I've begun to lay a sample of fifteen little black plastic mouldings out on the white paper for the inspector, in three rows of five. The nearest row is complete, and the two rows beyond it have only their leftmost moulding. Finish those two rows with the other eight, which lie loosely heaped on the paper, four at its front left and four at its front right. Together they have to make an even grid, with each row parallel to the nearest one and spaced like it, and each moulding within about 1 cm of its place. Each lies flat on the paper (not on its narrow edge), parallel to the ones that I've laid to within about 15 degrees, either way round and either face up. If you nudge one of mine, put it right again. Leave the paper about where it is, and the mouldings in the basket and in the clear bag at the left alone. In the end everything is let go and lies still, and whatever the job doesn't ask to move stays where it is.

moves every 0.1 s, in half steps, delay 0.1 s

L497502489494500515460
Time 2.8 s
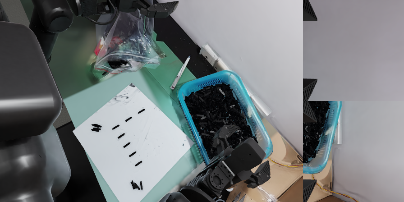C571 R573686287564558551561503420108e476680212 L521655390591526534535501406108e404684340

L495502479490500529460
L494482463495502518460
L495482475496500516460
L486498475489496530467e503430679
L473500464484494539477e488402712
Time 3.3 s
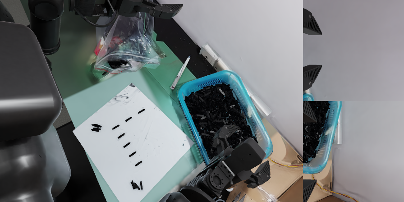C571 R573686287564558551561503420108e476680212 L522656382587540530532501405058e412682351

L456496441481494546488e480378723
L439510444478492552495e479372707
L418534440474488561500e465338709
L408554439473486570500e462306705
L407568441479486572500e474290682
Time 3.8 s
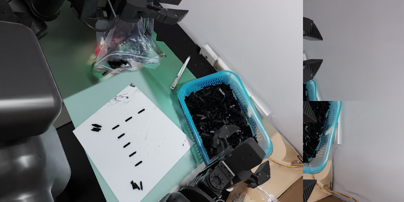C571 R573686287564558551561503420108e476680212 L522651368584549524529498404040e410667377

L413574446487486565500e492302635
L433554446493492544500e513342581
L454532441494500529500
L461524440494504524500
L464524443495506522500e541430516
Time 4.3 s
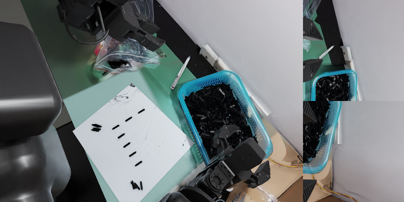C571 R573686287564558551561503420108e476680212 L506663352556581520535499406040e411631403

L463526445495508522500
L461528449494510524500
L460530446494510524500
L464528452495510522500
L461530453495512522500
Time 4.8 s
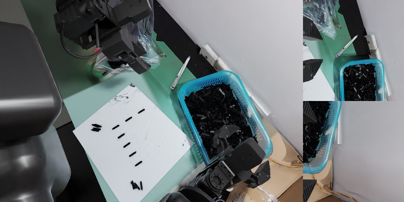C571 R573686287564558551561503420108e476680212 L496670338538592511528500404040e421621405

L460534455494512524500
L465530462495508522500
L465532464494510524500
L459538461494512529500
L469532468495510522500e538480492
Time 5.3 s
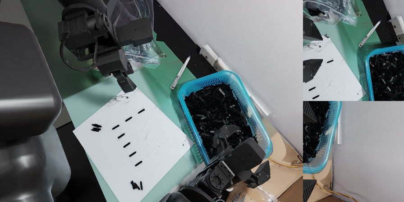C571 R573686287564558551561503420108e476680212 L486678327518598503518500402040e430619403

L468532470497510523500e540476491
L462538469500512527500
L472530476499510520500
L471530478499510506500
L464538470500512500500e522488493
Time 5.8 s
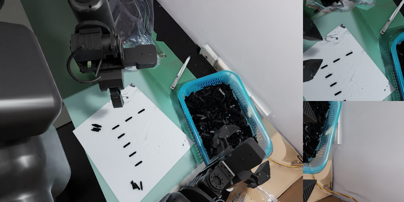C571 R573686287564558551561503420108e476680212 L478686320501600500509500400040e439618400

L452544462499516502500e531484489
L457542474502516501500
L459540475501516503500
L458538472501516503500e531500484
L464536475499516502500e533490483
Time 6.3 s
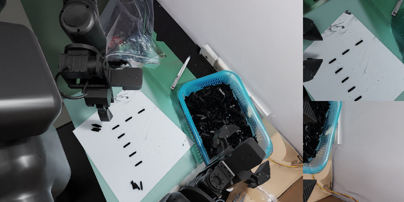C571 R573686287564558551561503420108e476680212 L469696312500600500497500400040e444619398

L469534482502516501500
L472530485502516501500
L472528484499516502500
L481516488499510502500e524484488
L486514493502510501500e528476485
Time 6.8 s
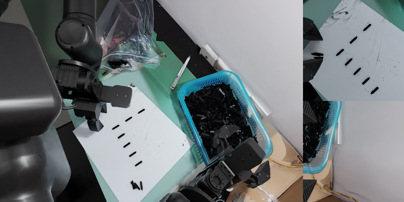C571 R573686287564558551561503420108e476680212 L462704307500600499484499401040e450620395

L491514495503512499500
L488514494500510500500
L491512495500508500500
L489512495500510500500e521484486
L490512493500510500500e524480483
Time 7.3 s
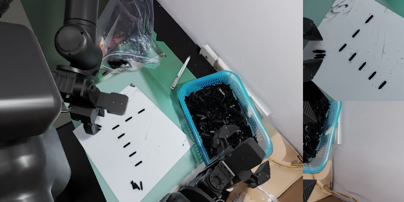C571 R573686287564558551561503420108e476680212 L460707306500600500476500403040e455617392

L495510497503512499500
L493510496500514500500
L496506498500510500500
hold
hold
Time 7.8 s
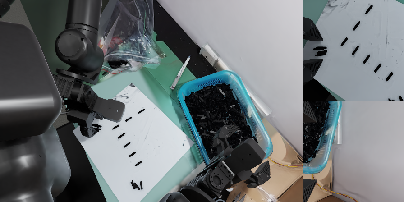C571 R573686287564558551561503420108e476680212 L458709304500600500467500406040e459615389

hold
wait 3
L499512506500500500482
L499520511500500500482
L497516510500498500486
L498514504500498500494
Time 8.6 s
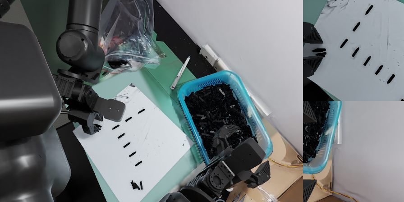C571 R573686287564558551561503420108e476680212 L458711306500600500467500406026e458616390

L498516499
L498518499
L498514499
L500512500e507498495
L501514498e507500495
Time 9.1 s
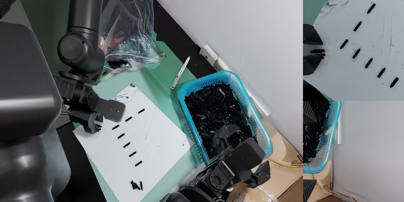C571 R573686287564558551561503420108e476680212 L458715306500600500467500406022e458618390

L502510501
L500506500
hold
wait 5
L501500498500500500494
L500498500500500500494
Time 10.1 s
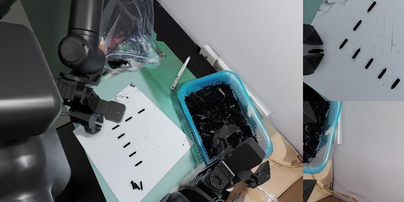C571 R573686287564558551561503420108e476680212 L458716306500600500467500406021e459618389

L500498500500500500489
L500498500500500500490
L500498500500500500491
L500498500500500500493
L500500500500500500495
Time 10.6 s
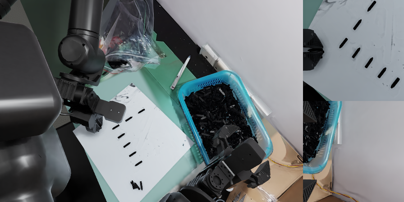C571 R573686287564558551561503420108e476680212 L458716306500600500467500406007e459618389

L500500500500500500495
L500500500500500500495
hold
L502490501500500500504
L504480500
L521468498500492500500
L536462496500484500500
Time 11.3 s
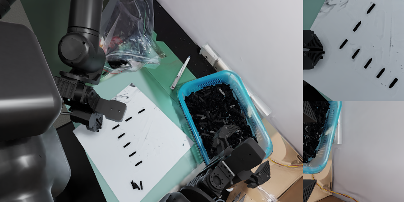C571 R573686287564558551561503420108e476680212 L458714306499600500469500405005e459616389

L555468494499474497500
L563478496499468497500
L563490496501464498500
L558496496500464500500
L550502494498464499500
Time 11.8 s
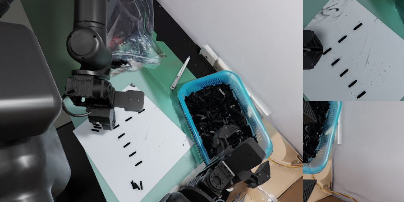C571 R573686287564558551561503420108e476680212 L471708306499600500494500400005e459614389

L550504494498464499500e515504488
L539508493500464500500e517506484
L542510497501466498500
L531516496500466500500
L527518496500466500500
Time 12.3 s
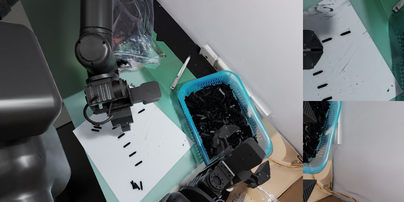C571 R573686287564558551561503420108e476680212 L483709305500600500527500404005e462617387

L513512493499480502500
L510512494499480502500
L513514496500476500500e512512486
L507514495500478500500e512508486
L504512497500484500500
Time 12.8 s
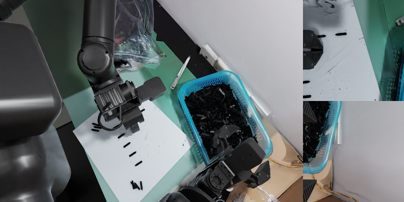C571 R573686287564558551561503420108e476680212 L487713305500600500548500412005e464622384

L502514496499486502500
L502514496499488502500
L502512496500494500500
L502512496
L502508496
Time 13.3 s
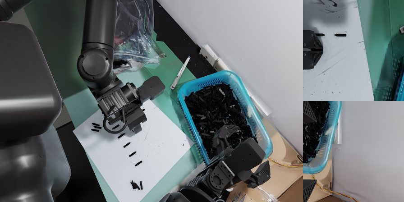C571 R573686287564558551561503420108e476680212 L488715304500600500556501417005e465625382

L501504498
hold
hold
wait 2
L499500497498500499535
L499500497500500500535
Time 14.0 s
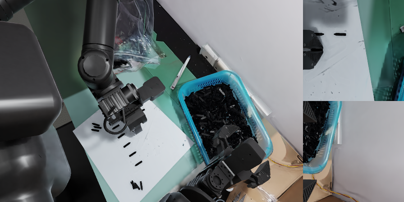C571 R573686287564558551561503420108e476680212 L488716304500600500556500417008e465625382

L496488500500500500528
L494476499500500500512
L478468500500508500500
L462464501498516499500
L451472500498526499500
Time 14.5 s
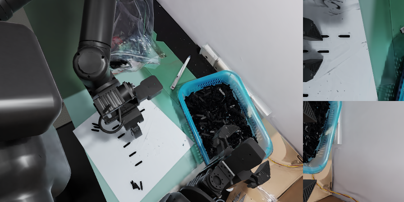C571 R573686287564558551561503420108e476680212 L485712304500600500553500415039e465623383

L448482500500532500500e496460512
L448492500502534501500e502460505
L452496502502536501500
L457500501500536500500
L463500501500532500500
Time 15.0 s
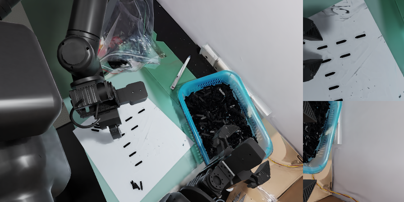C571 R573686287564558551561503420108e476680212 L472709303499600500526500404039e463616385

L479500502500520500500
L481502502500520500500
L481504502501524498500
L481504502500520500500
L484502501500520500500
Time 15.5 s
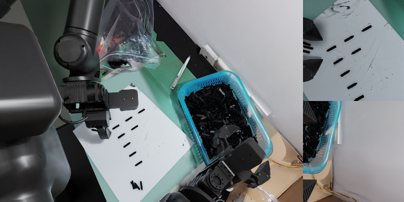C571 R573686287564558551561503420108e476680212 L466710303500600500505500400039e464612385

L487502500500522500500
L488504501500524500500
L492506503501522498500
L492506503501520498500
L493502501500510500500
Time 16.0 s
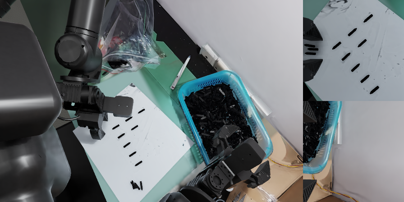C571 R573686287564558551561503420108e476680212 L463711303500600500486500401039e465609385

hold
hold
hold
L506508501500500500494
L511518501500500500494
L509522500500500500488
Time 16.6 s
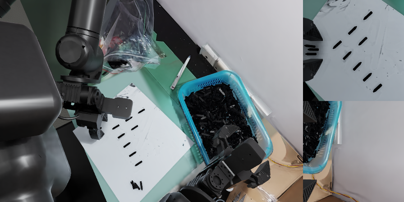C571 R573686287564558551561503420108e476680212 L463712303500600500483500401037e465608384

L503520499500500500488
L498516499500502500488
L498516499500500500488
L498516499500500500492
L498510499500500500495
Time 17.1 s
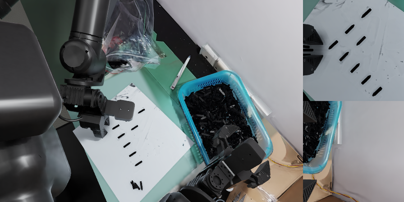C571 R573686287564558551561503420108e476680212 L463716304500600500482500402020e466611383

L497504501
L496500500e495510506
L491500500e492512507
L491500500
L494500499
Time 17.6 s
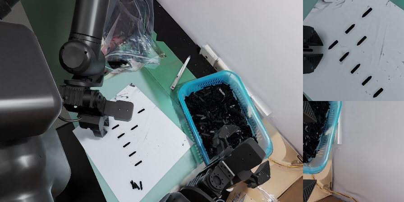C571 R573686287564558551561503420108e476680212 L463717304501600500482500402017e465612384

hold
hold
hold
L497500501499500502483
L498500499499500502483
L498500499500500500488
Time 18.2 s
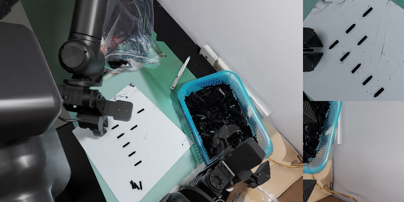C571 R573686287564558551561503420108e476680212 L462717304500600500482500402008e465613384

hold
hold
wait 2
L506488501
L510476503
L534464508500494500496
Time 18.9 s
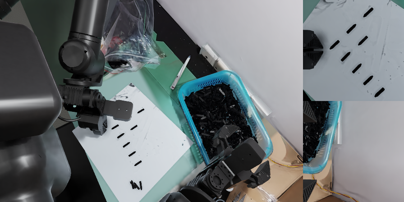C571 R573686287564558551561503420108e476680212 L462716304500600500482500402005e465612384

L552460513500486500496
L575468516500476496496
L579478518499472497496e480498517
L550490512501482498496e486506513
L546494510501480498496
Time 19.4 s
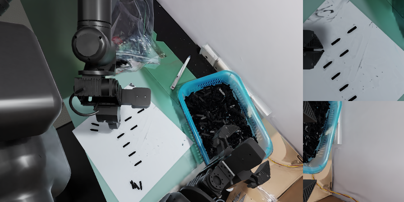C571 R573686287564558551561503420108e476680212 L475709307500600500498500400005e462607387

L552496513500474500496
L567498518499468497496
L563502517498468499496
L555506515500470500496e493534505
L554508514500468500496e494540504
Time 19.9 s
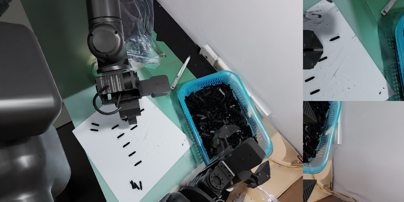C571 R573686287564558551561503420108e476680212 L488709311500600500521500402005e461609388

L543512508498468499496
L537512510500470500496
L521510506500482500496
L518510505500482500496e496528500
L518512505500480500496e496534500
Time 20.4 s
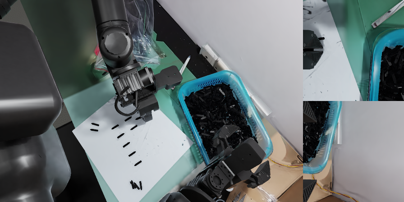C571 R573686287564558551561503420108e476680212 L497711313500600500543500409005e461615388

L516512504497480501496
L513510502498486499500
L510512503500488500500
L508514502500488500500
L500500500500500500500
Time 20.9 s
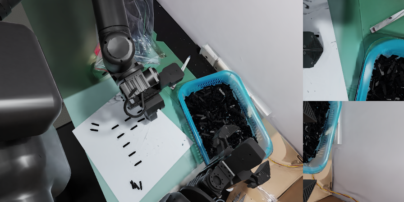C571 R573686287564558551561503420108e476680212 L500714314500600500555500416000e460621387

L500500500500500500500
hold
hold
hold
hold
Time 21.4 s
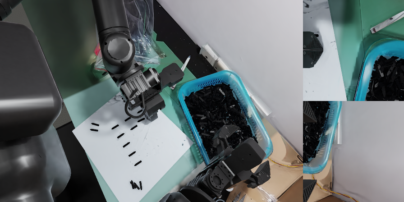C571 R573686287564558551561503420108e476680212 L500715314500600500555500417000e461621387

L496488498500500500540
L492474498500500500540
L481474493500504500533
L480482492500506500515
L480488492500506500505
L484494496500506500500
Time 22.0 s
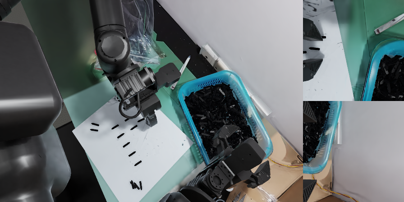C571 R573686287564558551561503420108e476680212 L497711312499600500553500415038e460620387

L484498496500506500500
L484500496500506500500
L487500495
L488502496500508500500
L487504495500510500500
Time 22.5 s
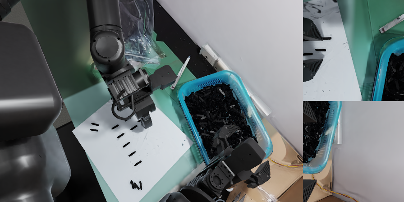C571 R573686287564558551561503420108e476680212 L494710311500600500549500413039e460619388

L488502496500508500500
L494500499
hold
hold
hold
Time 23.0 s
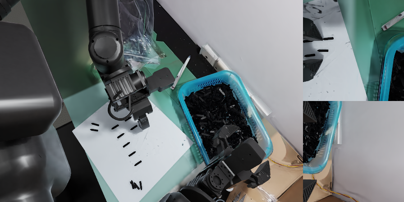C571 R573686287564558551561503420108e476680212 L492711311500600500546500411039e460619388

L500508500500500500482
L503516499500500500482
L501516498500500500486
L501514498500502500495
L500514500
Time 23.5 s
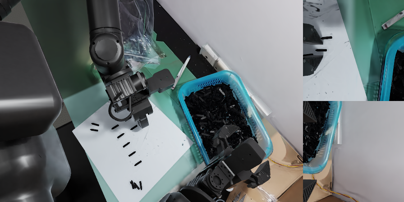C571 R573686287564558551561503420108e476680212 L493713310500600500545500411023e460620387

L500516500
L498512499
L498512499
L500512500
L498510499
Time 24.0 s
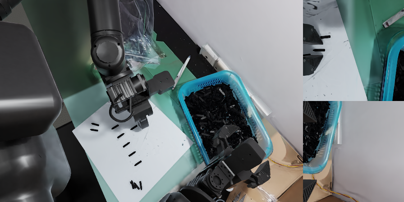C571 R573686287564558551561503420108e476680212 L493716311500600500545500411023e460621387

L499504497
hold
hold
hold
L500502500500500500477
L500502500500500500477
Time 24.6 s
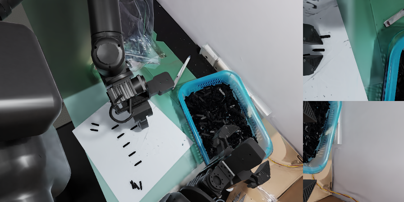C571 R573686287564558551561503420108e476680212 L492717310500600500545500411019e461622387

L500502500500500500485
hold
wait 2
L502488501
L504474500
L515470501500492500496
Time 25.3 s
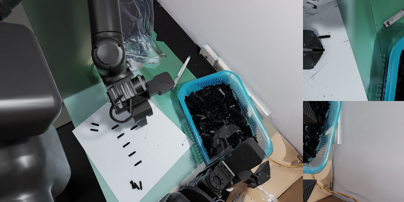C571 R573686287564558551561503420108e476680212 L493716310500600500545500411005e461622387

L521478502498486499496
L519488503498488499496
L510502503500490500496
L507510504502490501496
L504514500500490500496
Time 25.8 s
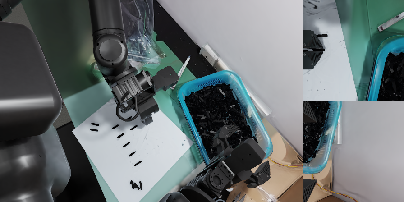C571 R573686287564558551561503420108e476680212 L496713311500600500553500415005e461621387

L504510500500492500496
L500510500
L502512501
L500510500
L500504500
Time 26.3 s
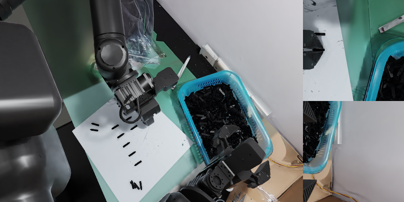C571 R573686287564558551561503420108e476680212 L497716311500600500557500417005e462623386

hold
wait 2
L500500500500500500536
L500498500500500500536
L496488500500500500529
L491476500500500500512
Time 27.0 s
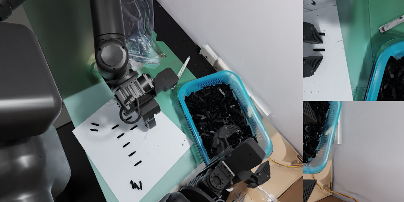C571 R573686287564558551561503420108e476680212 L497716311500600500556500417032e461623386

L468468497500506500500
L448466496500512500500
L431474494500522500500
L428482497500528500500
L426490496499530502500
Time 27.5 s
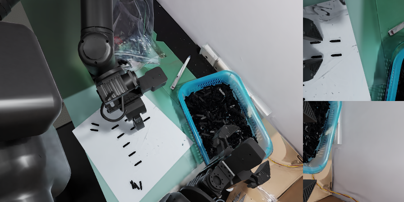C571 R573686287564558551561503420108e476680212 L486710310500600500547500412039e459620388

L432492497500530500500
L437496497500530500500
L438498498502530501500
L445502499502528501500e502474501
L447502498499530502500e504474500
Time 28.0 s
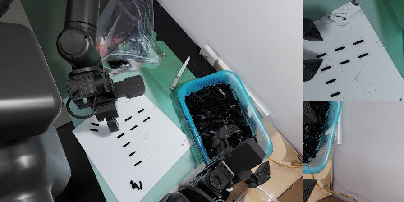C571 R573686287564558551561503420108e476680212 L471709308500600500522500402039e456616391

L452502498500530500500
L460502500502528501500
L471502499501518503500
L480502499500518500500
L478504500500520500500
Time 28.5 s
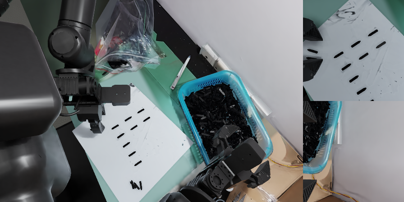C571 R573686287564558551561503420108e476680212 L461709308500600500500500400039e457613391

L478502500500518500500
L484502501500518500500
L485502499500520500500
L487502500500520500500
L493502501500510500500
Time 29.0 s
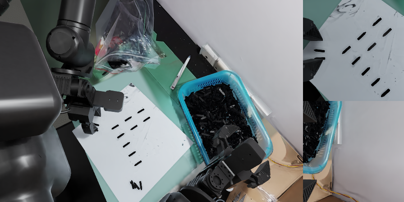C571 R573686287564558551561503420108e476680212 L457710307500600500483500401039e459611390

L492502503501510498500
L490504502501514498500
L489502499502510501500
hold
Le495506504
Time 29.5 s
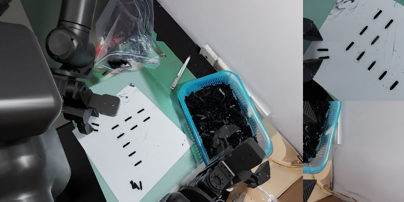C571 R573686287564558551561503420108e476680212 L455711307500600500474500403039e460610389

Le493506505
hold
hold
hold
L502510501500500500474
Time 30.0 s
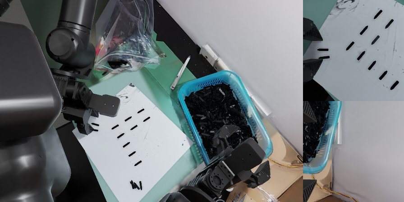C571 R573686287564558551561503420108e476680212 L455711307500600500474500403039e460610389

L502518501500500500474
L497516501499500502480
L496514500499502502492
L497514501
L496516500
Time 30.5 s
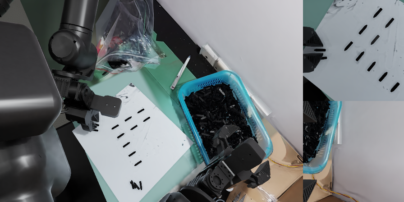C571 R573686287564558551561503420108e476680212 L455714307500600500474500403014e460612389

L496510500e496518503
L498510499e495518502
L500512500
L498508499
L496504500
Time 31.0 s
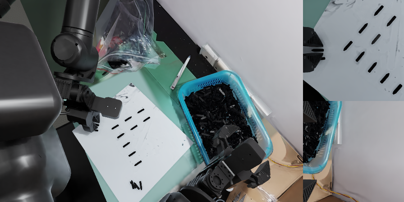C571 R573686287564558551561503420108e476680212 L455717307500600500474500404014e459615389

hold
hold
hold
L498502499500500500486
L500502500500500500486
L500500500500500500492
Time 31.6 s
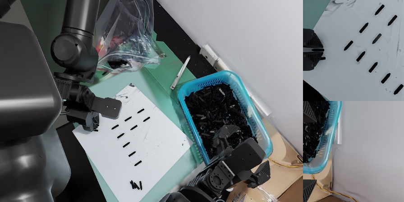C571 R573686287564558551561503420108e476680212 L455717307500600500473500404007e459615389

L500500500
L500500500
hold
L503488499
L505478498
L530466490501492498496
L550460485501484498496
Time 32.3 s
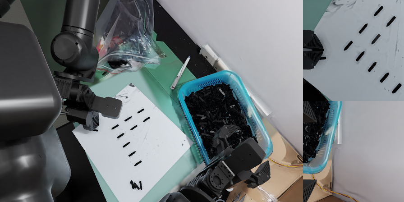C571 R573686287564558551561503420108e476680212 L456714307499600500475500403005e460614389

L569466479499476497496
L575476480499470497496
L573486481499468497496
L567492478499466497496
L562498480499466497496
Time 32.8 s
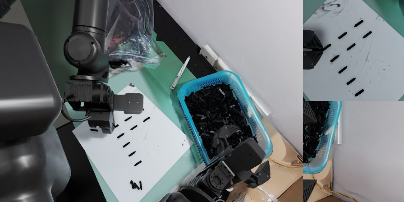C571 R573686287564558551561503420108e476680212 L471709303500600500499500400005e463613386

L557502482498466499496
L551506483500466500496
L548506484500466500496
L539510484500468500496
L535512489500468500496
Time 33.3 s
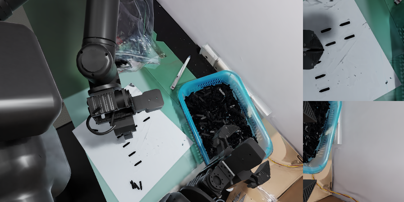C571 R573686287564558551561503420108e476680212 L484710299500600500529500404005e467619381

L518508491499480502496
L514508494498482499496
L516510495498478499496
L513512493500480500496
L510510494500484500496
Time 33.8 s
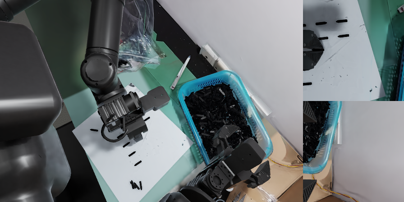C571 R573686287564558551561503420108e476680212 L490713298500600500548500412005e469624378

L507510495500488500496
L508512497500488500496
L506512496500492500496
L504512497
L503508499
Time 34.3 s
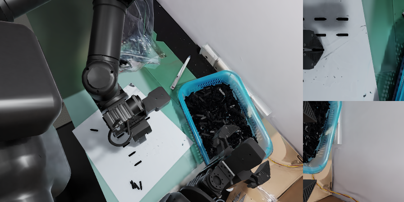C571 R573686287564558551561503420108e476680212 L491716297500600500556500417005e470628375

hold
hold
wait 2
L500498500500502500536
L500498500500502500536
L497486501500500500529
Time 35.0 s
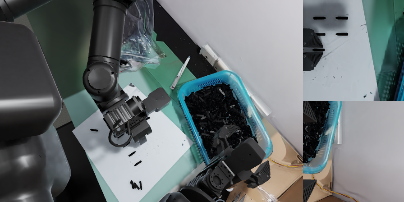C571 R573686287564558551561503420108e476680212 L491717297500600500556500417018e470628375

L492472503500500500512
L468464506497506501500
L446462508496512503500
L430472509497522505500
L427482510497528505500
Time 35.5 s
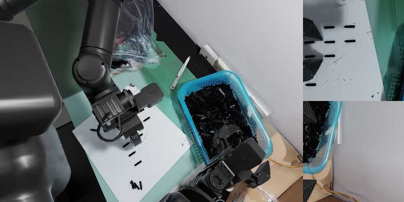C571 R573686287564558551561503420108e476680212 L484710298499600499551500414039e468625379

L431490512499530506500e485466526
L435494512499530506500e487466520
L439496514499530506500
L442500513499528506500
L450502510499528506500
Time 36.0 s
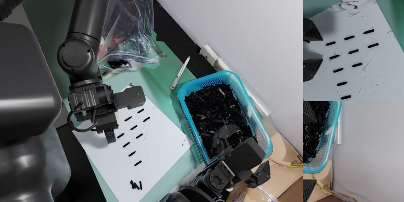C571 R573686287564558551561503420108e476680212 L468708300493600498527500404039e464619384

L457504509498528508500
L474502507500518504500
L480502508501516503500
L477502506500520504500
L479502505500518504500
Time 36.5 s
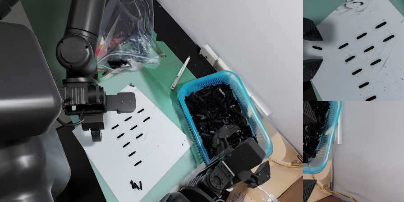C571 R573686287564558551561503420108e476680212 L459709301488599499507500400039e463616386

L486504506500516504500
L485504503500516504500
L487504504503516504500
L489502503501512503500
L489504503501512503500
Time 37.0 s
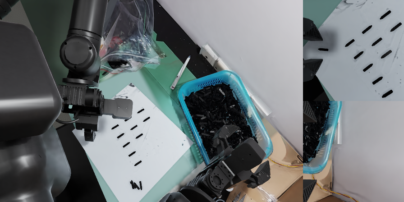C571 R573686287564558551561503420108e476680212 L455710302485599501493500400039e464614385

L488504505501514503500
L492502503501510503500
hold
hold
hold
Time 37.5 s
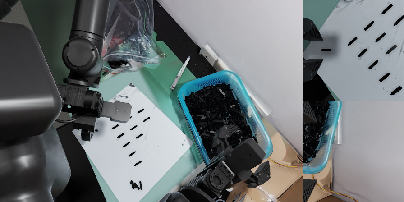C571 R573686287564558551561503420108e476680212 L453710303483598502486500401039e465613384

hold
L500510500500500500483
L500518500500500500483
L497516501500500500486
L498514499500500500494
L498516499
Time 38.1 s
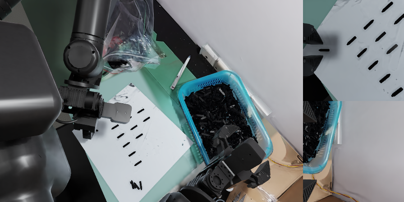C571 R573686287564558551561503420108e476680212 L453713302483599502485500401023e465614384

L500516500
L499510502
L499510502
L498514499
L498510499
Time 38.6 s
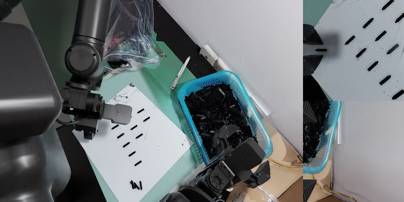C571 R573686287564558551561503420108e476680212 L453715302483599502485500401022e465616383

L498504499
hold
hold
L500502500500498500478
L500502500500498500478
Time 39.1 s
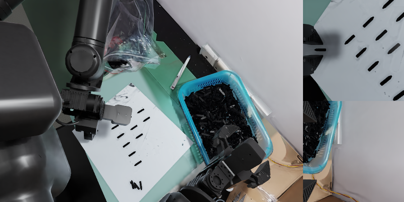C571 R573686287564558551561503420108e476680212 L453716302483599502486500401019e466617383

L499502502500500500485
hold
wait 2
L504490502
L508478502
L534466499500494500496
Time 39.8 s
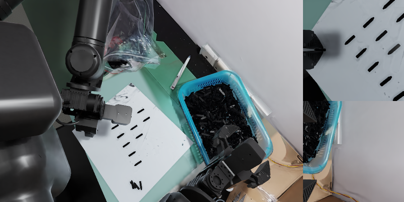C571 R573686287564558551561503420108e476680212 L453715303483598502486500401005e466616383

L556462500500488500496
L578470502499482497496
L580478501499478497496
L556488500501484498496e492510507
L556492500501482498496e493520505
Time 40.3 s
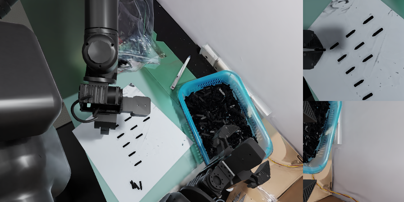C571 R573686287564558551561503420108e476680212 L467709303482598501498500400005e465611384

L562494498498478499496
L574494500498474499496
L572498501500472500496
L567502501500472500496e499532497
L562504498500474500496e496540498
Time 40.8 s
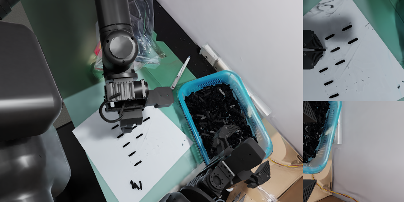C571 R573686287564558551561503420108e476680212 L482708303483598497518500402005e464614384

L554508496498474499496
L551508497498474499496
L542510497500474500496
L538510499500476500496e496538495
L521506498500486500496e491538500
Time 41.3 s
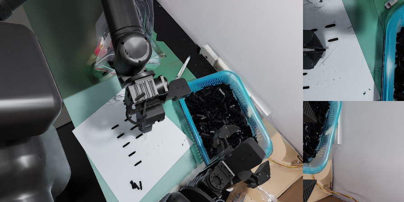C571 R573686287564558551561503420108e476680212 L495710303484599494540501408005e465620383

L516508495497484501496
L520510497498482499496
L518510500500484500496
L512508499500488500496e495526497
L511508497498490499496e492530498
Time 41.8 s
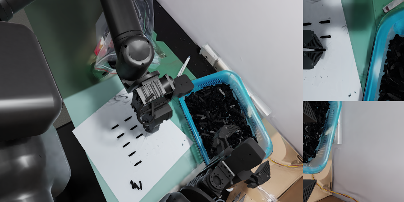C571 R573686287564558551561503420108e476680212 L500713303485599492552500414005e464627383

L508512497497490501496
L506506501499494502496
L504506500
L504510497
L502508496
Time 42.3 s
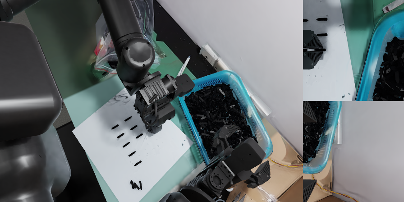C571 R573686287564558551561503420108e476680212 L501715303485598490556500417005e463630382

Le496512500
Le496510500
hold
hold
hold
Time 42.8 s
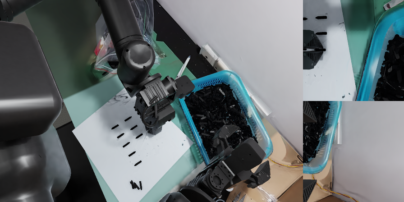C571 R573686287564558551561503420108e477679213 L501716303485598490556500417005e463632382

R493500501494500508460 L502498501500498500536
R486500502488500514460 L500498500500498500536
R482482509490500515460 L496486503500500500529
R478490495485500517460e601464469 L494474504500500500512
R462490492482500522465e596462475 L486456515501500498500
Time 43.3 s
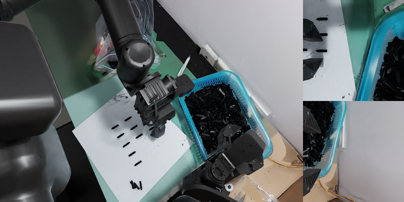C571 R569687289559565548561503421070e485678214 L501714303485598490556500417037e462631383

R448488491479500523476e597452455 L475446527502500496500
R431488490477500527486e593442437 L467450539503500495500
R420496486475498527495e598420409 L459458544503500495500
R441506483480498521500e571430422 L472476528
R450506483483498511500 L476480526502502496500
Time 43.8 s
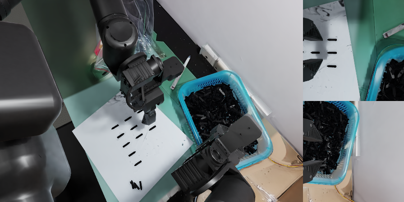C571 R556684288546580539560504420041e503667202 L493704312488599492557500418039e454626391

R436500494487498512500 L469480534503502495500
R451498495489498508500e549430453 L474484529
R452500489488498510500e549424462 L471486526502500496500
R438500486486498513500 L468484533
R456500489489498508500 L476490526502500496500
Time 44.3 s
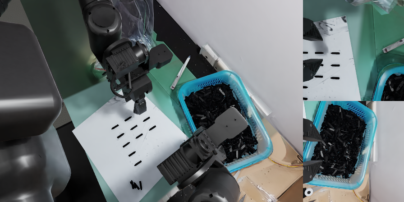C571 R542685286536588530560503420041e515650191 L487700319491599494556500417039e445623397

R457502487489488508500 L477490522503500495500
R439504482486480513500e527452491 L470488527505500496500e463472519
R435504478484472514500e528452494 L468488533505500496500e459468519
R440506476483470511500 L473488531
R443510475483468511500 L475490527503502495500
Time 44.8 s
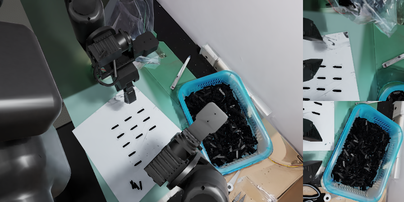C571 R527686282521595524572502430041e522639189 L480697327494600496557500418039e435618402

R443512475482468513500 L479490523504500493500
R450514475480468512500e531460518 L477492518
R453516474479468510500 L481492515505500496500
R457516474478468507500 L486494513505502496500e481478506
R455518477480468508500 L487496509e485476503
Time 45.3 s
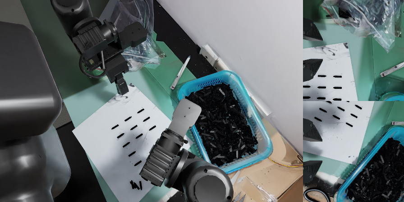C571 R512690275505599511588501453041e528632193 L476695332499600499556500417039e426616404

R460520477482466504500 L494496508
R463522476485466503500e521480533 L496498503
R464522479493468501500
R467520481498468499500
R464522479499466502500 Le506482501
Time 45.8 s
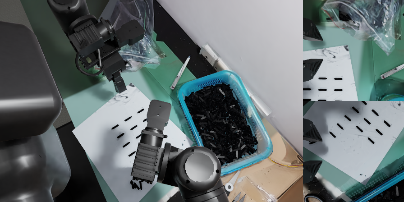C571 R503695270501600500598499480041e533628201 L475695333499600500556500417039e424613405

R464524479499466502500e509488513 Le507480499
R467524481499468502500e511480514
R478518482499466497500
R479520485501466498500
R475520487500466500500
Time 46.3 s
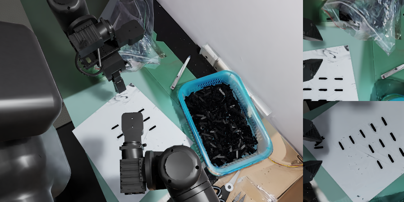C571 R496700265501600500600499510041e534627204 L474695333499600500556500417039e425611405

R475520487499468502500e511490523
R477520488499468502500e512484524 Le507480499
R488516487501466498500 Le507480499
R486514488500468500500
R488508494499480502500e507492517
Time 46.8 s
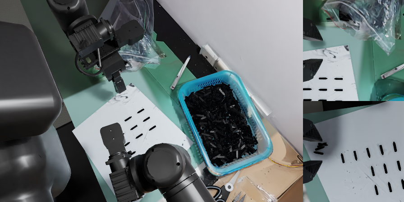C571 R491705262500600500593500538041e535628208 L474695333499600500556500417039e426609405

R490508497500480500500e508488520
R495508497501476498500
R491508495500480500500
R490508497500478500500
R491508495500470500500e505496521
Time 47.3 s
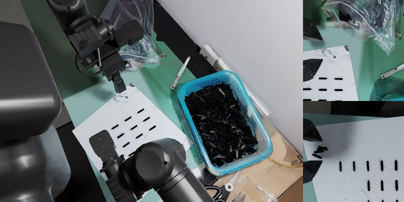C571 R489708261500600500584500554041e536628212 L474695333499600500556500417039e426609405

R488508496499466502500e507488522 Le505486498
R496504498501466498500 Le505484498
R497502501503480499500
R500498500501494498500
hold
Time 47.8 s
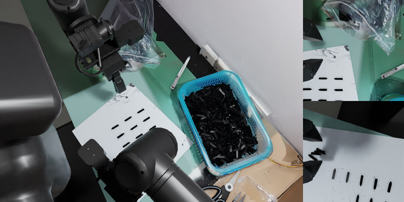C571 R487709260500600500570500571041e537626216 L474695333499600500556500417039e427607405

hold
hold
hold
hold
hold
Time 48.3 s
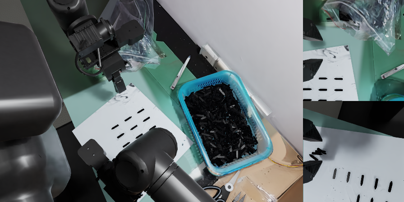C571 R487709260501600500570500571041e538625216 L474695333499600500556500417039e427607405

R502510501500500500481
R502520501500502500481
R499516497499502502485
R498514495499502502494e505482496
R501514498e507476499
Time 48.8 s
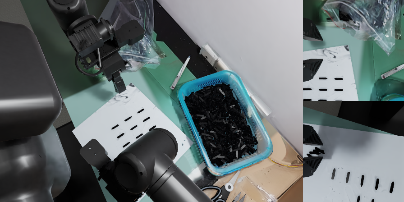C571 R487712260500600500571500571024e537627216 L474695333499600500556500417039e427607405

R505514496
R502510496
R497510496e504482505
R498514495e507476508
R502508496
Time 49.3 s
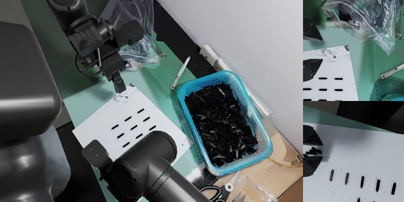C571 R488715260500600500571500570023e538624216 L474695333499600500556500417039e427607405

hold
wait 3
R500498500
R500496500
hold
Re504482505
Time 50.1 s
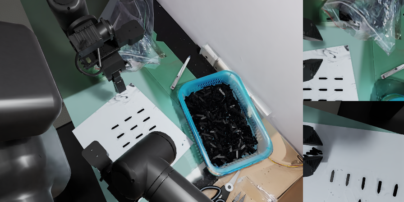C571 R488716260500600500571500570023e539622217 L474695333499600500556500417039e427607405

Re504482505
hold
hold
hold
hold
R500500500500502500477
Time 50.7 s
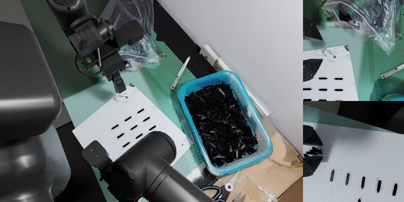C571 R488716260500600500571500570023e539620218 L474695333499600500556500417039e427607405

R500500500500500500477
R500500500500500500484
R502500501
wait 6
R500496500
R500490500
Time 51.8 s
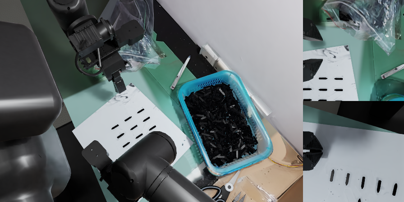C571 R488715260500600500571500570005e539619218 L474695333499600500556500417039e427607405

R503480508500510500496
R506474514500518500496e508452515
R512474529501528498496e509448518
R519476532502536496496
R519482537501540498496
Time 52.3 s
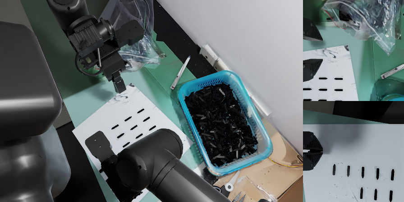C571 R488710263499600500581501558005e540612221 L474695333499600500556500417039e427607405

R518486539500540500496
R518492540501540498496
R517494538499540497496
R514498534498538499496
R515500537500538500496
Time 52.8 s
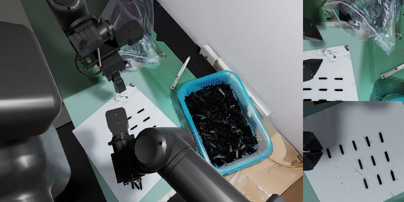C571 R492707273500600500597500525005e541609222 L474695333499600500556500417039e427607405

R512502533500540500496
R511504531500540500496
R507506526499540502496
R507508526499540502496
R506510523500538500496
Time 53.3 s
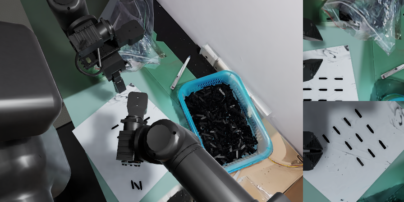C571 R495708281500600501599500489005e541610223 L474695333499600500556500417039e427607405

R505510521500538500496
R503510520499540502496e496534494
R506512519499540502496e495536493
R501514516499540502496
R500514513499540502496
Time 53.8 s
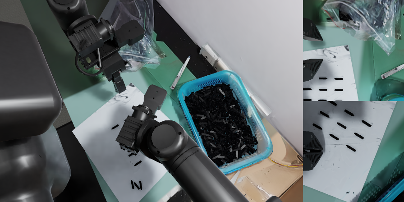C571 R497710287501600501589500455005e540616222 L474695333499600500556500417039e427607405

R499514511499540502496
R500514509499538502496
R496508503499522502496
R496508500499524502496
R498510504500534500496
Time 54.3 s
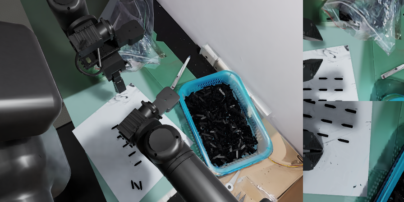C571 R498713290501600500572500430005e539621221 L474695333499600500556500417039e427607405

R496512500499532502496e499508502
R494512499499524502496e499500506
R497510501500512500496
R496508500
R495506497
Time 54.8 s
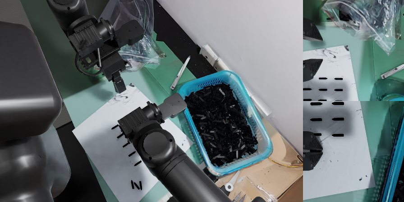C571 R498715290501600500555500417005e539623222 L474695333499600500556500417039e427607405

R496504498
R496502500e502494505
Re502492505
hold
hold
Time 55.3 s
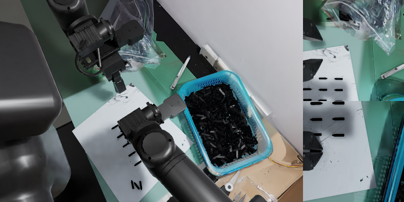C571 R498716290500600500555500417005e539623222 L474695333499600500556500417039e427607405

hold
R498498499500498500536
R498498499500498500536
R501490498500500500530
R500484496500500500514
R500474487500492500505e506466492
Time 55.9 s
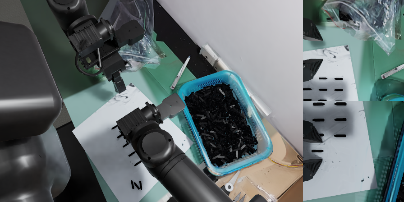C571 R497715290500600500556500417037e539622222 L474695333499600500556500417039e427607405

R499468475500484500500e506456483
R500472464501472498500
R498480456501464498500
R499486454500462500500
R499490457500462500500
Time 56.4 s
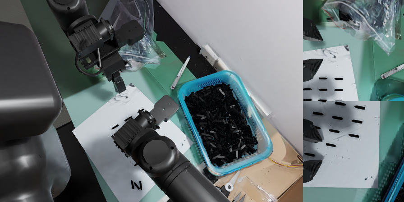C571 R495709282500600500574500432040e540614217 L474695333499600500556500417039e427607405

R499496462501462498500
R497498462501462498500
R498500465500462500500
R499500466500464500500
R499502470499464497500
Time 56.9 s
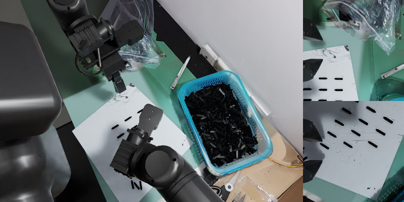C571 R494708272499600500592501462040e539609212 L474695333499600500556500417039e427607405

R498504472498464499500
R498502486500476500500
R502502487500478500500e498504495
R498504486500474500500e500506496
R499504488500478500500
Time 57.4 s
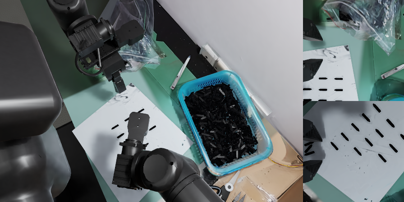C571 R494709267500600500599500488040e539607211 L474695333499600500556500417039e427607405

R498504490500474500500
R498504490500468500500
R501502494501476498500
R501502494501482498500
R499502493502480501500
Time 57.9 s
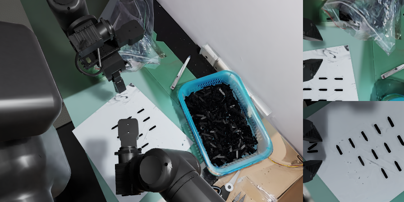C571 R493710264500600500600500510040e540607213 L474695333499600500556500417039e427607405

R500500496500488500500
hold
hold
hold
hold
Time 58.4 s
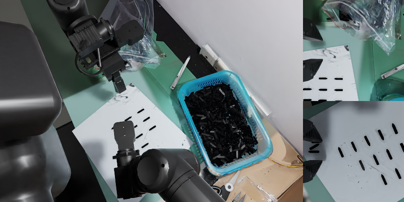C571 R493710264500600500599500517040e540607213 L474695333499600500556500417039e427607405

R501508507500500500477
R500518513500500500477
R497524510500500500482
R496524503499500502493
R496518498
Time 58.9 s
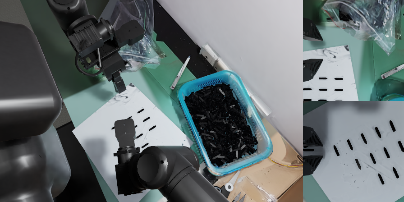C571 R493713266501600500599499517019e540609215 L474695333499600500556500417039e427607405

R499514497
R497514496
R497512496
R497506496
R498502495
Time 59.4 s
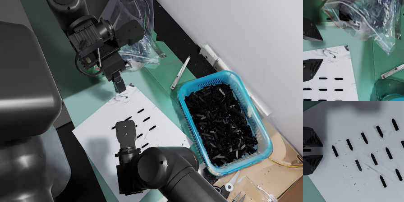C571 R493716266500600500599500517018e540611216 L474695333499600500556500417039e427607405

R501502489
R501502485
R499500488
R499500493
hold
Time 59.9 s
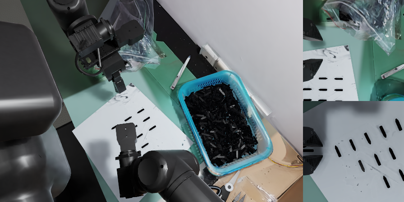C571 R493717264500600500599500517018e540611214 L474695333499600500556500417039e427607405

hold
hold
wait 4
R500500500500498500482
R500500500500498500482
R499500502500500500488
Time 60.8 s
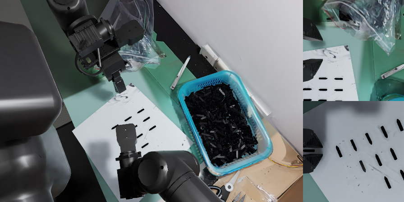C571 R493717263500600500599500517009e540611214 L474695333499600500556500417039e427607405

hold
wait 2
R501490503
R502480505
R514468525501508498496
R522464540501518498496
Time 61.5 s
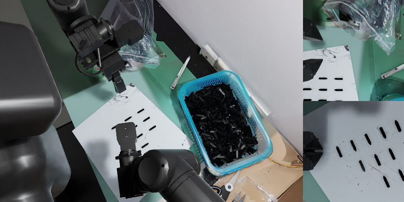C571 R493714264499600499599501516005e540609214 L474695333499600500556500417039e427607405

R533470558504528497496
R537478564503536499496
R535486563501538498496
R536490561501538498496
R530496556501538498496
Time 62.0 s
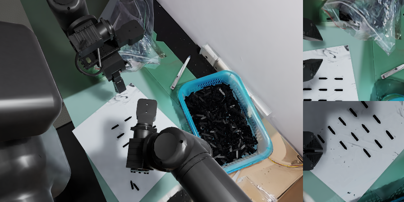C571 R500708277499600500599501488005e540605219 L474695333499600500556500417039e427607405

R531500554501540498496e501518516
R525504549500540500496e502524514
R521508547499540502496
R518510540500538500496
R517512538500538500496
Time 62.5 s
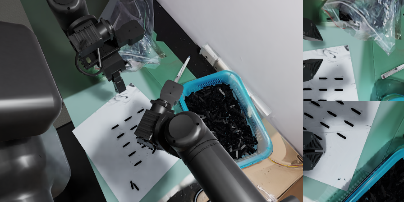C571 R507709290500600500589500454005e541609224 L474695333499600500556500417039e427607405

R513514531502538501496
R512514529502538501496
R506510514499522502496
R505510512499522502496
R507512513500526500496e497528501
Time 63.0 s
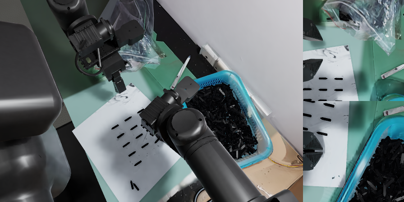C571 R510711297500600500572500430005e541613226 L474695333499600500556500417039e427607405

R502514510500524500496e497528501
R499514506499518502496
R502512505500516500496
R502512505500514500496
R498512504500508500496
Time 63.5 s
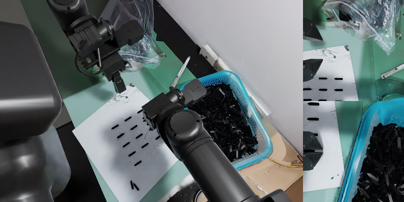C571 R512714299500600500558500418005e540617226 L474695333499600500556500417039e427607405

R498512504
R499508502
R500504500
hold
hold
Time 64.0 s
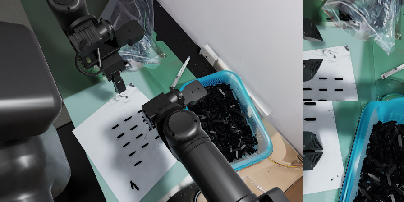C571 R512716299501600500556500417005e540618227 L474695333499600500556500417039e427607405

R500502500499500502536
R500502500499500502536
R499494497500500500531
R496484495500500500514
R493476483500490500505
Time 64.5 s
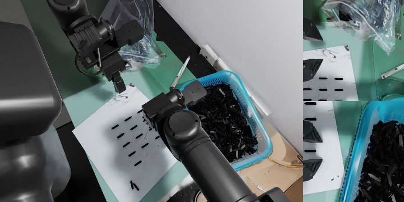C571 R511715299500600500556500417037e540618226 L474695333499600500556500417039e427607405

R493472474500482500500
R489474461500472500500
R483478449501466498500
R482484443500464500500
R479488444500464500500
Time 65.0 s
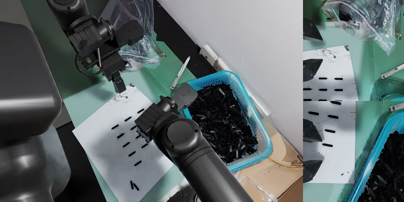C571 R507710290500600500573500432040e540614220 L474695333499600500556500417039e427607405

R484492447500464500500
R482494448500462500500
R484496452500462500500
R482496452500462500500
R485498454500464500500
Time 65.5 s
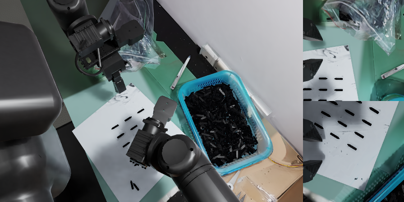C571 R502708277500600500592500461040e539610212 L474695333499600500556500417039e427607405

R484498456500464500500
R487500460498464499500
R486500461498462499500e495506484
R487500464500462500500e495510484
R485502468501464503500
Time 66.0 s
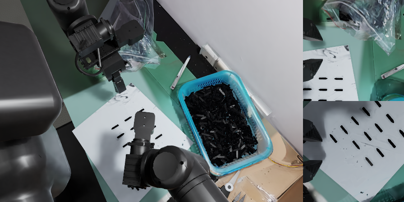C571 R498709267501600500600499494040e539609208 L474695333499600500556500417039e427607405

R488502471500464500500
R490502472500462500500
R489502474500462500500
R491502478500464500500
R492500485499478502500
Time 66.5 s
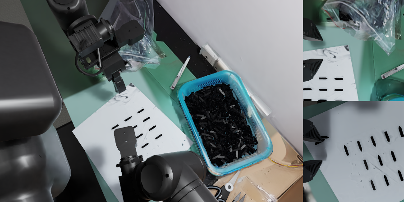C571 R495709260500600501596500528040e538610207 L474695333499600500556500417039e427607405

R495500488500480500500
R497502487500474500500
R493502487498478499500
R497502489498474499500
R494502486500466500500
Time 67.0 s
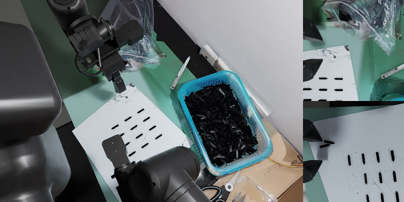C571 R494710257500600500588500547040e538611207 L474695333499600500556500417039e427607405

R495502488500470500500
R495502488500476500500
R498500495500488500500
R497498496e502488501
Re501488503
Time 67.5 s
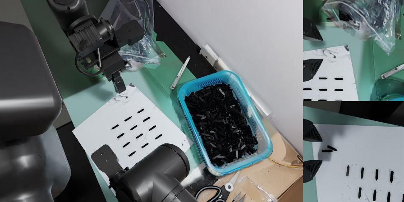C571 R493711255500600500577500564040e538612207 L474695333499600500556500417039e427607405

R504500497
hold
hold
hold
R503510499500500500482
R503518499500498500482
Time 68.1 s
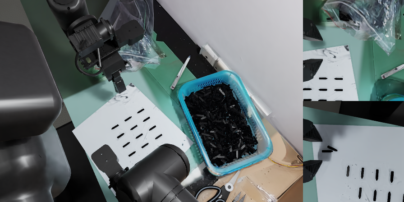C571 R493711255500600500577500564038e538611207 L474695333499600500556500417039e427607405

R498516495499500502486
R496514494497500501494e503488511
R497514496e505484516
R504514497
R503510499
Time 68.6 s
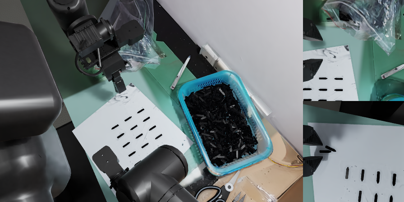C571 R493714255500600500577500564023e539611209 L474695333499600500556500417039e427607405

R498510499
R498514499e503492508
R498510499e503490508
R502502496
hold
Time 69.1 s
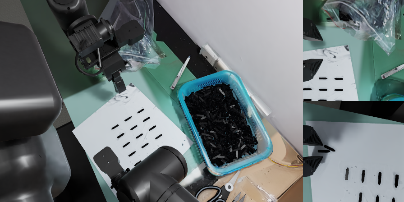C571 R493717255500600500577500564023e539610210 L474695333499600500556500417039e427607405

hold
hold
hold
R500500500500500500477
R500502500500500500477
R500502500500500500484
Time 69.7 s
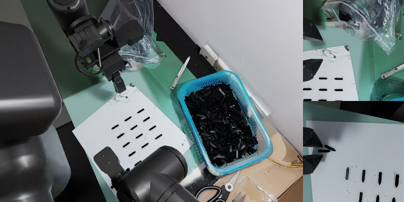C571 R493717255500600500577500564011e539610210 L474695333499600500556500417039e427607405

hold
R500500500500500500495
R500500500500500500495
hold
hold
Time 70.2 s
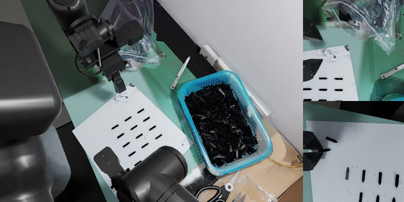C571 R493717255500600500577500564006e539610210 L474695333499600500556500417039e427607405

R499496502
R499492502
R502484505502508501495
R504478509503518499495
R507474517501530498495e501480503
R510474525501536498495e503480508
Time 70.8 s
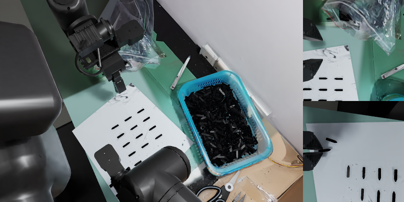C571 R492714255499600500582501557006e539608210 L474695333499600500556500417039e427607405

R515478532501536498495
R512482533501536498495
R513486536501538498495
R510488532501538498495
R511492531501538498495
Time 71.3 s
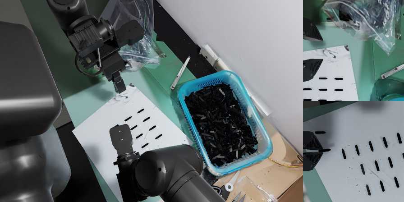C571 R494709263500600500596500526006e540605212 L474695333499600500556500417039e427607405

R508496529500538500495
R509498527500538500495
R507500526500536500495
R505502525500536500495e499522497
R503504524499538502496e500526496
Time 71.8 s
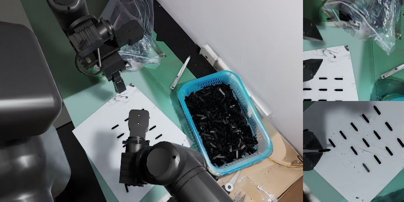C571 R497708270501600500600499493006e540606213 L474695333499600500556500417039e427607405

R502506523501540503496
R505506521500538500496
R503508517500538500496
R502508519500538500496
R499510515499538502496
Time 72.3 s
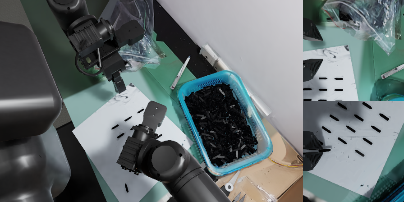C571 R498710276501600500591499459006e539611213 L474695333499600500556500417039e427607405

R500510513499538502496
R501512512499538502496
R500512509502538501496
R499512506502538501496
R496510503499536502496
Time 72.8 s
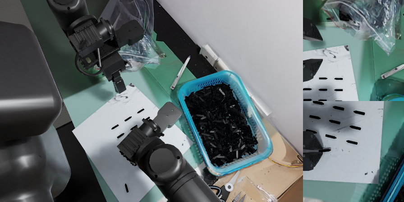C571 R499713279501600500572500430005e539617212 L474695333499600500556500417039e427607405

R496510503499530502496
R496510503499524502496
R495508502500512500496
R495508502
R496506500
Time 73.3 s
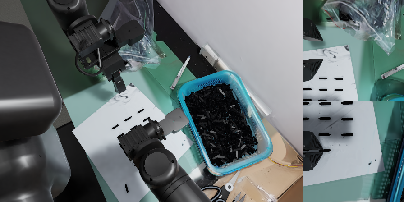C571 R499715280501600500556500417005e538621211 L474695333499600500556500417039e427607405

R498506499
R500504500
Re504490506
Re504490506
hold
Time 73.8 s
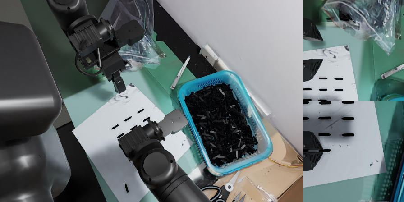C571 R499716280500600500556500417005e538621212 L474695333499600500556500417039e427607405

hold
hold
R497498501500500500536
R499498502500500500536
R500492500500500500530
R500486500500500500514
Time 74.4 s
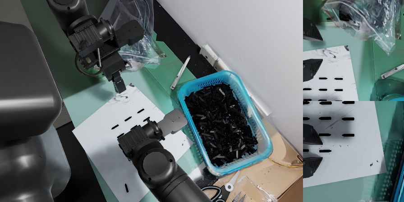C571 R498716280500600500556500417031e538620212 L474695333499600500556500417039e427607405

R496478494500490500500
R496472487500482500500
R491472478500474500500e502464487
R489476474500468500500e502464487
R486484470500464500500
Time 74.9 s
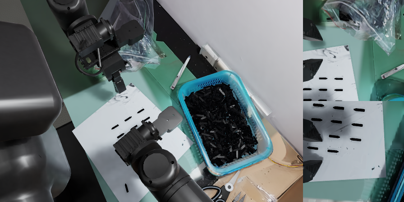C571 R496710277500600500568500427040e539616211 L474695333499600500556500417039e427607405

R488490471501464498500
R486494470501464498500
R486496470500464500500
R487498473500464500500
R488500476500464500500
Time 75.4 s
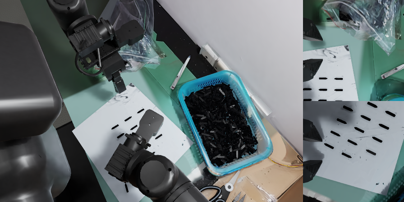C571 R492708270500600500589500453040e539611209 L474695333499600500556500417039e427607405

R488502476500464500500
R489502478500462500500
R489504481498462499500
R491504482498464499500e502504510
R494502490500478500500e500508500
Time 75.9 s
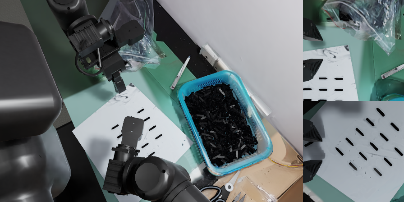C571 R489709264500600500599500485040e539608210 L474695333499600500556500417039e427607405

R492502494502480501500
R494504490500472500500
R494504490500478500500
R496504494500476500500
R494504490500468500500
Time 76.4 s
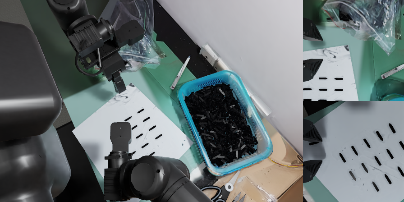C571 R488710262500600500600500507040e539609212 L474695333499600500556500417039e427607405

R495504493500470500500
R496502495500476500500
R498502499500488500500
Re499510497
Re498510495
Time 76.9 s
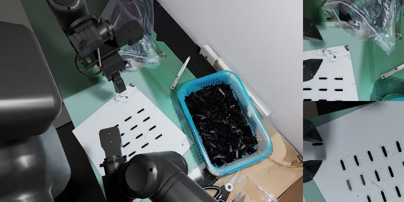C571 R487710261500600500597500526040e540608215 L474695333499600500556500417039e427607405

hold
hold
hold
R492502494500498500482
R484504487500496500482
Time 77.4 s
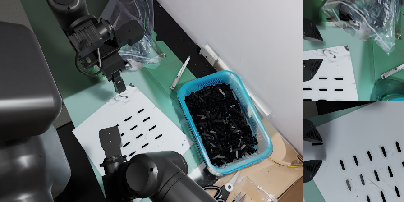C571 R487710261500600500597500526038e540610215 L474695333499600500556500417039e427607405

R480512487500496500486
R483516489500496500494
R484514492
R489512495499496502500
R495514497
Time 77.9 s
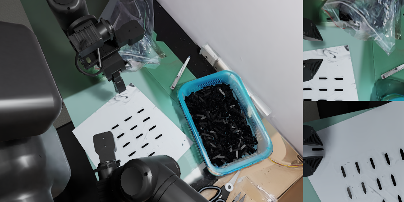C571 R484713259500600500596500528023e540613215 L474695333499600500556500417039e427607405

R496514498500496500500
R496514498
R497514496
R499510497e497516496
R496504498e499514497
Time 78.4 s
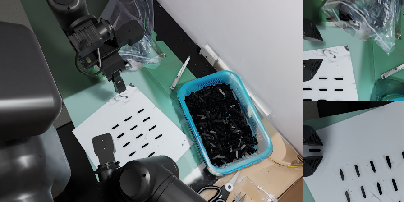C571 R483716258500600501595500530023e540615216 L474695333499600500556500417039e427607405

hold
hold
hold
hold
R502500501500500500477
R500500500500500500477
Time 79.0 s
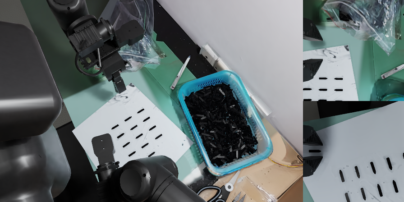C571 R483717258500600500595500530020e539616216 L474695333499600500556500417039e427607405

R500500500500500500484
hold
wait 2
R502490501
R504480505
R520470519500508500496
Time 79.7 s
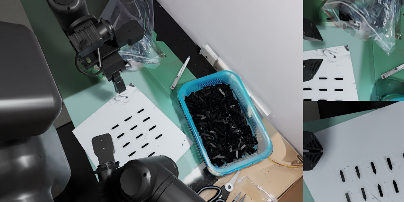C571 R483716258500600500595500530005e539616215 L474695333499600500556500417039e427607405

R529466531501518498496
R545470548502530496496
R551476553501536498496
R557484556502538496496
R554490552502540496496e499498493
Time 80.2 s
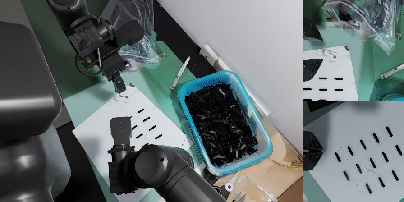C571 R490709267499600499600501508005e540609215 L474695333499600500556500417039e427607405

R548494547501540498496e499506493
R543498544502540501496
R540502541502538501496
R541504539501538498496
R535506536501540498496
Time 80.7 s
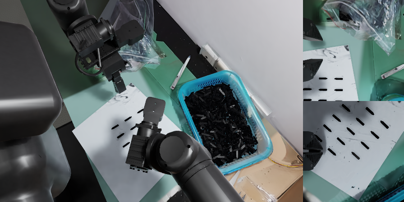C571 R502708278500600500596500473005e540610215 L474695333499600500556500417039e427607405

R532508534500538500496
R527510530500538500496
R526512529500538500496
R519514523500538500496
R519514521500536500496
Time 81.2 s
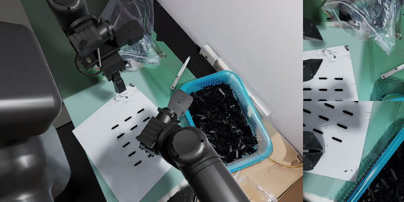C571 R509710285500600501581500441005e540612215 L474695333499600500556500417039e427607405

R509508513499522502496
R508510511500522500496e498522499
R508510511500526500496e496524498
R504512506499522502496
R505512507500518500496
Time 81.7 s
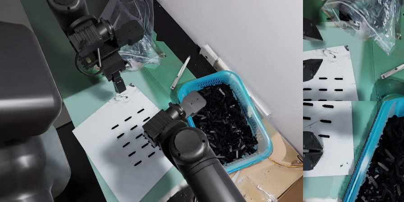C571 R512713289500600500565500424005e539617215 L474695333499600500556500417039e427607405

R504512506500518500496
R500510504500512500496
R501510503
R501512503
R501508503
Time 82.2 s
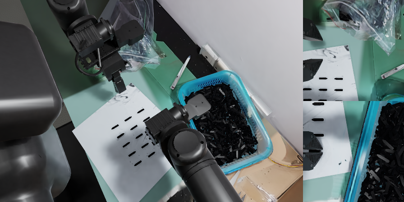C571 R513715290500600500556500417005e539619215 L474695333499600500556500417039e427607405

R497504501
hold
hold
R499500502500500500536
R499500502500500500536
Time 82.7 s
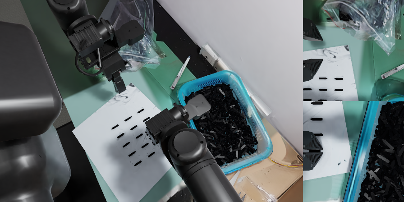C571 R513716290500600500556500417007e539619215 L474695333499600500556500417039e427607405

R501486498500500500530
R500474496500500500514
R504454484501500498505
R507444470
R510446458
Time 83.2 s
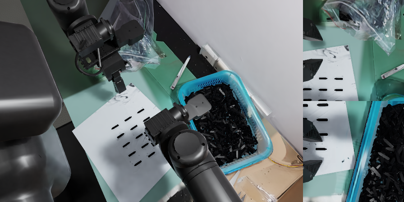C571 R513710287500600500556500417039e539617212 L474695333499600500556500417039e427607405

R512452450
R511460447
R510466449
R509474451
R508478453
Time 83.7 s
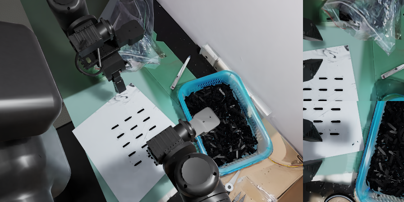C571 R514701275500600500557500418040e535611197 L474695333499600500556500417039e427607405

R507480456
R507482461
R506490476
R506492480
R504490479e488486480
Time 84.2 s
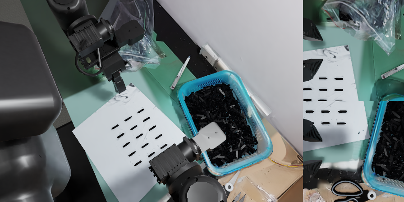C571 R516697266500600500556500417040e529609187 L474695333499600500556500417039e427607405

R504490479e488486480
R504492484
R503494486
R503494486
R504494488
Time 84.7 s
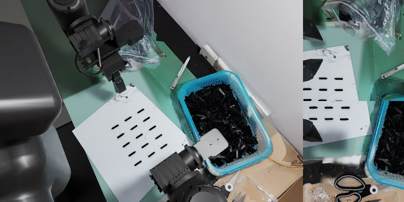C571 R516695262500600500557500418040e527608183 L474695333499600500556500417039e427607405

R502494487
R502494487
R502496492
R502498496
hold
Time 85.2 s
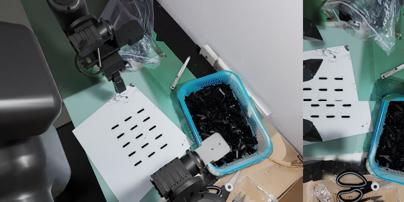C571 R517695260500600500556500417040e525608180 L474695333499600500556500417039e427607405

hold
hold
hold
hold
hold
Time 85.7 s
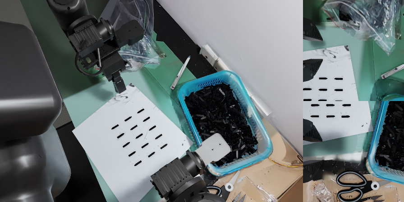C571 R517694260500600500556500417040e525608180 L474695333499600500556500417039e427607405

hold
hold
hold
hold
hold
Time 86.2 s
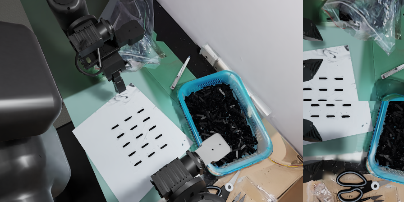C571 R517694260500600500556500417040e525608180 L474695333499600500556500417039e427607405

hold
hold
hold
hold
hold
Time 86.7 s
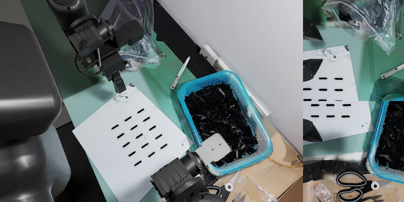C571 R517694260500600500556500417040e525608180 L474695333499600500556500417039e427607405

done
